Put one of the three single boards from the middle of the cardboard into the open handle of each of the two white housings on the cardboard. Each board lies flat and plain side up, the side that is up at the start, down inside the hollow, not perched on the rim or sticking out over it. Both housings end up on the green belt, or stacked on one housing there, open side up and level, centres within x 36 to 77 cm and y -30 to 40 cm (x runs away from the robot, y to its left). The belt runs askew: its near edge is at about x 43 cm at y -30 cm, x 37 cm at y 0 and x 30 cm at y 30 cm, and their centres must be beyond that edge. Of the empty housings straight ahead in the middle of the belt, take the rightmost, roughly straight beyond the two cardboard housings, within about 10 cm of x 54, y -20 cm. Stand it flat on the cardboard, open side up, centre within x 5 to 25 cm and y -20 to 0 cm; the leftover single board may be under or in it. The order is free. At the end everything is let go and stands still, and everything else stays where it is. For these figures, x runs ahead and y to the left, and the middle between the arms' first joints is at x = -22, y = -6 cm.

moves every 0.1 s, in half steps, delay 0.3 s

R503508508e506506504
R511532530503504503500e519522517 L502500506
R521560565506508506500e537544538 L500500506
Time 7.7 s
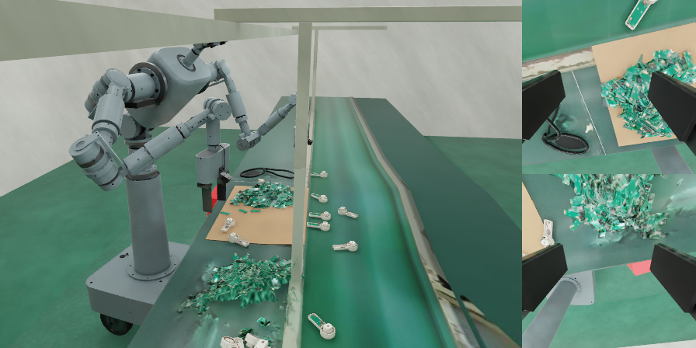C520 R460633530498600501466500406088e398592486 L546655715501600499465499406088e486634743

R525586599506510511500e553562559
R524604632507512512500e565574579
R519616663505510513500e568582601
R506620687502508512500e569582622
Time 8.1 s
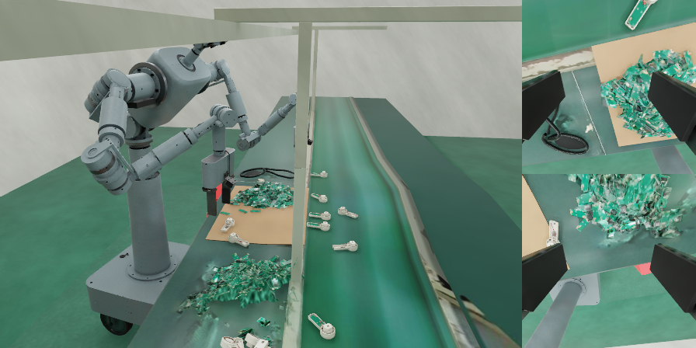C520 R464644543494600504461501408088e404600494 L546655715501600499465499406088e486634743

R494612706499506509500e564578636
R481600713495502504500e558568649
R472584716496500499500e549556654
R467564710496498495500e539542654
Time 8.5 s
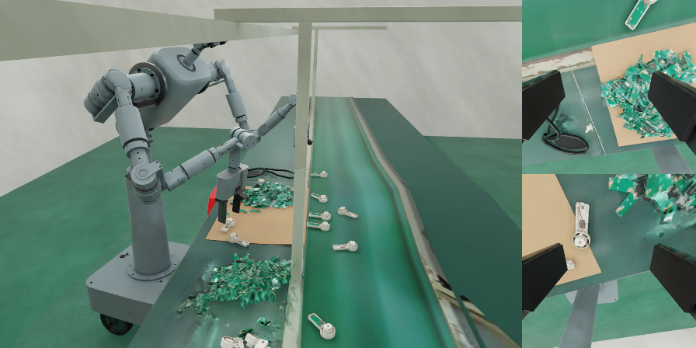C520 R467669580487599505453499412088e418615517 L546655715501600499465499406088e486634743

R467544692496498489500e529530647
R468524671497496486500e522516632
R472512642498496488500e515508612
R480504605498498490500e508502582
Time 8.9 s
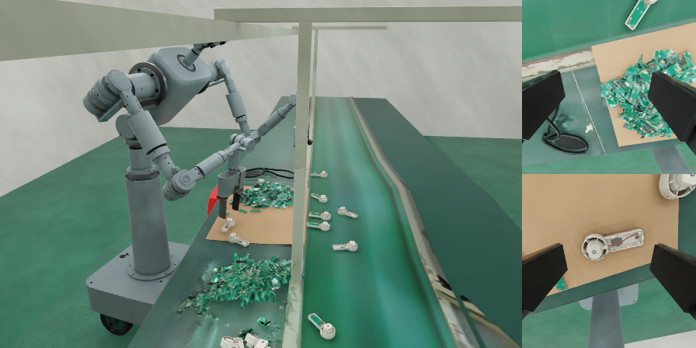C520 R461683624492600501452497412088e427625547 L546655715501600499465499406088e486634743

R488502560500498494500e504500545
R495504521e499500515
R499504503
R499504498
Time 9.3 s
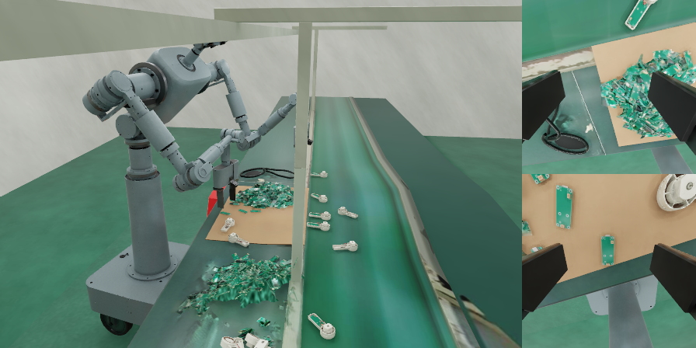C520 R457683647500600501453501411088e430626566 L546655715501600499465499406088e486634743

R499504498
R499504498
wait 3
R499504498500500500494
R499506498500500500494
R497512499500500500487
R497516499500500500487
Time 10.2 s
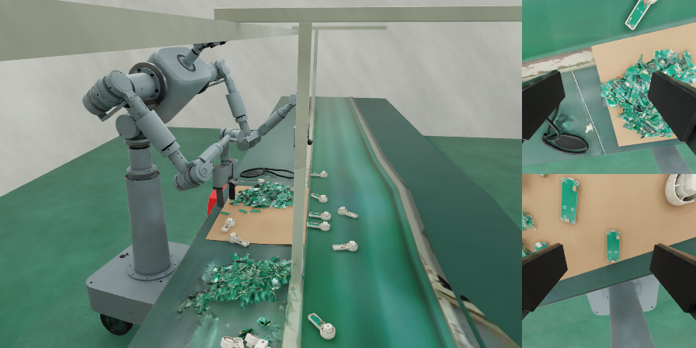C520 R457684647500600501453500412085e429626567 L546655715501600499465499406088e486634743

R497522499500500500487
R495524498500500500487
R494526496500500500487
R497526497500498500487
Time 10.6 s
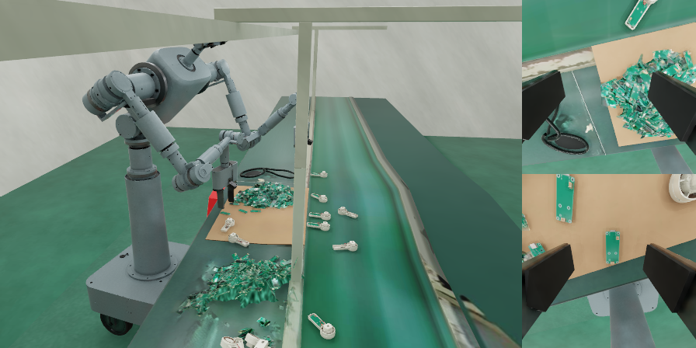C520 R457687647500600501453501412067e428627566 L546655715501600499465499406088e486634743

R497526497500498500487
R495526498500500500487
R495522498500500500488
R497520497500500500493
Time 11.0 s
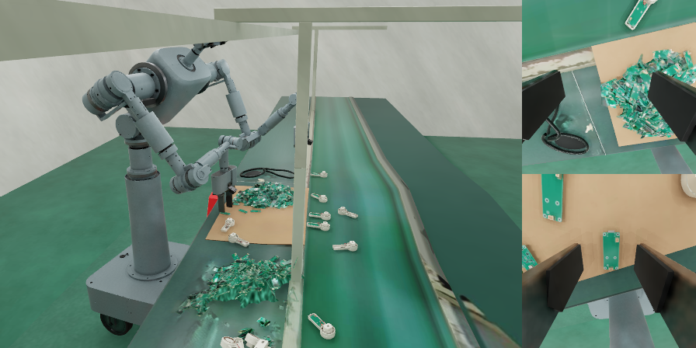C520 R456693647500600501454501411048e426628565 L546655715501600499465499406088e486634743

R499514498
R498510501
R500504500500498500494
R499500498500498500494
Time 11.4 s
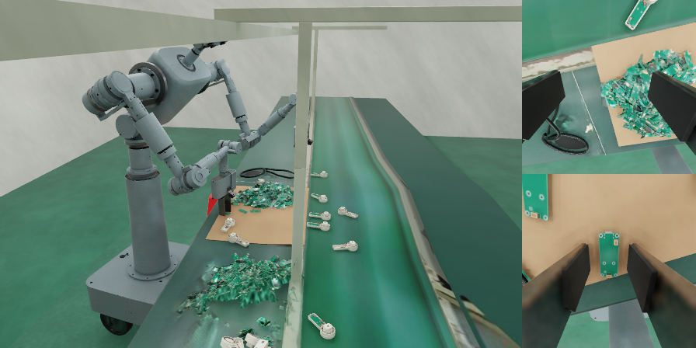C520 R455697646500600501453501412038e425629565 L546655715501600499465499406088e486634743

R500500500500500500487
R501502502500500500487
R501502502500500500487
R497500499500500500487
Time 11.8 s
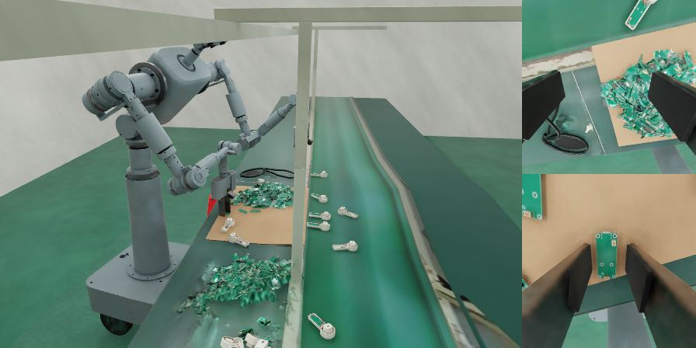C520 R455697646500600500454500411028e425629565 L546655715501600499465499406088e486634743

R497496499500500500489
R501498502500500500490
R500500500500500500494
R500500500500500500494
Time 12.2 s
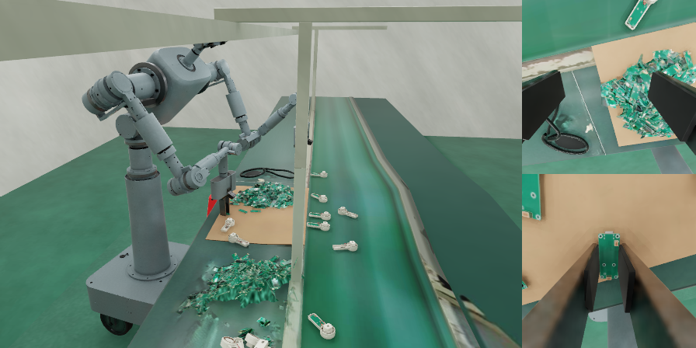C520 R455697646500600501454500411018e425629564 L546655715501600499465499406088e486634743

R500488500500500500494
R500476500500500500504
R500472500
R502472499
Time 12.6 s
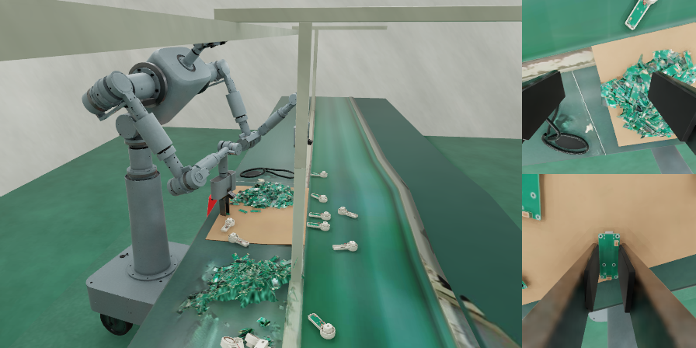C520 R455697645500600500454500411018e425629564 L546655715501600499465499406088e486634743

R503472501
R501472502
R501472502
R502472499
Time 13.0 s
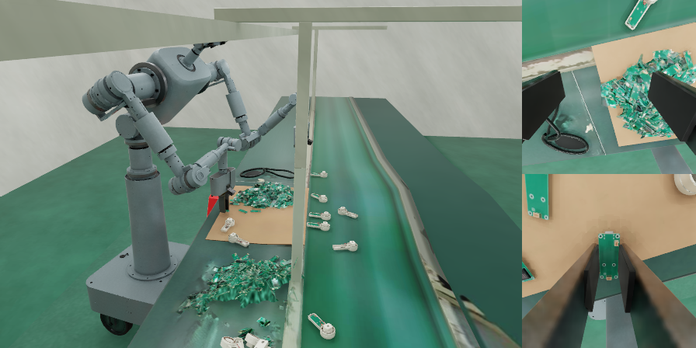C520 R455691645500600500454500411018e426628564 L546655715501600499465499406088e486634743

R502472499
R500472500
R501472502
R503472501
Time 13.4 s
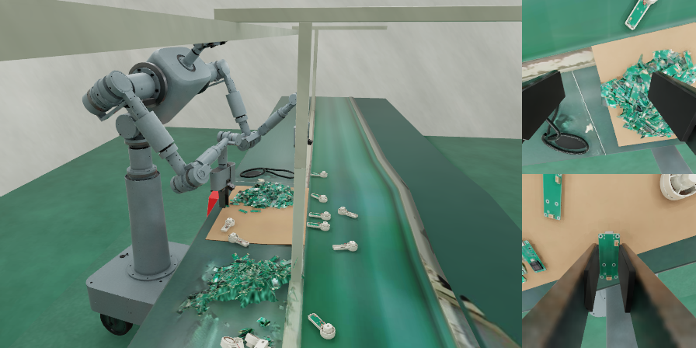C520 R455685645500600500454500411018e428627565 L546655715501600499465499406088e486634743

R503484501
hold
hold
hold
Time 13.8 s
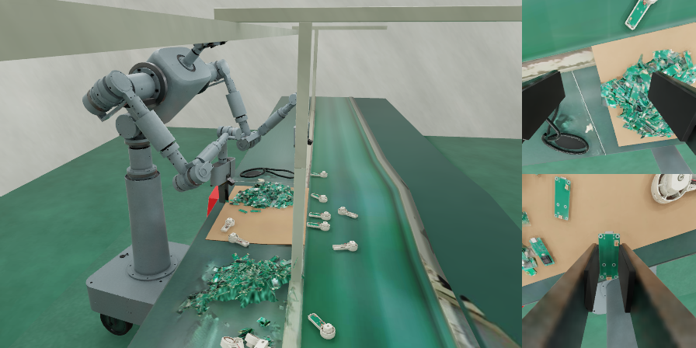C520 R455680645500600500454500411018e430626565 L546655715501600499465499406088e486634743

R503504486e500500487
R516516450501502504500e494502453
R533528403503508508500e485500412
R549532359505512509500e477494377
R559526328506514504500e465484355
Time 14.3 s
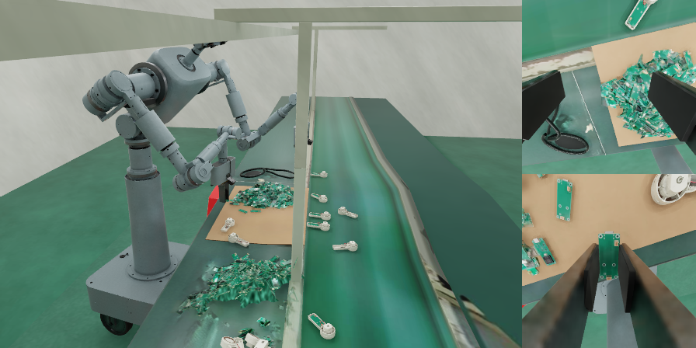C520 R457682639498600502453500412018e428626556 L546655715501600499465499406088e486634743

R563512309504516501500e457472350
R561496308503516497500e453462358
R553484328502514495500e452458379
R541480360502512493500e457462405
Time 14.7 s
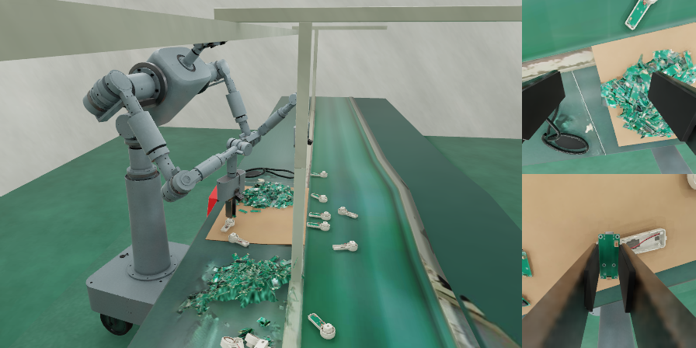C520 R467686609495600506446502416018e422623535 L546655715501600499465499406088e486634743

R524484413500508494500e471474443
R508494463e487490477
R502498493
hold
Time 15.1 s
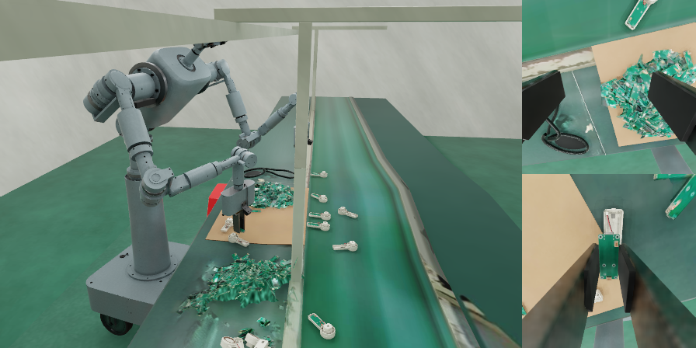C520 R476683579500600507439506421018e415617515 L546655715501600499465499406088e486634743

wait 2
R500504500
R500510500
R499514498
R499514496
R499512496
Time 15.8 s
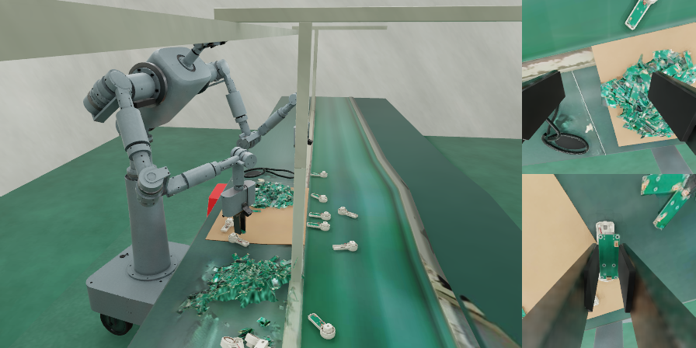C520 R477683579501600508439507421018e414616513 L546655715501600499465499406088e486634743

R499508498
R500508500
R500510500
R500510500
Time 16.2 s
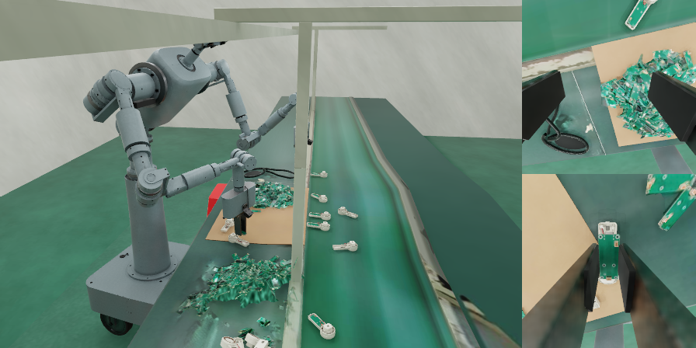C520 R477685579501600508439507421018e413616513 L546655715501600499465499406088e486634743

R500508500
R500506500
R500506500
R500506500
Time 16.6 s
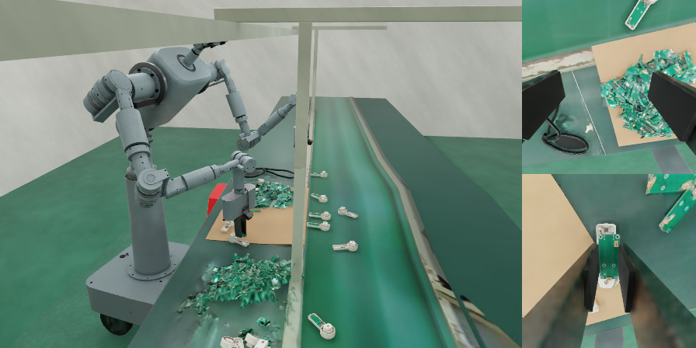C520 R477687579501600508439507421018e413617513 L546655715501600499465499406088e486634743

R500506500
R501506502
R501506502
R501504502
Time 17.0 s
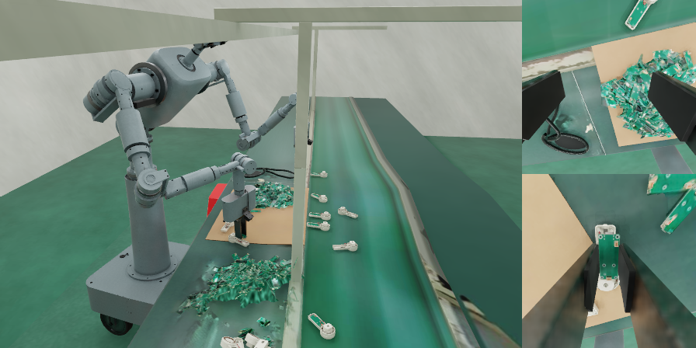C520 R477688579501600508439507421018e413617514 L546655715501600499465499406088e486634743

R500504500
R500504500
R499504503
R501504502
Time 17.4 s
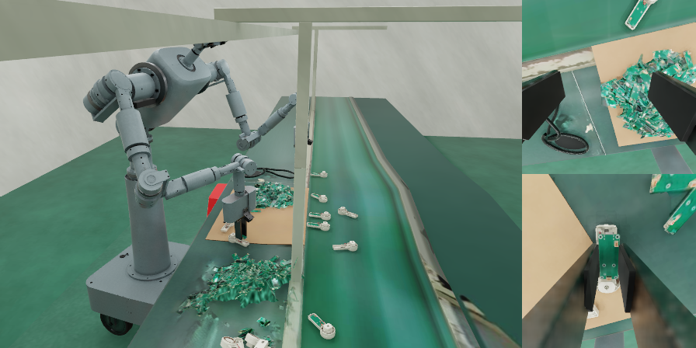C520 R477689579501600508439507421018e413617514 L546655715501600499465499406088e486634743

R501506502
R500506500
R501504502
R501504502
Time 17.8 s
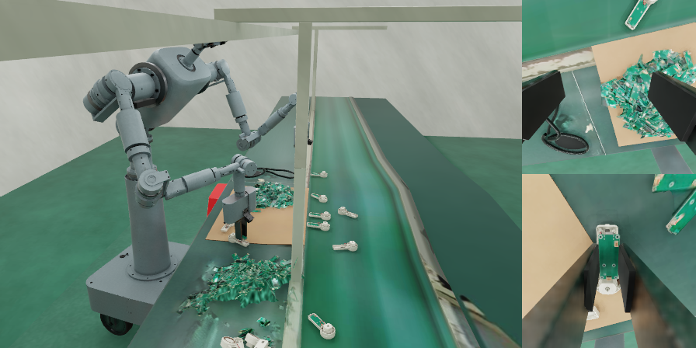C520 R478690579501600508439507421018e413618514 L546655715501600499465499406088e486634743

hold
hold
hold
hold
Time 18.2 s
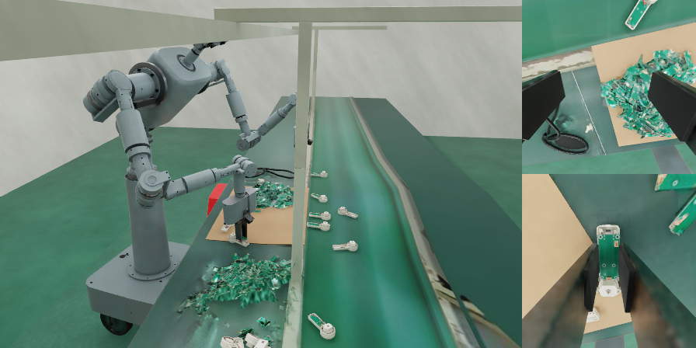C520 R478691580501600508439507421018e412618515 L546655715501600499465499406088e486634743

R500502500
R500504500
R500506500
R500506500
R500504500
R500504500
hold
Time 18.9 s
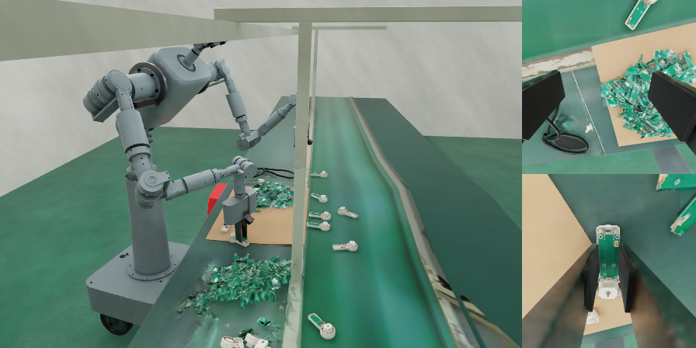C520 R478692580501600508439507421018e412618515 L546655715501600499465499406088e486634743

R501504502
R501506502
R500506500498498501500
R500504500
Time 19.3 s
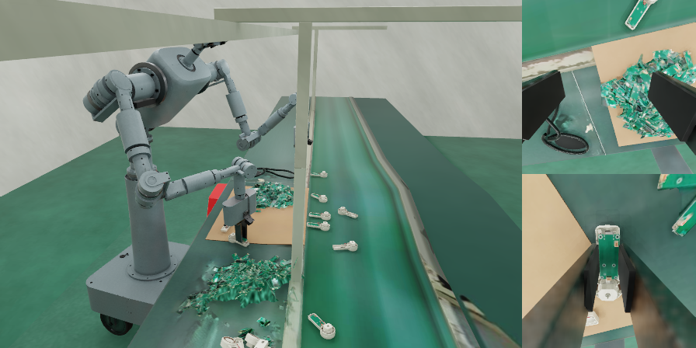C520 R478692580501600508439507421018e412619515 L546655715501600499465499406088e486634743

R503504501
R502504499
R500504500
hold
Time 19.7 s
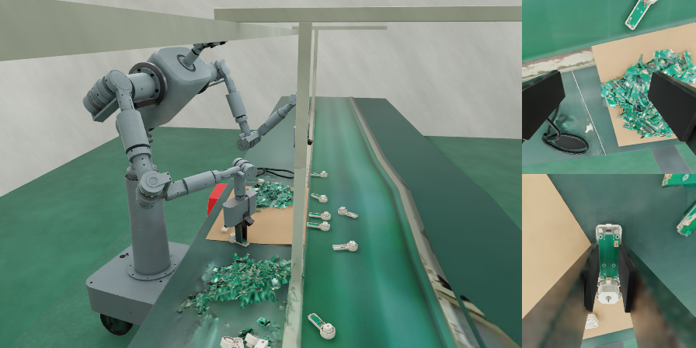C520 R478694580501600507439506421018e412619516 L546655715501600499465499406088e486634743

hold
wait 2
R500500500500500500540
R500500500500500500540
R500500500500500500527
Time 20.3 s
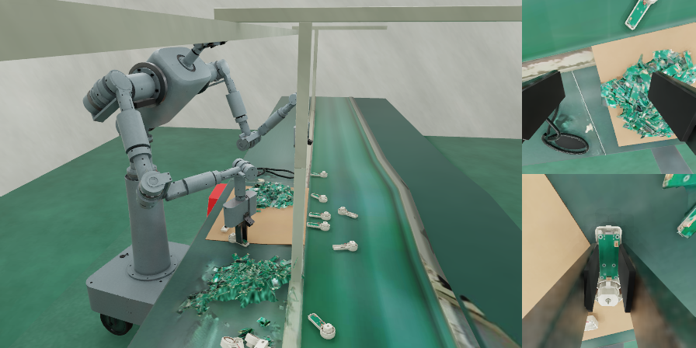C520 R478694580501600507439506421018e413619516 L546655715501600499465499406088e486634743

R500500500500500500506
hold
hold
hold
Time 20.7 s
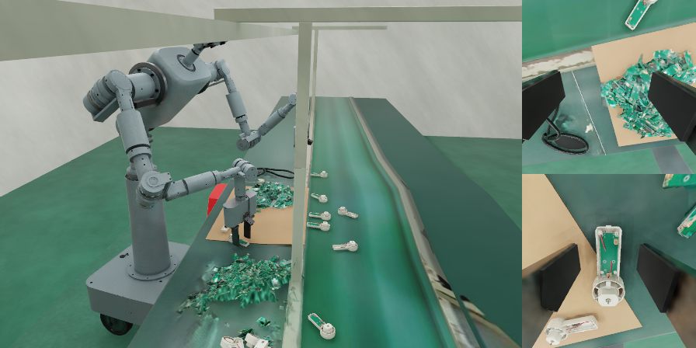C520 R478694580501600507439506421060e413619516 L546655715501600499465499406088e486634743

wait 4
R499500503499500498500
R495500504497500497500
R489498506490502491500
R485496512486502486500
R482498515486500484500
R482502515483500483500
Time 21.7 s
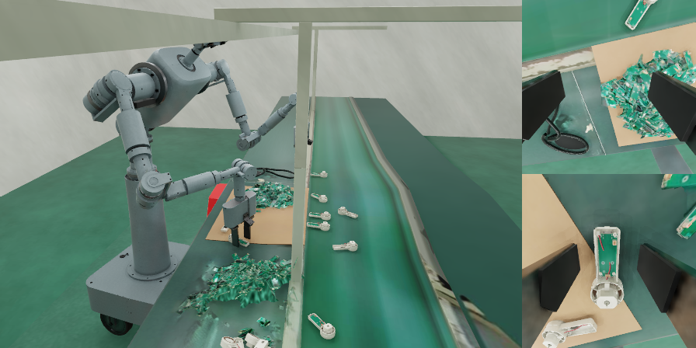C520 R477694580504600503439505421060e412620516 L546655715501600499465499406088e486634743

R482502515481500481500
R481502519482498481500
R483502519483498483500
R482502515483500483500
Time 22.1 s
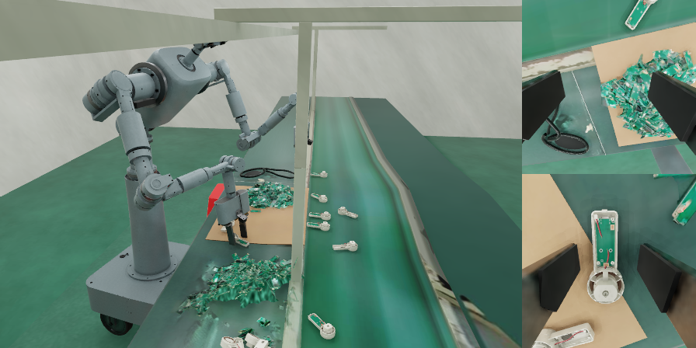C520 R473694582519598488439502421060e410623520 L546655715501600499465499406088e486634743

R488502513489500487500
R490502512493498492500
R496500506496500495494
R499500503500500500494
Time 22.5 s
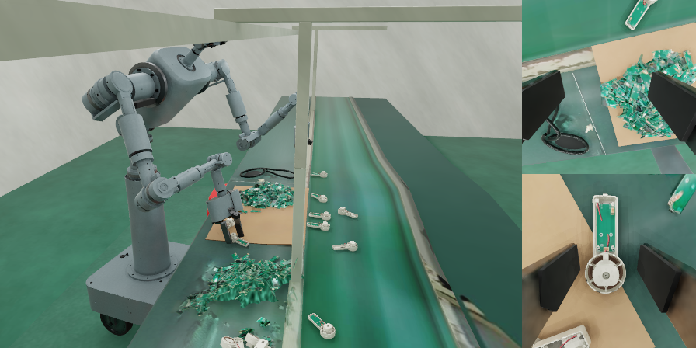C520 R470695585528594479440500420060e410625523 L546655715501600499465499406088e486634743

R500500500500500500487
R501498502500500500487
R501498502502500499487
R500500500502500499487
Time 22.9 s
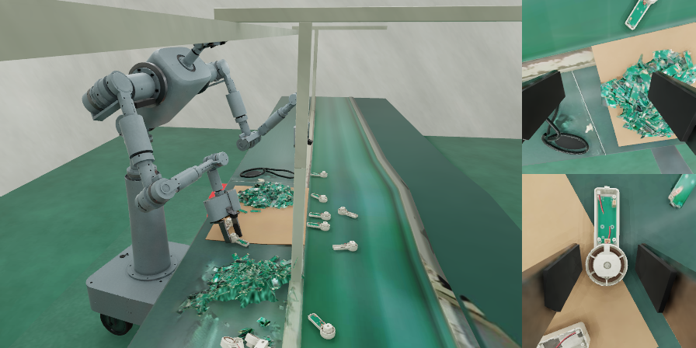C520 R470695585530593477440500420049e409626525 L546655715501600499465499406088e486634743

R498500501500500500487
R500500500500500500487
R500500500500500500494
R500500500500502500494
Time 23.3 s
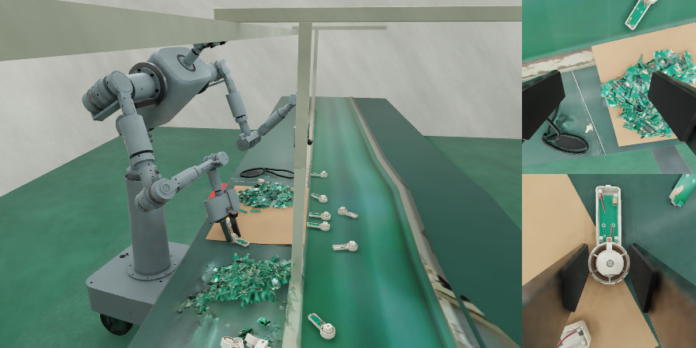C520 R470695586530593477440500420038e409626525 L546655715501600499465499406088e486634743

R500490500500500500494
R500480500500500500504
R500476500
R501476502
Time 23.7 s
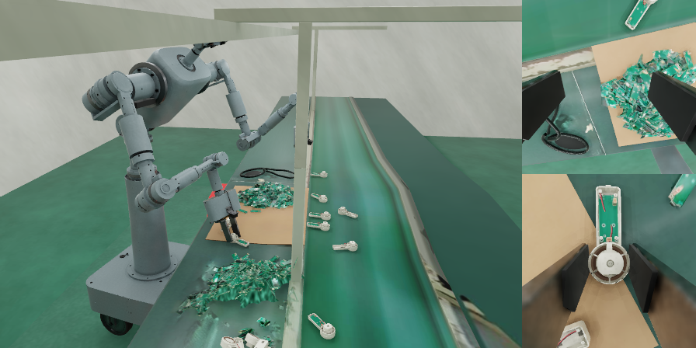C520 R470695585529593477440500420039e410626524 L546655715501600499465499406088e486634743

R503478501
R502478499e519486493
R500476500e521484493
R502476499
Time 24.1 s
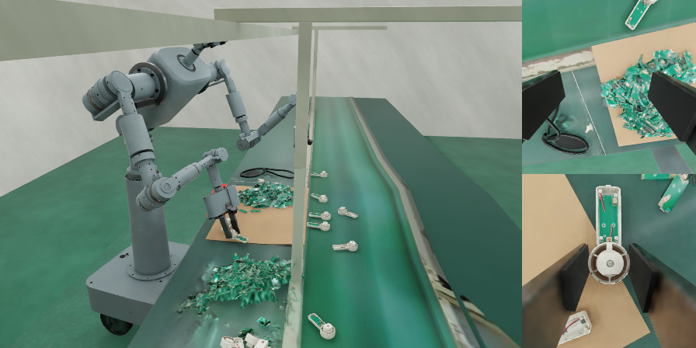C520 R470690585529593477439499420039e411625524 L546655715501600499465499406088e486634743

R502486499
R500496500
hold
hold
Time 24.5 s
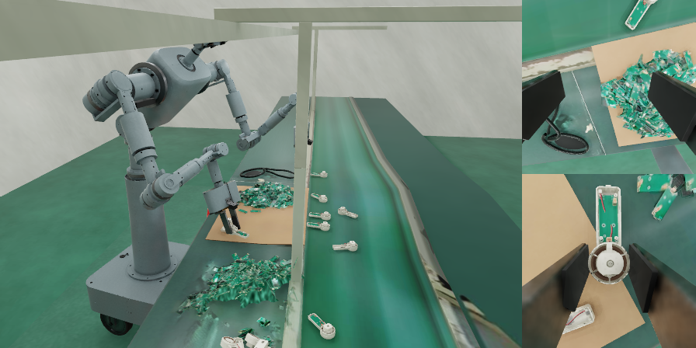C520 R470685585530593477439500420039e414623523 L546655715501600499465499406088e486634743

R510502498e503500501
R534506494497500499500e513496506
R565512491496498499500e526492512
R596516483496496499500e538486516
R619516476496498499500e545480518
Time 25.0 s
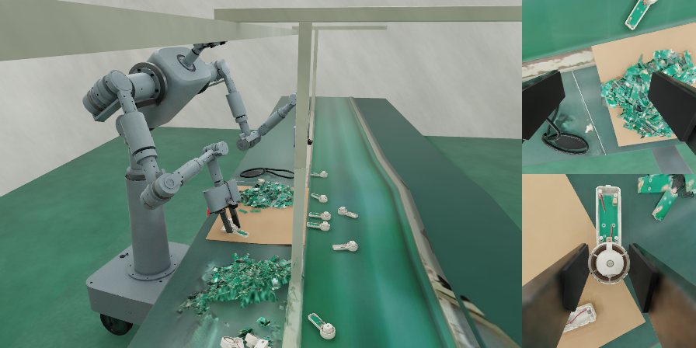C520 R472686585530593477440500420039e416622524 L546655715501600499465499406088e486634743

R635514466496498499500e554476525
R645508460496498499500e559472528
R647504453496500499500e562468531
R644498450496500499500e561464533
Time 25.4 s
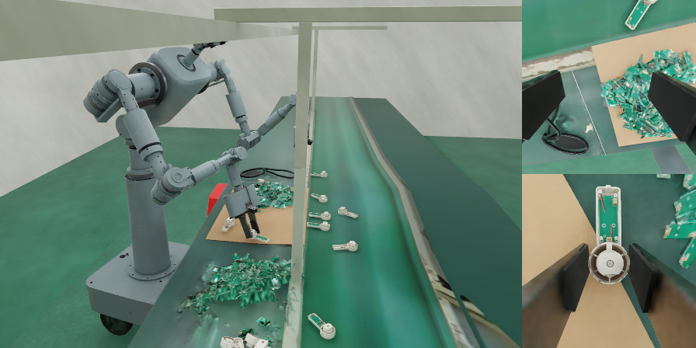C520 R497689580531592475442497419039e424619528 L546655715501600499465499406088e486634743

R636494447497498499500e558462532
R622492450e553460530
R604490452e549462529
R587488458500498500500e542464529
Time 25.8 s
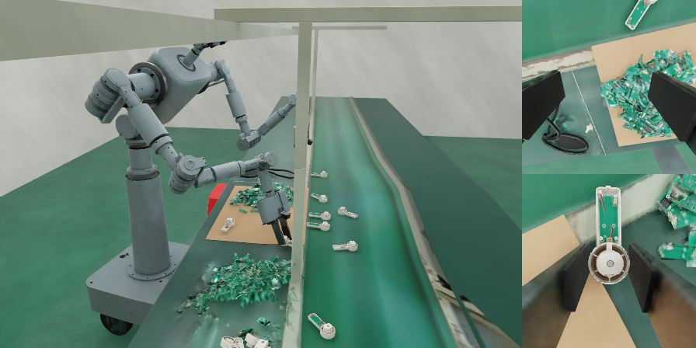C520 R527690570532591473443495418039e436612534 L546655715501600499465499406088e486634743

R569490467e534470524
R548492474e526476518
R527494486e515486512
R509496495e505496502
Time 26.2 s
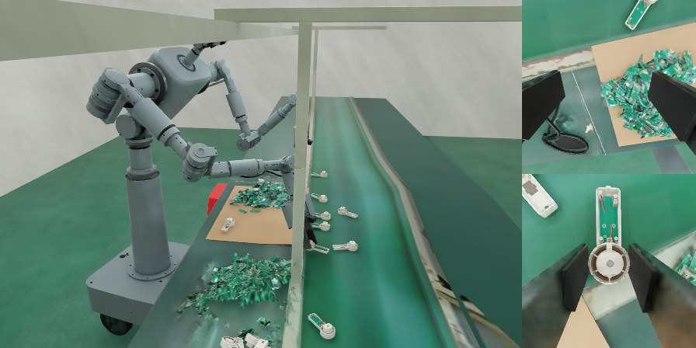C520 R546689560532591473444495417039e444605539 L546655715501600499465499406088e486634743

hold
hold
hold
hold
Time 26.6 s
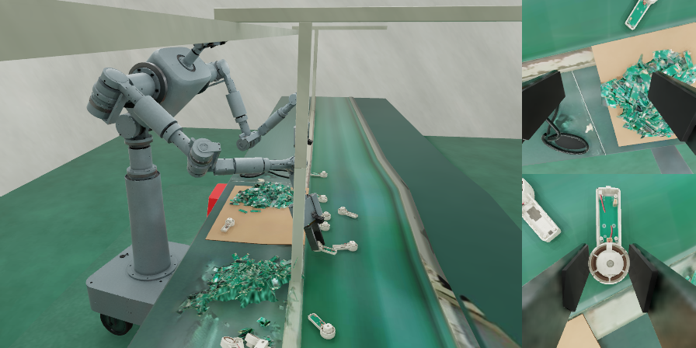C520 R549688559532591473444495417039e447603541 L546655715501600499465499406088e486634743

R500504500
R500508500
R498516501
R498520501
R498522501
R498524501
R496518501498498501500
R496510501
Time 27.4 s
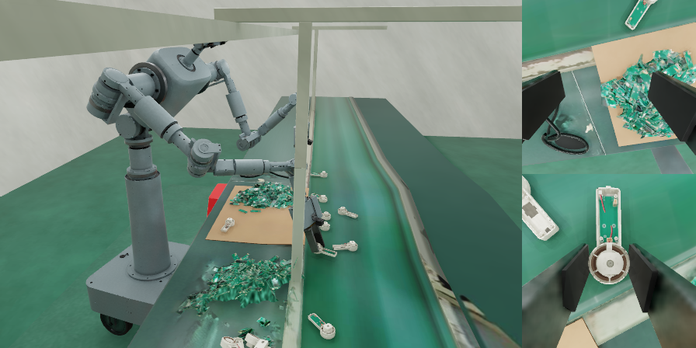C520 R549691559532591473444495417039e447603542 L546655715501600499465499406088e486634743

R500504500500500500522
R500502500500500500522
R500500500500500500509
hold
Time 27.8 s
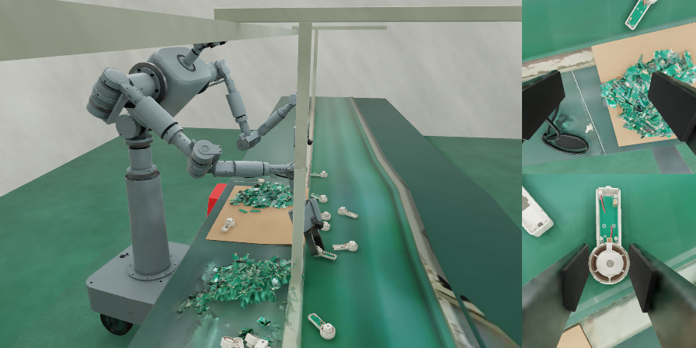C520 R549694559532591473444495417051e447604543 L546655715501600499465499406088e486634743

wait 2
R500492500
R500482500
R500476500
R500474500
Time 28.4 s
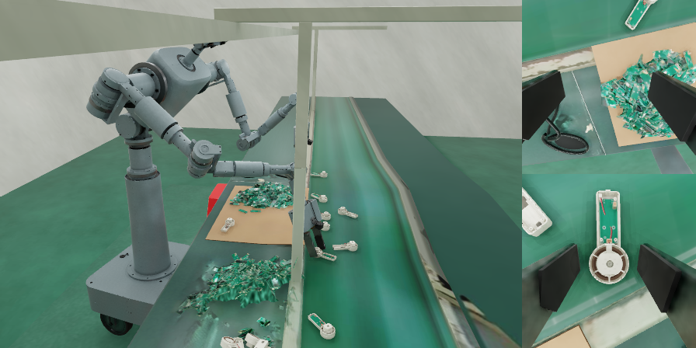C520 R549694559532591473444495417060e447604543 L546655715501600499465499406088e486634743

R502476499
R502476499
R500476500
R500476500
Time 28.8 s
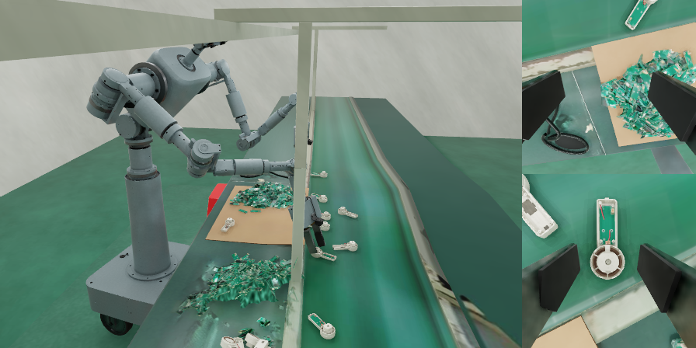C520 R549689559532591473445494417060e447603541 L546655715501600499465499406088e486634743

R501476497
R502476499
R502486499
R500494500
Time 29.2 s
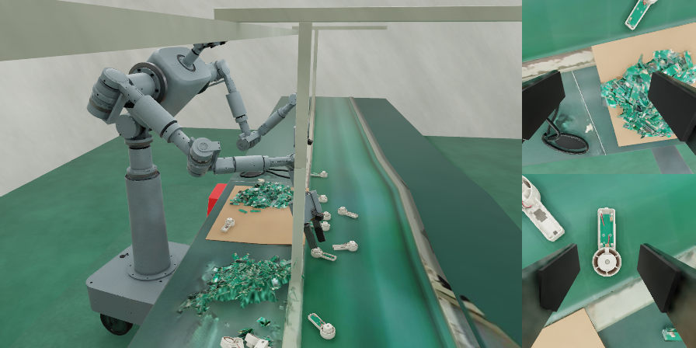C520 R549684559532591473445494417060e447602540 L546655715501600499465499406088e486634743

hold
hold
hold
hold
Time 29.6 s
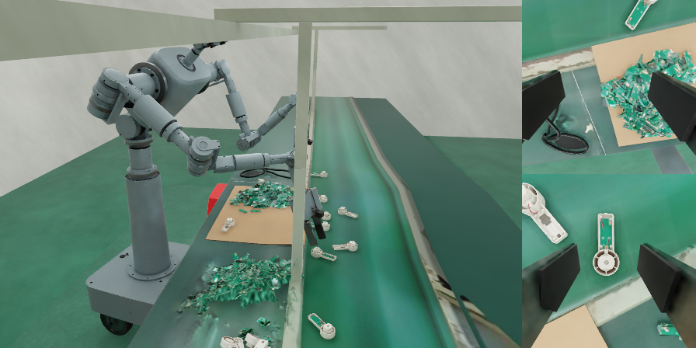C520 R549682559532591473445494417060e447601539 L546655715501600499465499406088e486634743

R507502502502496499500e500500500
R522508509502490495500e501502502
R538514518501482491500e500502506
R556516525502472487500e501502508
R568514531502468482500e501504508
R573512531501466480500e502504510
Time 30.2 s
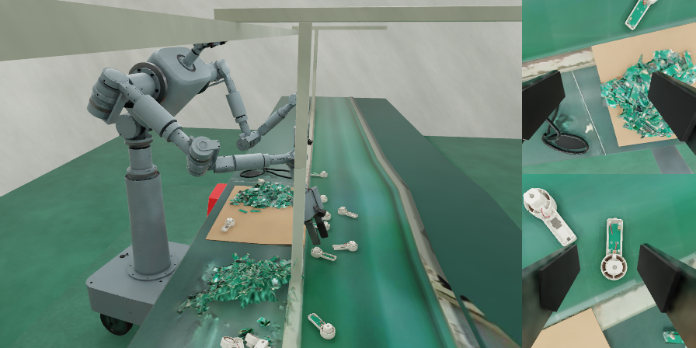C520 R556683561540589478454499411060e447601539 L546655715501600499465499406088e486634743

R573508531500464477500e502504510
R572500527497466474500e501504508
R565494521495470474500e502504512
R557492518494474477500e502504512
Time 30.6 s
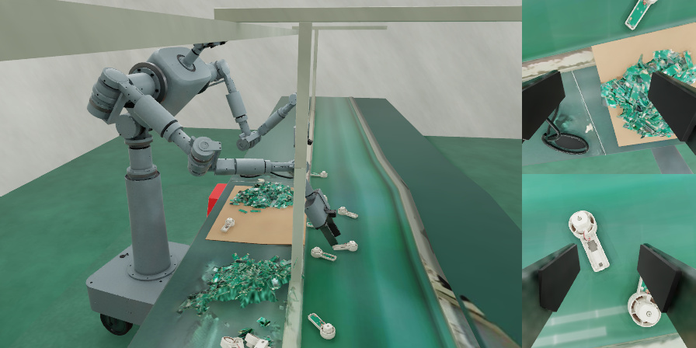C520 R571684568557582490477505403060e448602541 L546655715501600499465499406088e486634743

R546490511493480479500e502502510
R530492506495486485500e500502506
R517494505497492491500e501502502
R505498502e501500502
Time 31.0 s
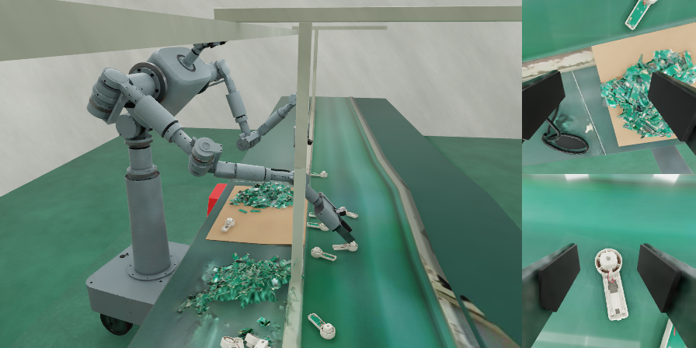C520 R583683572572570499497502400060e448603543 L546655715501600499465499406088e486634743

hold
hold
hold
hold
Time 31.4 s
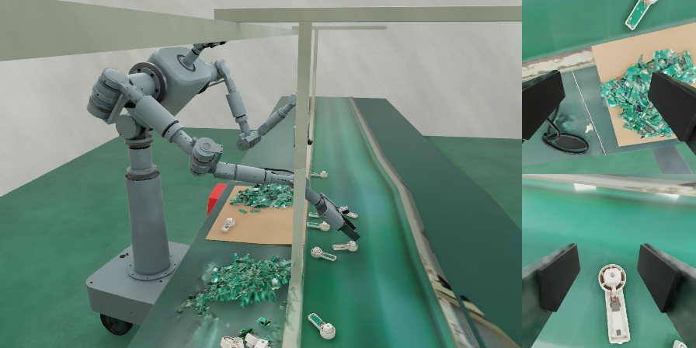C520 R585682572574567501501501400060e448603543 L546655715501600499465499406088e486634743

R501504497
R499508498
R500514500
R500520500
R499522498
R499522498
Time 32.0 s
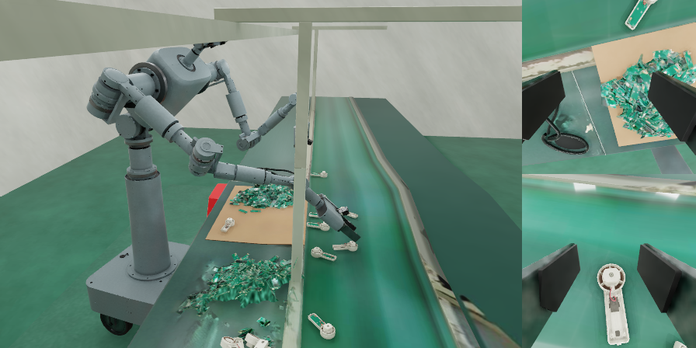C520 R586683572575567501501500400060e448603544 L546655715501600499465499406088e486634743

R499524498
R500524500
R500524500
R500522500
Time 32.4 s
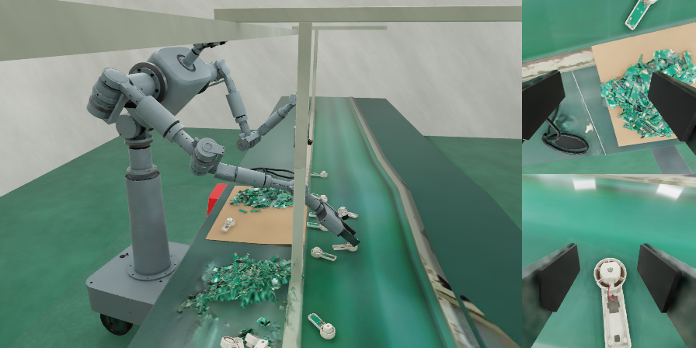C520 R585688571575567501501500400060e448603547 L546655715501600499465499406088e486634743

R499516498
R500510500
R500504500500500500494
R500500500500500500494
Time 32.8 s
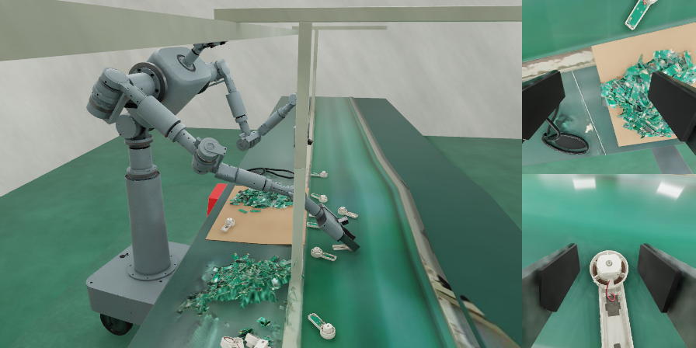C520 R585693571574567501501500400060e449604550 L546655715501600499465499406088e486634743

R500500500500500500487
R500500500500500500487
R500500500500500500487
R500500500500500500487
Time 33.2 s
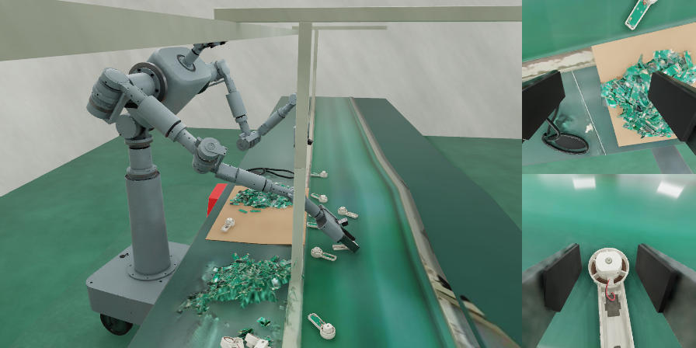C520 R585693571574567501501500400049e449603551 L546655715501600499465499406088e486634743

R500500500500500500487
R500500500500500500487
R500500500500500500487
R500500500500500500494
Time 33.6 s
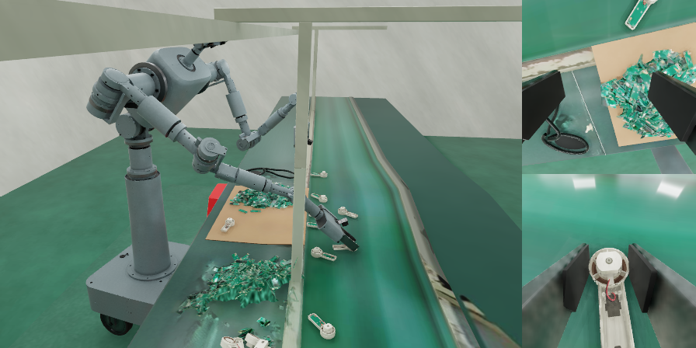C520 R585693571574567501501500400037e449603551 L546655715501600499465499406088e486634743

R500500500500500500494
R500490500500500500494
R500480500500500500504
R500474500
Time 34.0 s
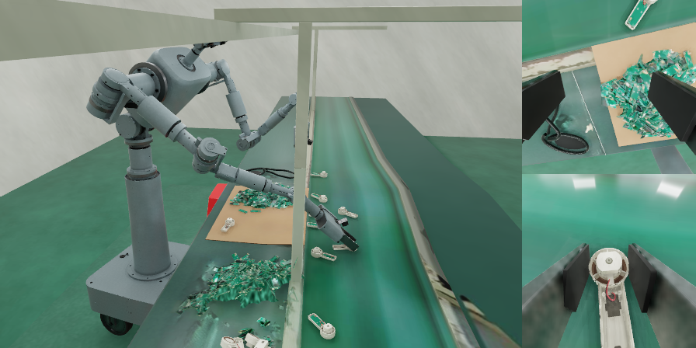C520 R585693571574567501501500400037e449604550 L546655715501600499465499406088e486634743

R499476498
R502476499
R502476499
R500476500
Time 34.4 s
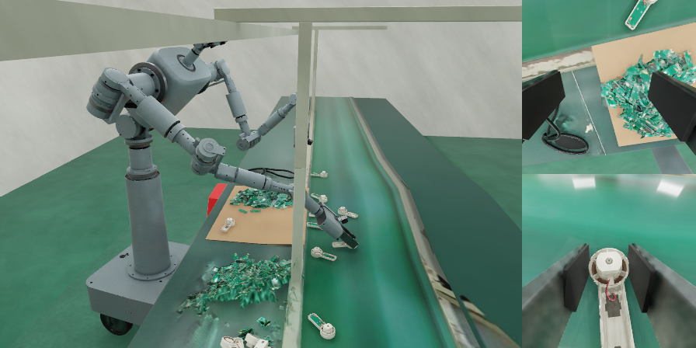C520 R585689572574567501501501400038e448604548 L546655715501600499465499406088e486634743

R499476498
R502476499
R502474499
R499484498
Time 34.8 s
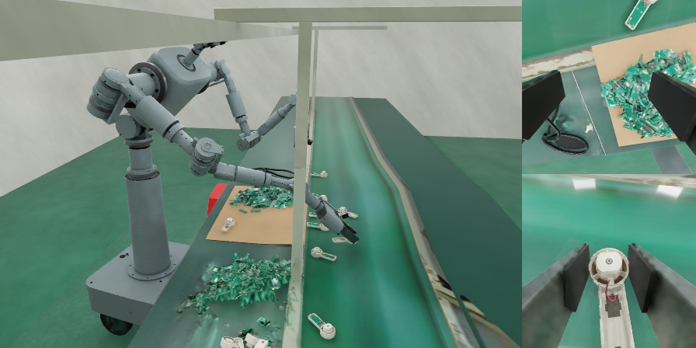C520 R585684572574567501501501400038e448603544 L546655715501600499465499406088e486634743

R499496498
hold
hold
hold
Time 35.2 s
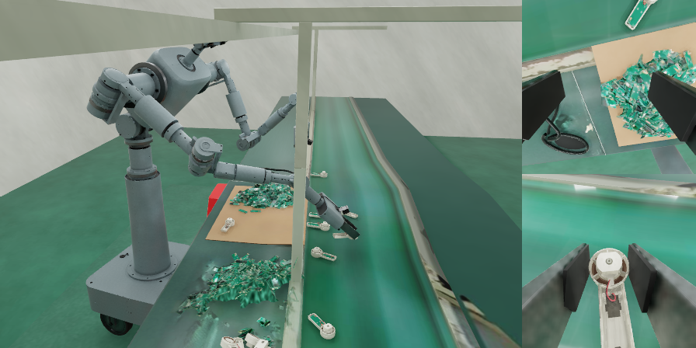C520 R585681571574567501501501400038e447603542 L546655715501600499465499406088e486634743

R496502506e498502501
R483506523498496501500e492510496
R466512546496490501500e481520490
R445518565497486503500e470528483
R425520580497484503500e462536478
R405520591496482501500e454540474
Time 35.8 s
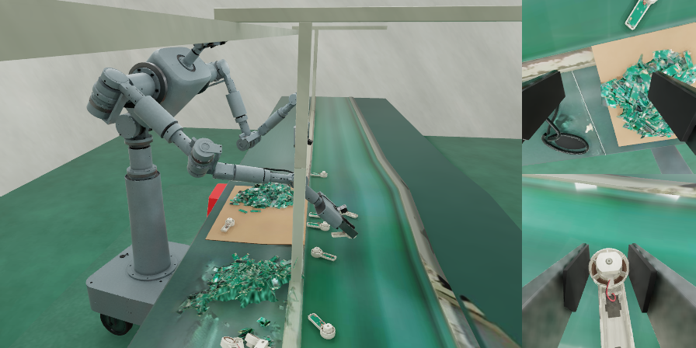C520 R582682576574567503504499400038e445605541 L546655715501600499465499406088e486634743

R389518599498480501500e449542471
R378508604500480500500e446540473
R364504600500482500500e442540474
R362498594502482499500e442536476
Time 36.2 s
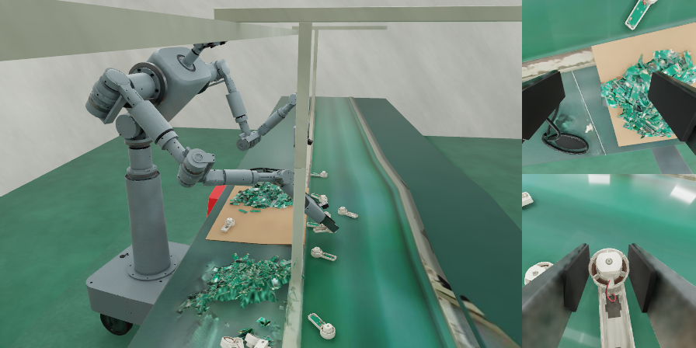C520 R563685595572568511517497402038e437612536 L546655715501600499465499406088e486634743

R365492587504484499500e445532477
R375486573504488501500e451526482
R393482558504490501500e459520485
R421484541504492499500e468514488
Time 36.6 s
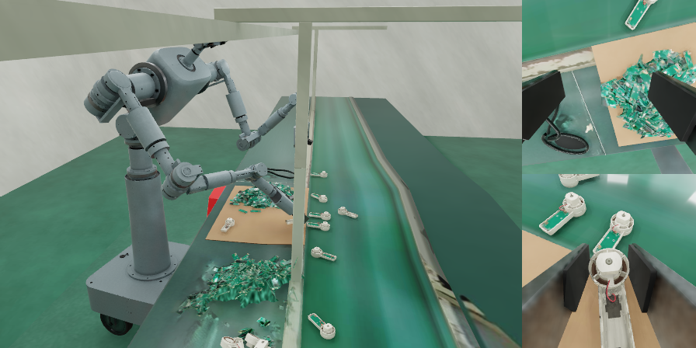C520 R535684615571568520529498404038e426619531 L546655715501600499465499406088e486634743

R451490524e480508492
R482496509e492502496
hold
hold
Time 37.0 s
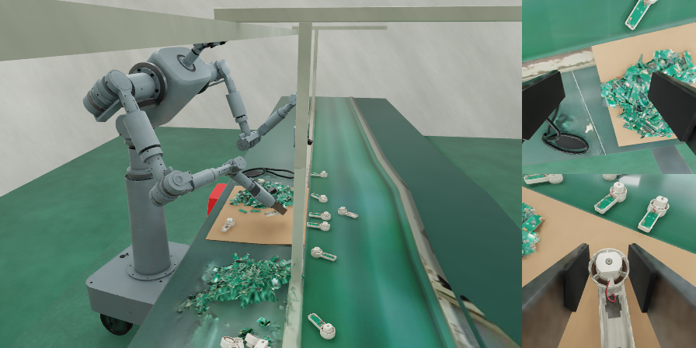C520 R517681624570567526534500406038e419623529 L546655715501600499465499406088e486634743

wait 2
R500504500
R500506500
R501514502
R501520502
R498524501
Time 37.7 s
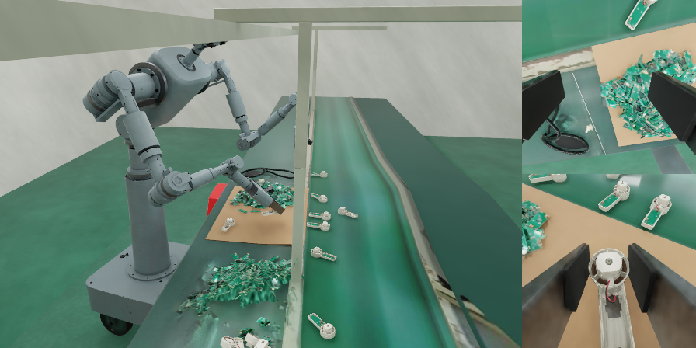C520 R517681625570567526535500406038e418623529 L546655715501600499465499406088e486634743

R499526503
R499528503
R499528503502498499500
R499526503
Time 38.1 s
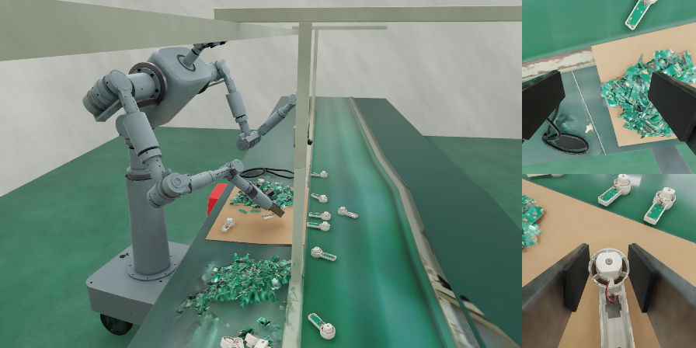C520 R517686625570567526534500406038e417625529 L546655715501600499465499406088e486634743

R498524501
R499516503
R498510501
R500504500500500500523
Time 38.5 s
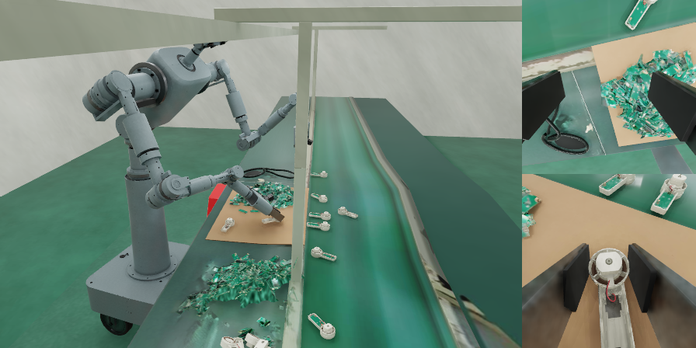C520 R517692625570566527535501406038e416626531 L546655715501600499465499406088e486634743

R500502500500500500523
R500500500500500500510
hold
hold
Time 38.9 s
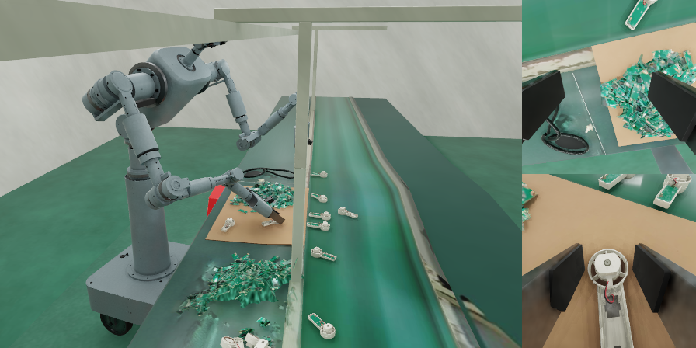C520 R517693625570566527535501406060e415626531 L546655715501600499465499406088e486634743

hold
R500488500
R500478500
R501474502
R501474502
R502474499
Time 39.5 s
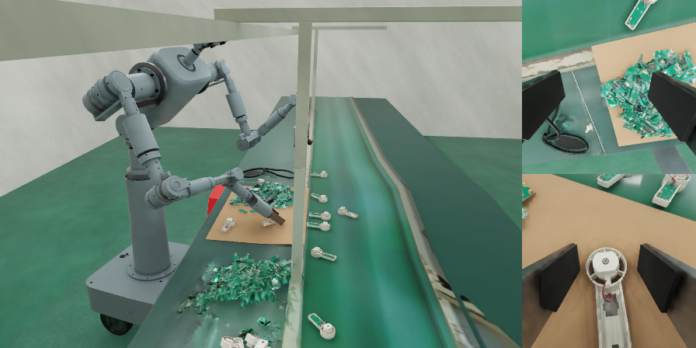C520 R517691625570567526535501406060e416626531 L546655715501600499465499406088e486634743

R502474499
R502472499
R500472500
R500474500
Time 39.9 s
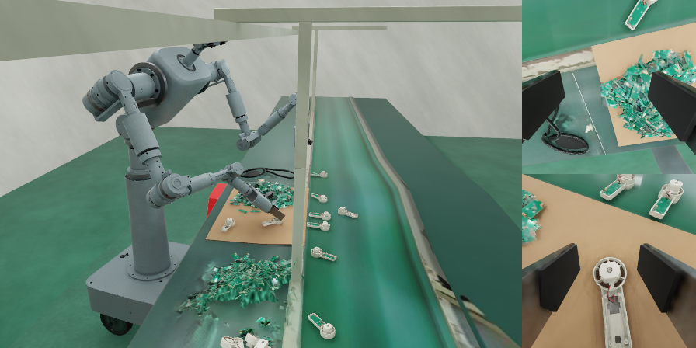C520 R516686626570567527535501406060e417625530 L546655715501600499465499406088e486634743

R500474500
R502474499
R502472499
R500472500
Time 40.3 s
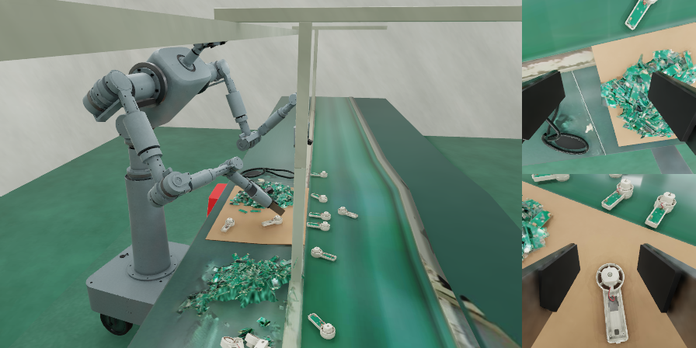C520 R516681626570567527535501406060e419623528 L546655715501600499465499406088e486634743

R500472500
R502474499
R502474499
R500484500
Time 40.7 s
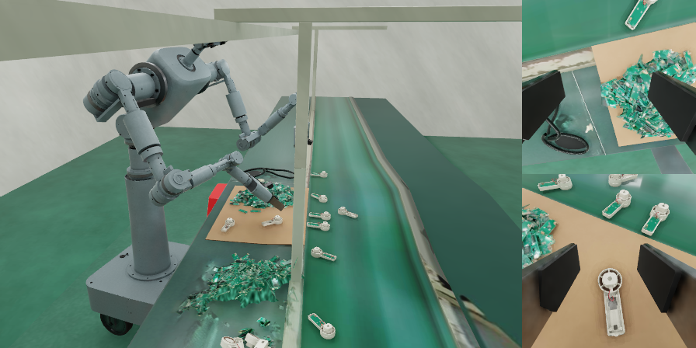C520 R516675626570567527535501406060e420622527 L546655715501600499465499406088e486634743

R500496500
hold
hold
hold
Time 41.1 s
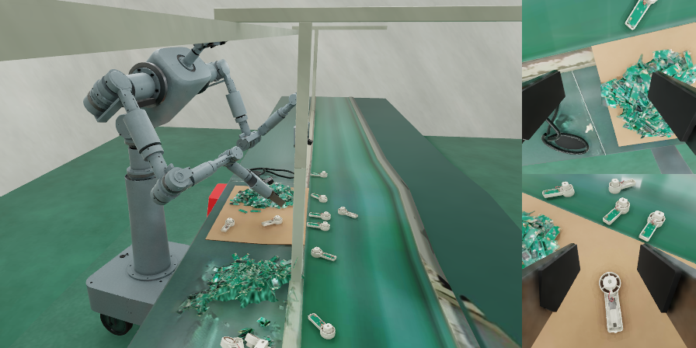C520 R516672626570567527535501406060e421621527 L546655715501600499465499406088e486634743

R499504503501504504500e504502505
R495516508506512511500e509504518
R489530517510520522500e517508534
R481544524513530531500e523510551
R471548536515538537500e528512566
R455550546517544543500e530510578
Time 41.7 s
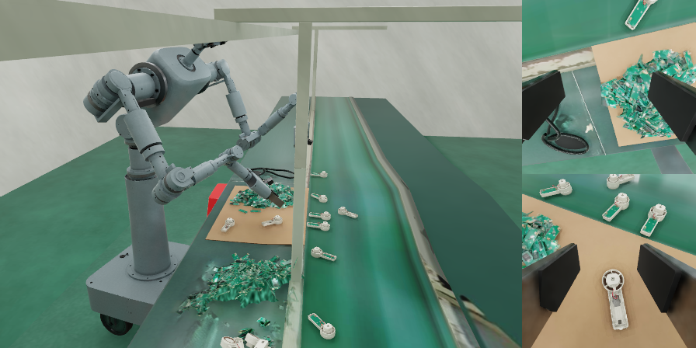C520 R515675627566572523527507404060e423621531 L546655715501600499465499406088e486634743

R440548551517548547500e529508585
R429538556511550549500e529504592
R418526561507550549500e528500596
R412512563503546544500e522496592
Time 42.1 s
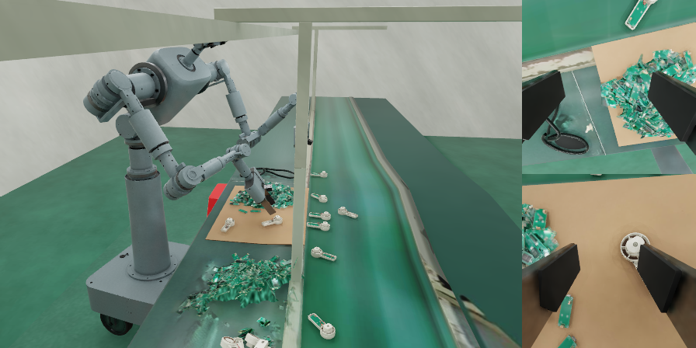C520 R506686634546587514489522403060e429623546 L546655715501600499465499406088e486634743

R412502557500542540500e518494585
R417492553498536537500e514492576
R428488543496530529500e510490562
R446486532495522521500e506492547
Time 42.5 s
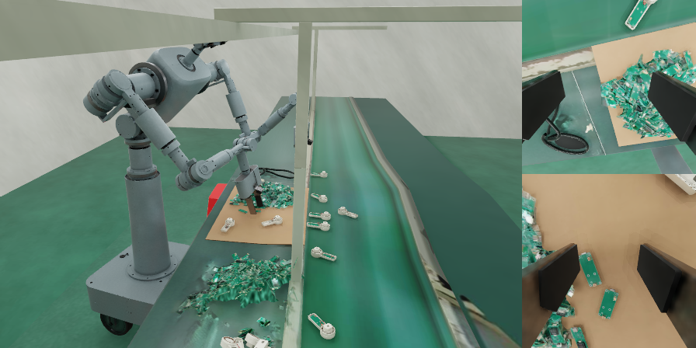C520 R487690645517598504449513415060e434623564 L546655715501600499465499406088e486634743

R469490520498512513500e504494528
R490496508499504504500e501498508
hold
hold
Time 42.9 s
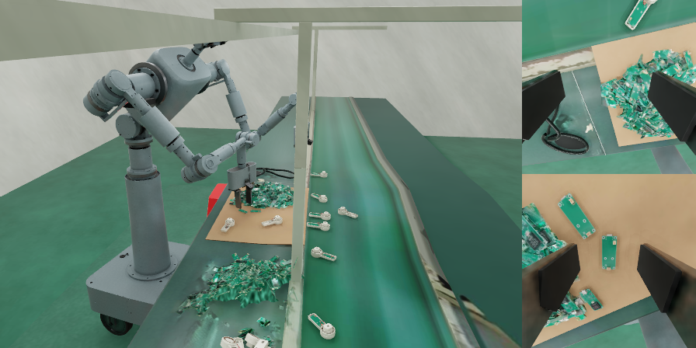C520 R475688653501600500434501425060e436621574 L546655715501600499465499406088e486634743

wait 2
R500502500500500500494
R500506500500500500494
R500512500500500500487
R499516498500500500487
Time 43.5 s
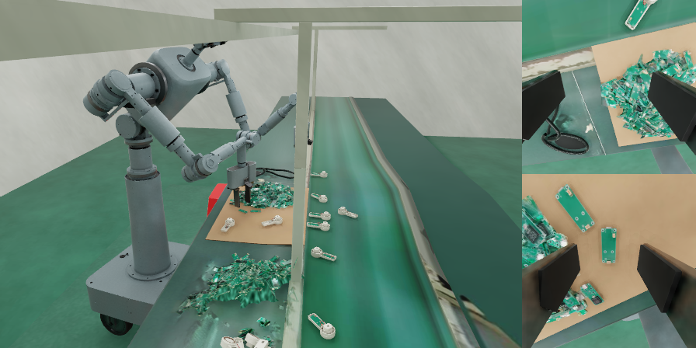C520 R475688652500600500434500425057e436621575 L546655715501600499465499406088e486634743

R499520498500500500487
R499524498500500500487
R499524498500498500491
R501524496500498500495
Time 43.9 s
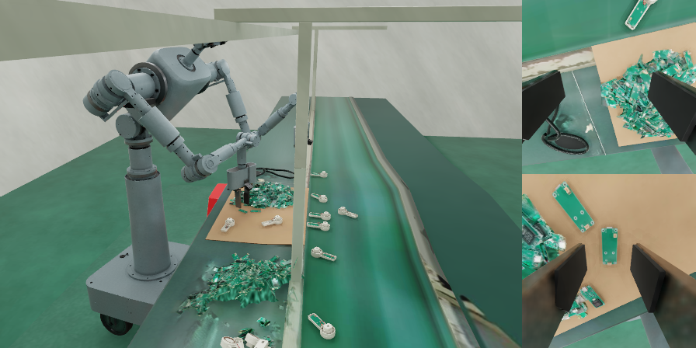C520 R475690653500600501433501426040e435622575 L546655715501600499465499406088e486634743

R501522496
R499520498
R498514501
R500508500
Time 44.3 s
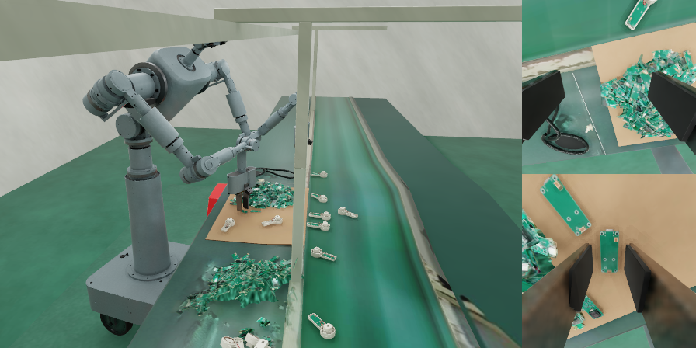C520 R475696652500600501434501425032e434623575 L546655715501600499465499406088e486634743

R500504500500500500494
R500502500500500500494
R500500500500500500487
R497502497500498500487
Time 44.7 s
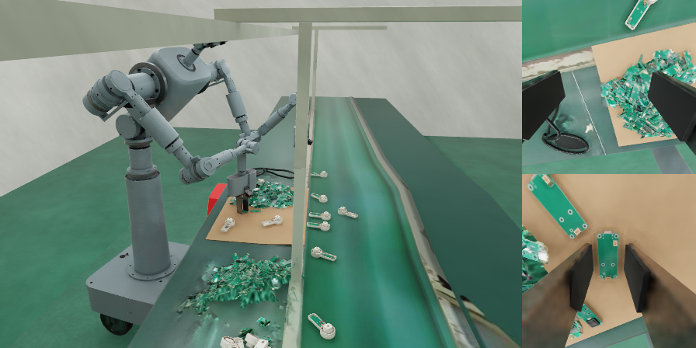C520 R475697652500600500433500425029e433623575 L546655715501600499465499406088e486634743

R499500496500500500489
R502500499500500500490
R500500500500500500490
R500500500500500500494
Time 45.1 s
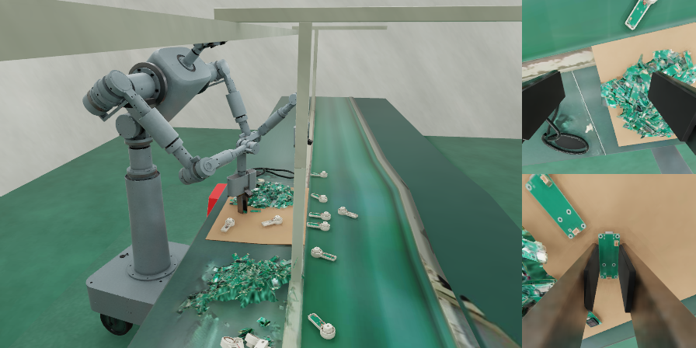C520 R475697652500600501434501425018e433623575 L546655715501600499465499406088e486634743

R500500500500500500494
R500490500500500500494
R500480500500500500504
R500476500
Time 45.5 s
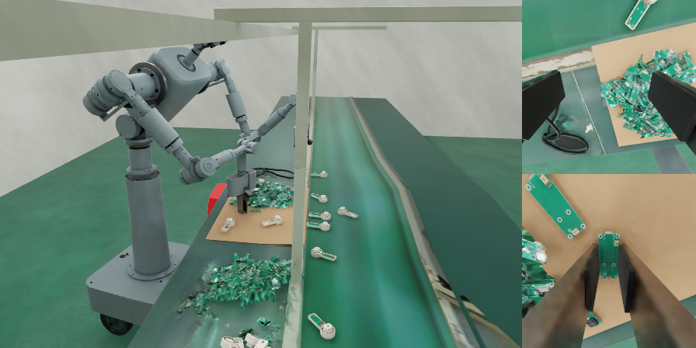C520 R475697652500600501434501425018e433623575 L546655715501600499465499406088e486634743

R502476499
R501476502
R500478500
R500478500
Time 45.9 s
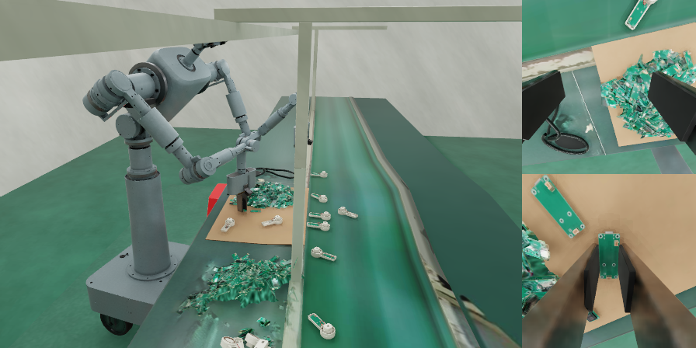C520 R475693651500600500434500425018e434622574 L546655715501600499465499406088e486634743

R500476500
R501476502e514488497
R501476502e516486496
R502486499
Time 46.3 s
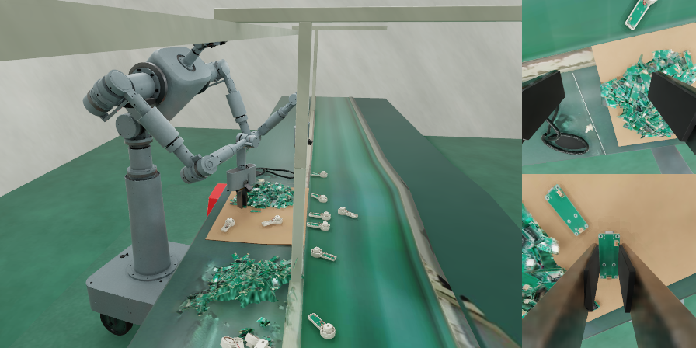C520 R475688651500600500434500425018e436621574 L546655715501600499465499406088e486634743

R502496499
hold
hold
R499500496500504500500e497502497
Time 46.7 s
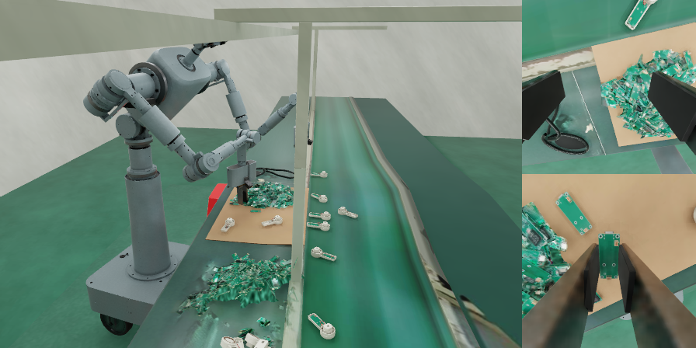C520 R475686651500600500433500425018e437620573 L546655715501600499465499406088e486634743

R494502483501516502500e489512487
R488504466503532501500e477522472
R482504449503544503500e465532457
R478506433501554504500e455536450
R476506422501562502500e445538443
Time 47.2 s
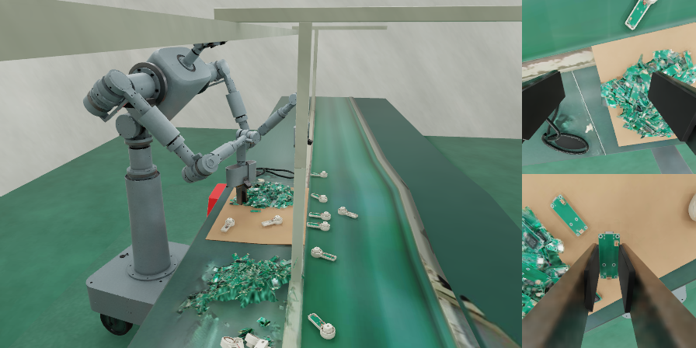C520 R474685648500600501425500434018e434622570 L546655715501600499465499406088e486634743

R473506412501566502500e439538437
R469506407501568502500e435534438
R469504407498564501500e437530442
R470502411496558499500e441522449
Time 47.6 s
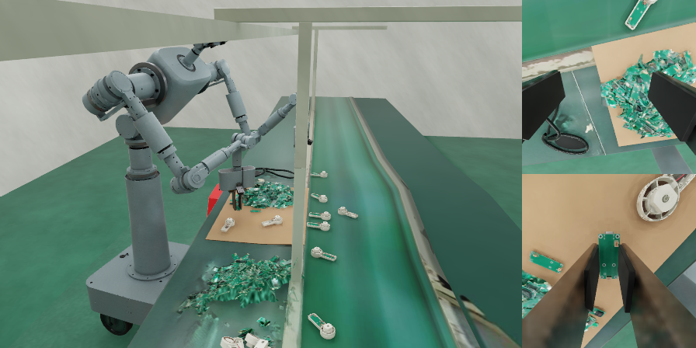C520 R468686630499600503402499481018e423630558 L546655715501600499465499406088e486634743

R473502425496548499500e448516457
R477500442497536499500e461512467
R485500465498522501500e475506479
R495500487498508501500e492502495
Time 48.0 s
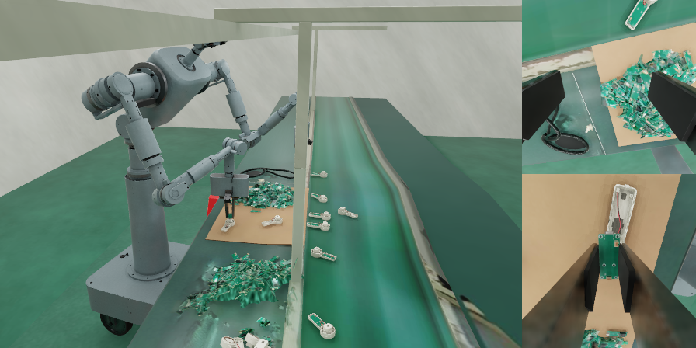C520 R463686614500600501402499518018e413634549 L546655715501600499465499406088e486634743

hold
hold
hold
hold
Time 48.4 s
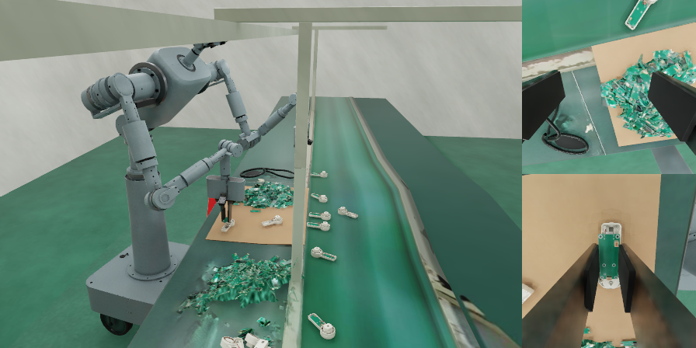C520 R461686609500600499404500527018e409635546 L546655715501600499465499406088e486634743

R501504502502500499500
R501508504
R501508502
R501506502502500499500
R500506500e483510511
R497506499e482512515
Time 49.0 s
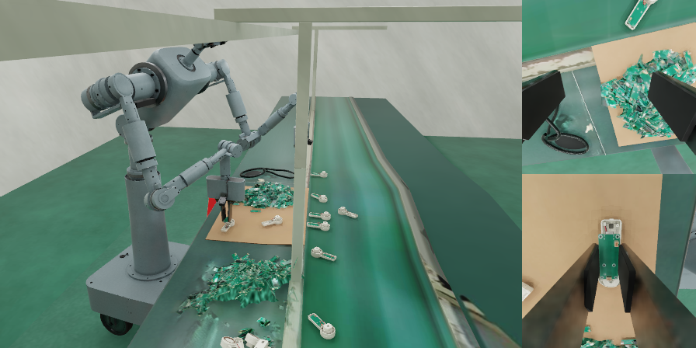C520 R461687611501600501404500528018e407636546 L546655715501600499465499406088e486634743

R496506501
R498506501
R499504498
R499504498
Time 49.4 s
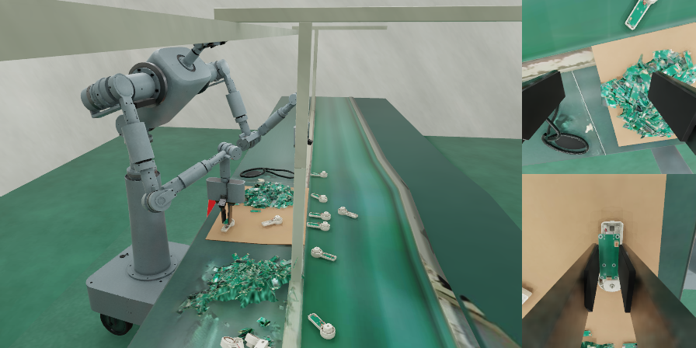C520 R461689610500600501404500528018e406637547 L546655715501600499465499406088e486634743

R500504500
R500504500501498502500
R498504501
R499506498e488506507
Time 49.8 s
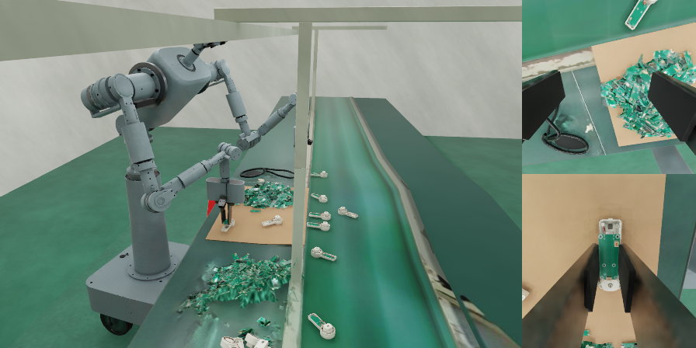C520 R461689610501600502404500528018e405637547 L546655715501600499465499406088e486634743

R499506498e488506507
R497504499
R497504499
hold
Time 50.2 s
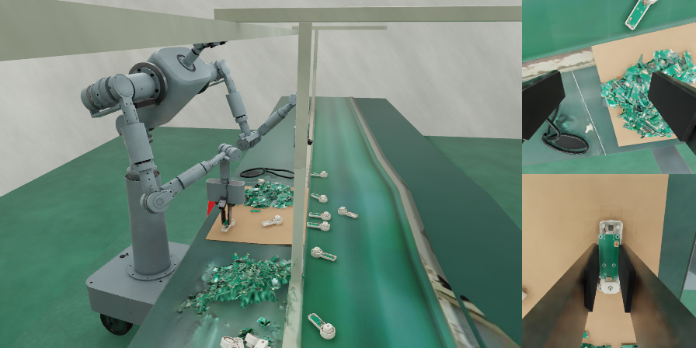C520 R461690610500600502404499527018e404638548 L546655715501600499465499406088e486634743

hold
hold
hold
hold
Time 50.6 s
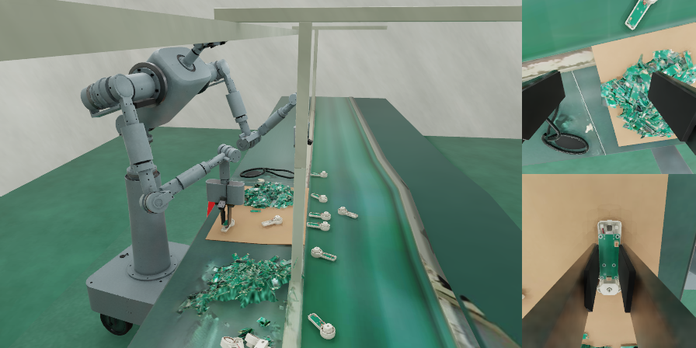C520 R460691610500600502404499527018e403638548 L546655715501600499465499406088e486634743

R500502500
R499504498
R499506498
R499506498
R499506498
R499504498
R499504498497500499500
R499504498
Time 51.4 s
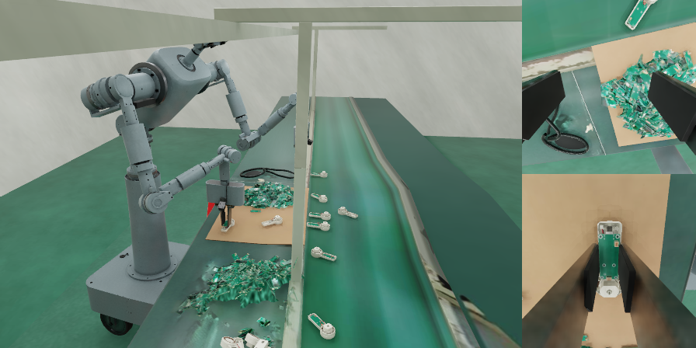C520 R460692610500600502404499527018e403638548 L546655715501600499465499406088e486634743

R497506499
R499506498
R499504498
R499504498
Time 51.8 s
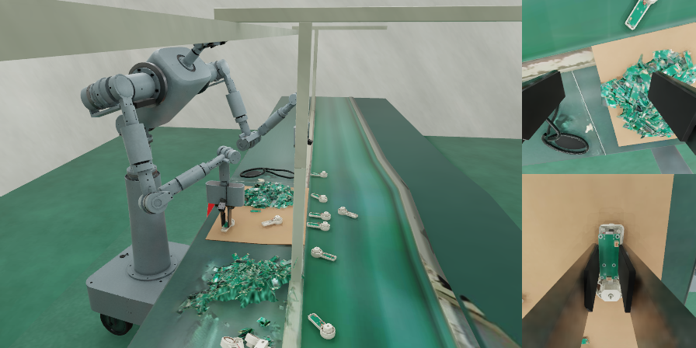C520 R461692609501600501404500527018e403638547 L546655715501600499465499406088e486634743

R499504498
hold
hold
hold
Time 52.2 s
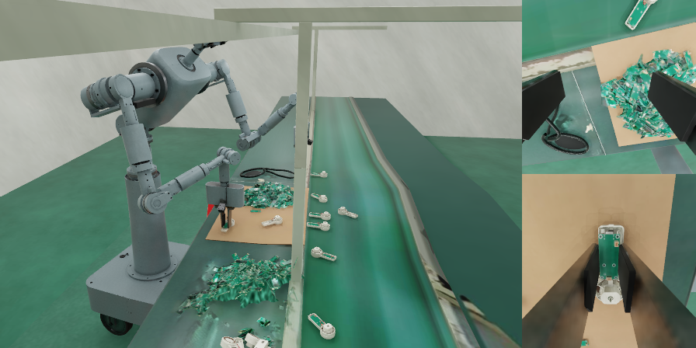C520 R460693609501600501404500527018e402638547 L546655715501600499465499406088e486634743

hold
R500496500
R501490502
R501488502
R501488502
R501496502
R500502500
R500504500
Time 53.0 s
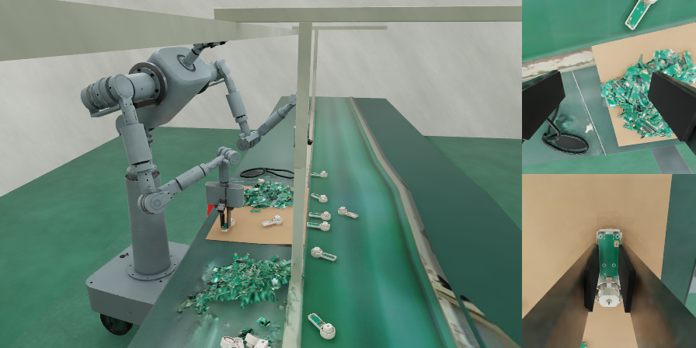C520 R460692608500600500404500527018e402638547 L546655715501600499465499406088e486634743

R500504500
R500504500
R499504498
R499504498
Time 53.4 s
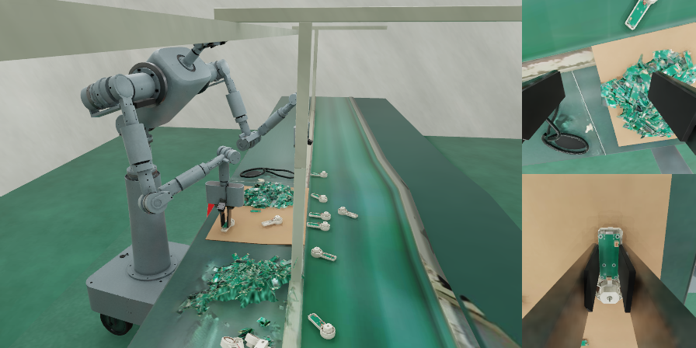C520 R460692609500600500404500527018e403638547 L546655715501600499465499406088e486634743

R500504500
R500504500
R499504498
R497504499
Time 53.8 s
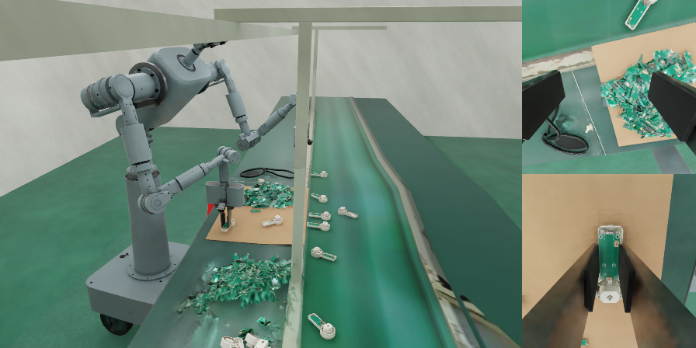C520 R460693609501600501404500527018e402638547 L546655715501600499465499406088e486634743

R498504501
hold
hold
hold
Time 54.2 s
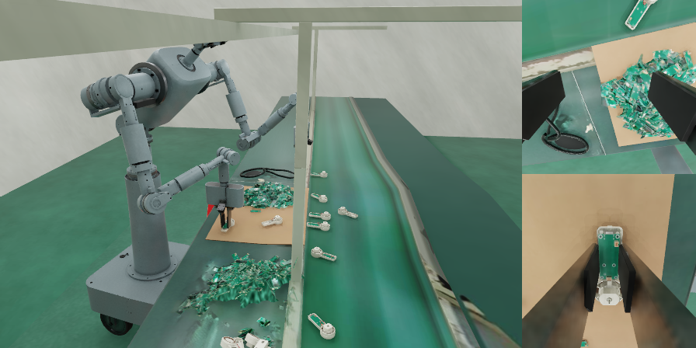C520 R460693609501600501404500527018e402638547 L546655715501600499465499406088e486634743

hold
R502500499498500501540
R500500500498500501540
R500500500500500500527
R500500500500500500506
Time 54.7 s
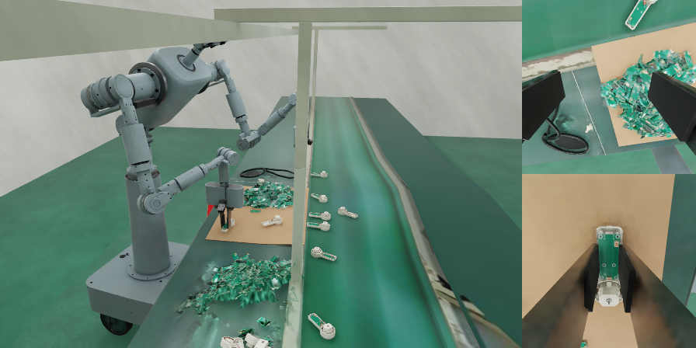C520 R460693609501600500404501527033e402638547 L546655715501600499465499406088e486634743

hold
hold
hold
hold
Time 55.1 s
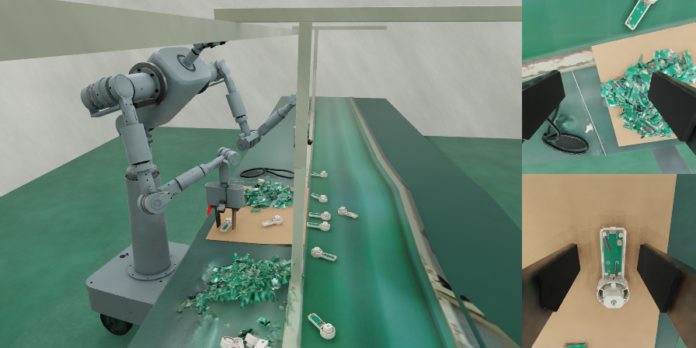C520 R460694609501600500404501527060e402639547 L546655715501600499465499406088e486634743

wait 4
R501500504502500499500
R501500508504500499500
R504498516510500498500
R506496521514500497500
R504498524518500496500
R503500526519498495500
R502504525521498494500
R502504525525498493500
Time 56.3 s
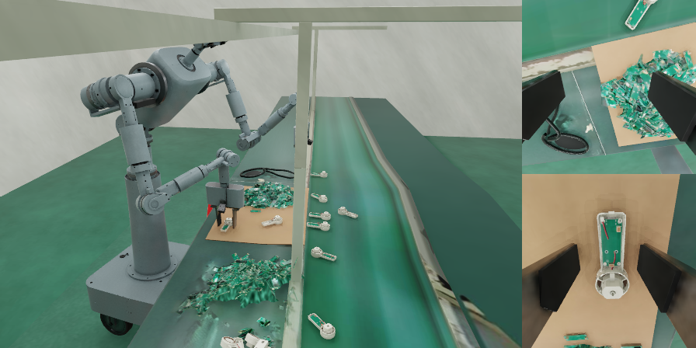C520 R461694613503599510404500527060e399639546 L546655715501600499465499406088e486634743

R502504523525500493500
R501504521523500494500
R499504515516498496500
R499504509510500498500
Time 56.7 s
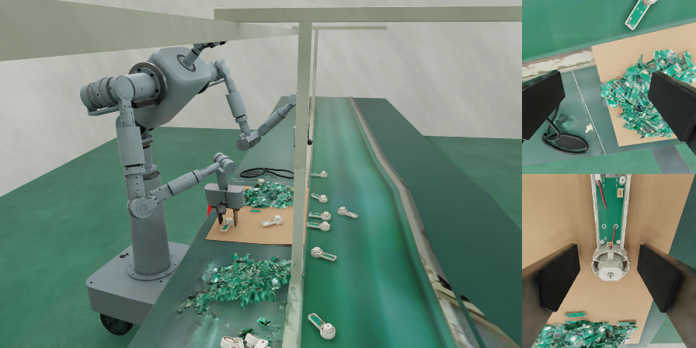C520 R462694620508595530403500526060e392640543 L546655715501600499465499406088e486634743

R499502504504500501494
R498502501500500500494
R500500500500500500487
R500500500500500500487
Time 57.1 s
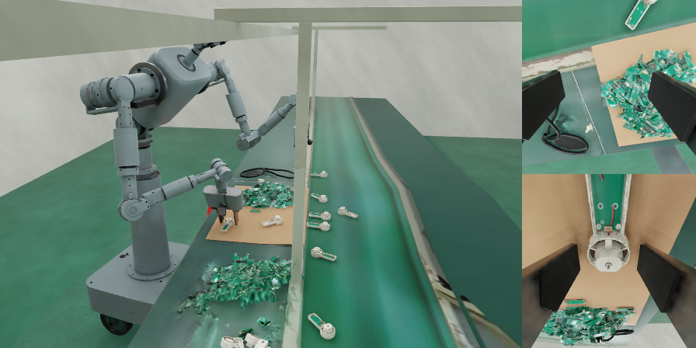C520 R462694622509593536403500525056e388640541 L546655715501600499465499406088e486634743

R500500500500500500487
R500500500500500500487
R500500500500500500487
R500500500500500500487
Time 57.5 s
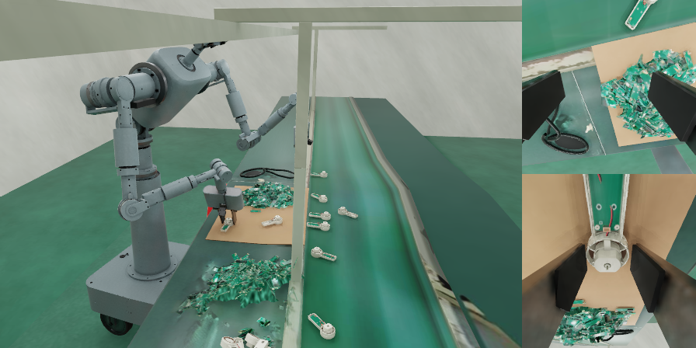C520 R462694622509593536403500525040e388640541 L546655715501600499465499406088e486634743

R500500500500500500494
R500500500500500500494
R500490500500500500494
R500480500500500500504
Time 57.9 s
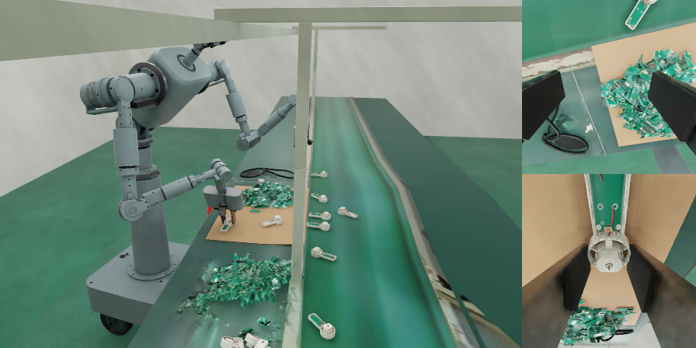C520 R462694622509593536403500525038e388640541 L546655715501600499465499406088e486634743

R500476500
R502474499
R502476499e517492488
R503476501e517492488
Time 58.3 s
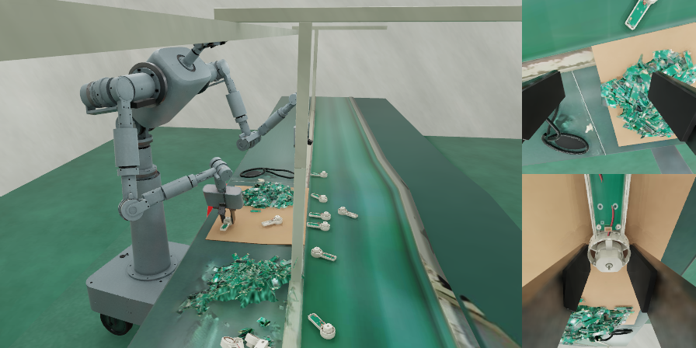C520 R462692621509593536403500525038e389640540 L546655715501600499465499406088e486634743

R500476500
R500476500
R500476500
R503476501
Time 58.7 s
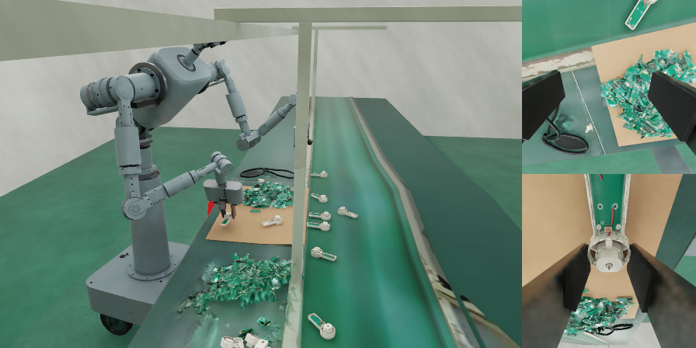C520 R462686622509593536403500525038e392639539 L546655715501600499465499406088e486634743

R503486501
R500494500
R500500500
hold
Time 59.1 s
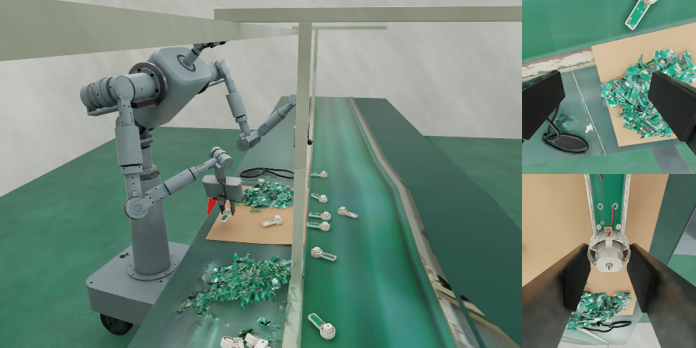C520 R462683622509593536403500525038e393639539 L546655715501600499465499406088e486634743

hold
R508500497e504500501
R531506491499506498500e514498503
R564512483499512498500e526496508
R593516475497516499500e543492512
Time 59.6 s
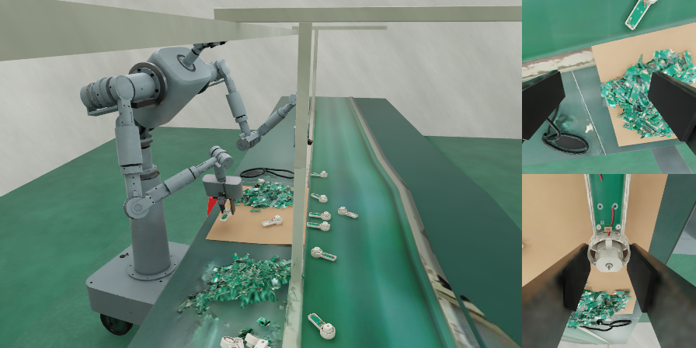C520 R462682622509593536403500525038e395639539 L546655715501600499465499406088e486634743

R617516466497520497500e555488516
R636516457496524495500e562484518
R649514448497526497500e569480522
R652510445499526496500e576474523
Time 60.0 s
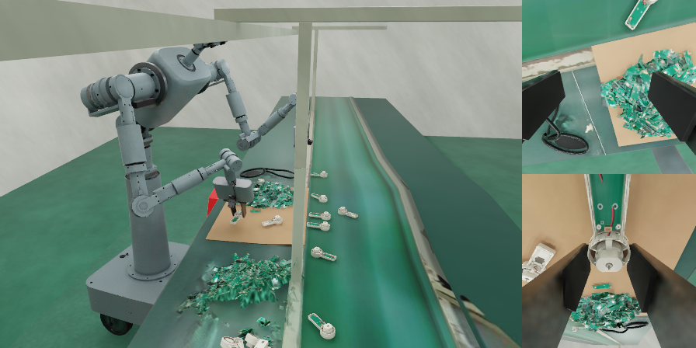C520 R481685617515593533407502536038e402637541 L546655715501600499465499406088e486634743

R659506440501530496500e579468525
R654504438499530498500e582462528
R646500439499528498500e585456529
R635496445501526497500e580450528
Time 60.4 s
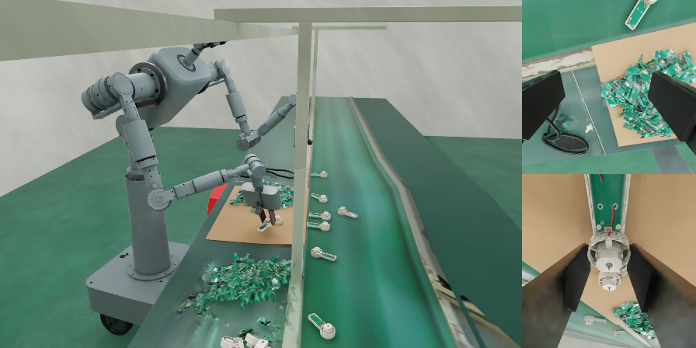C520 R513688605524593528416505555038e417631546 L546655715501600499465499406088e486634743

R619496453502524499500e577448530
R603496463503522501500e573444531
R588496473504520501500e567442531
R572496482505518502500e560444530
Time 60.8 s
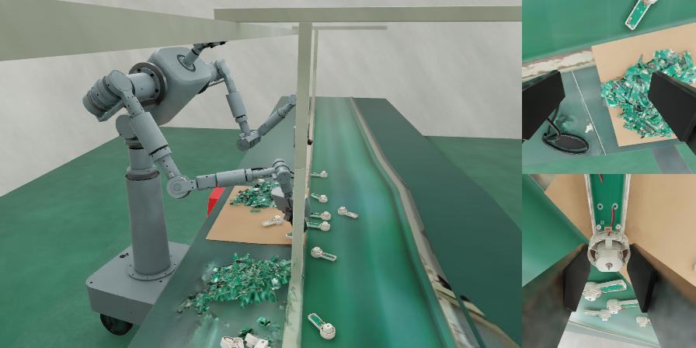C520 R544689591530593523431505572038e435620553 L546655715501600499465499406088e486634743

R555496493503514503500e553444530
R544496499503510503500e546448528
R533498503503508503500e539454524
R522498509501506504500e530462519
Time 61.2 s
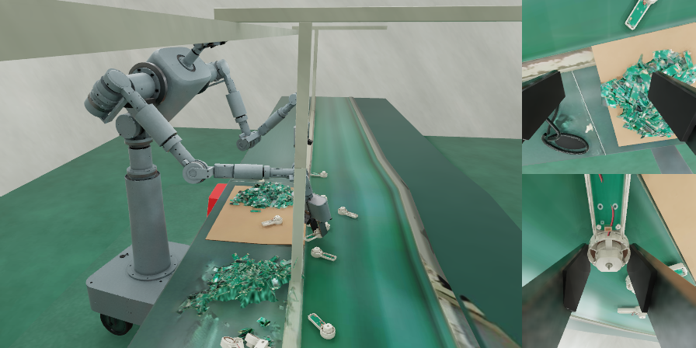C520 R558688588532592521439503579038e446611558 L546655715501600499465499406088e486634743

R513498508501504502500e521472516
R508498505e512484509
Re506492504
hold
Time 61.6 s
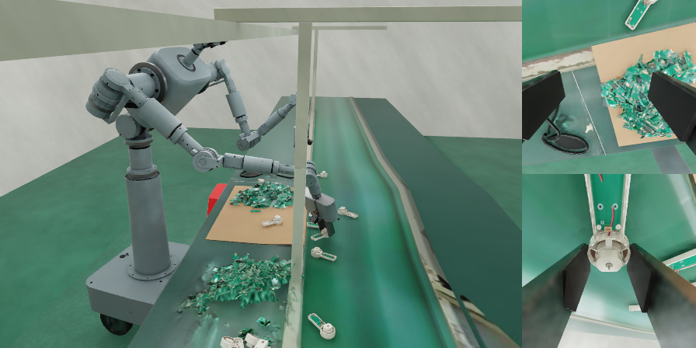C520 R563688589531593521443500582038e452603562 L546655715501600499465499406088e486634743

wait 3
R501502502
R500504500
R500510500
R500516500
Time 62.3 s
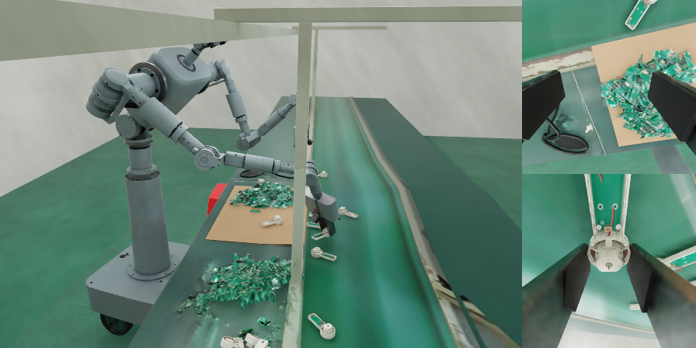C520 R563689589531593521443500582038e453602563 L546655715501600499465499406088e486634743

R498518501
R500516500
R500512500e510484503
R500508500e509484501
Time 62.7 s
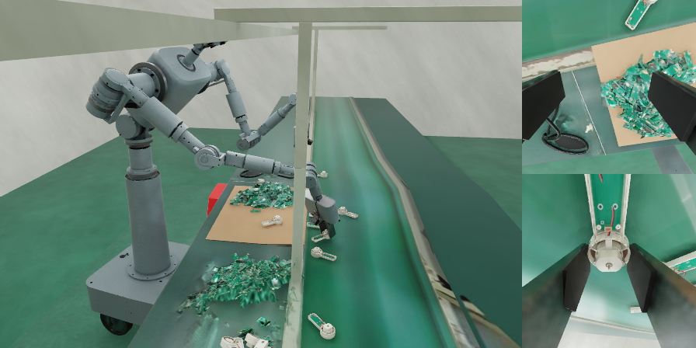C520 R563691589531593521443500582038e454601563 L546655715501600499465499406088e486634743

R499504498501500502523
R500500500501500502523
R502498499500500500510
hold
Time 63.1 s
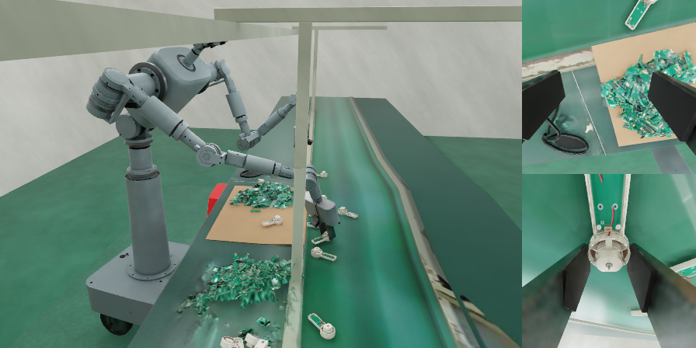C520 R563693588530593521443500582051e454600563 L546655715501600499465499406088e486634743

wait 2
R500490500
R500478500
R503472501
R500474500
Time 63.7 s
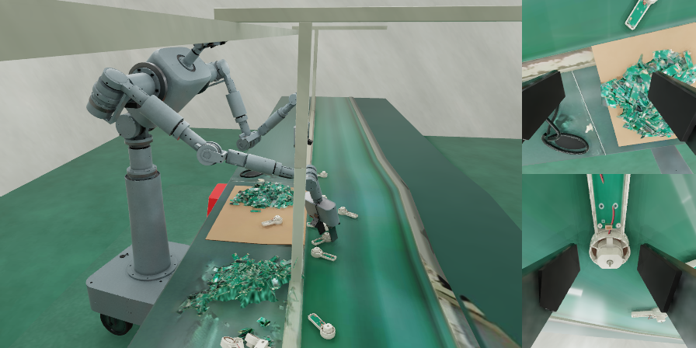C520 R563693589530593521443499582060e455599563 L546655715501600499465499406088e486634743

R500476500
R499476498
R501474497
R502474499
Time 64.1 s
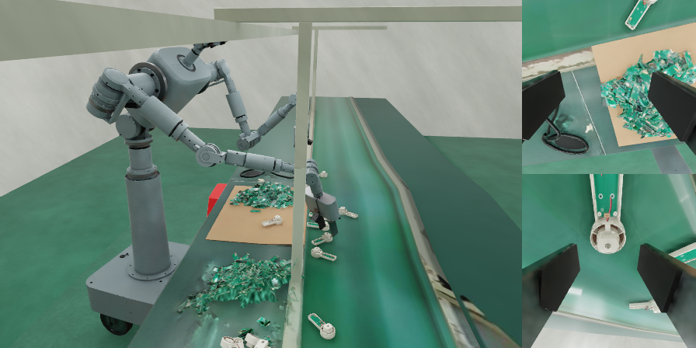C520 R563687589530593521443499582060e454600561 L546655715501600499465499406088e486634743

R500476500
R500474500
R500486500
R502496499
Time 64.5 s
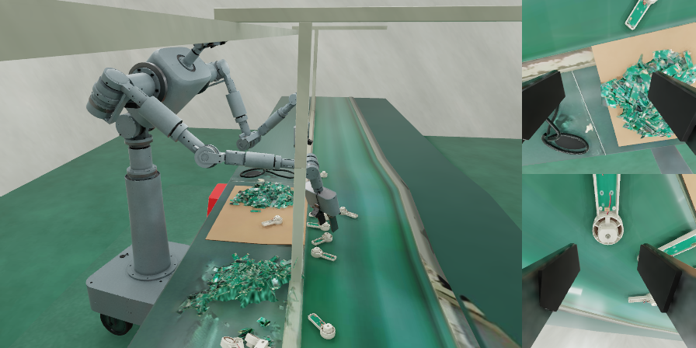C520 R563681589530593522443499582060e453601560 L546655715501600499465499406088e486634743

hold
hold
hold
hold
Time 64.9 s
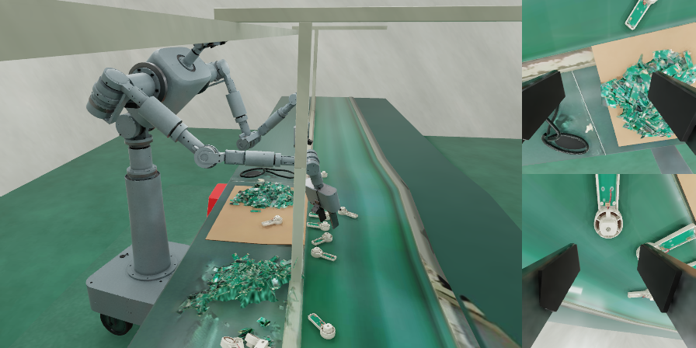C520 R564679589530593522443500582060e453601560 L546655715501600499465499406088e486634743

hold
hold
hold
hold
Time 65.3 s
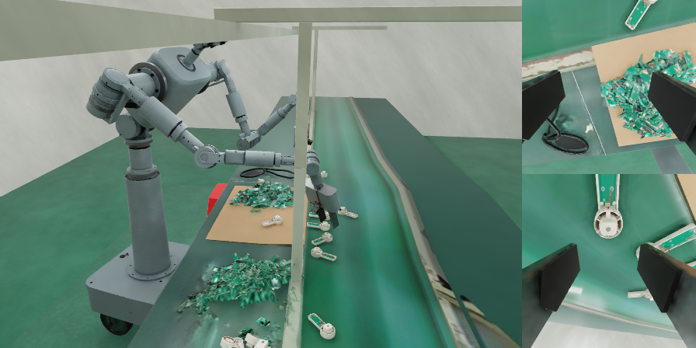C520 R564679589530593522443500582060e453601560 L546655715501600499465499406088e486634743

hold
hold
hold
hold
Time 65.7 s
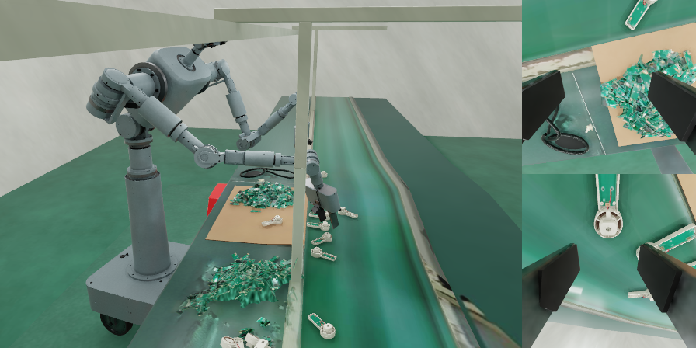C520 R564679589530593522443500582060e453601560 L546655715501600499465499406088e486634743

done
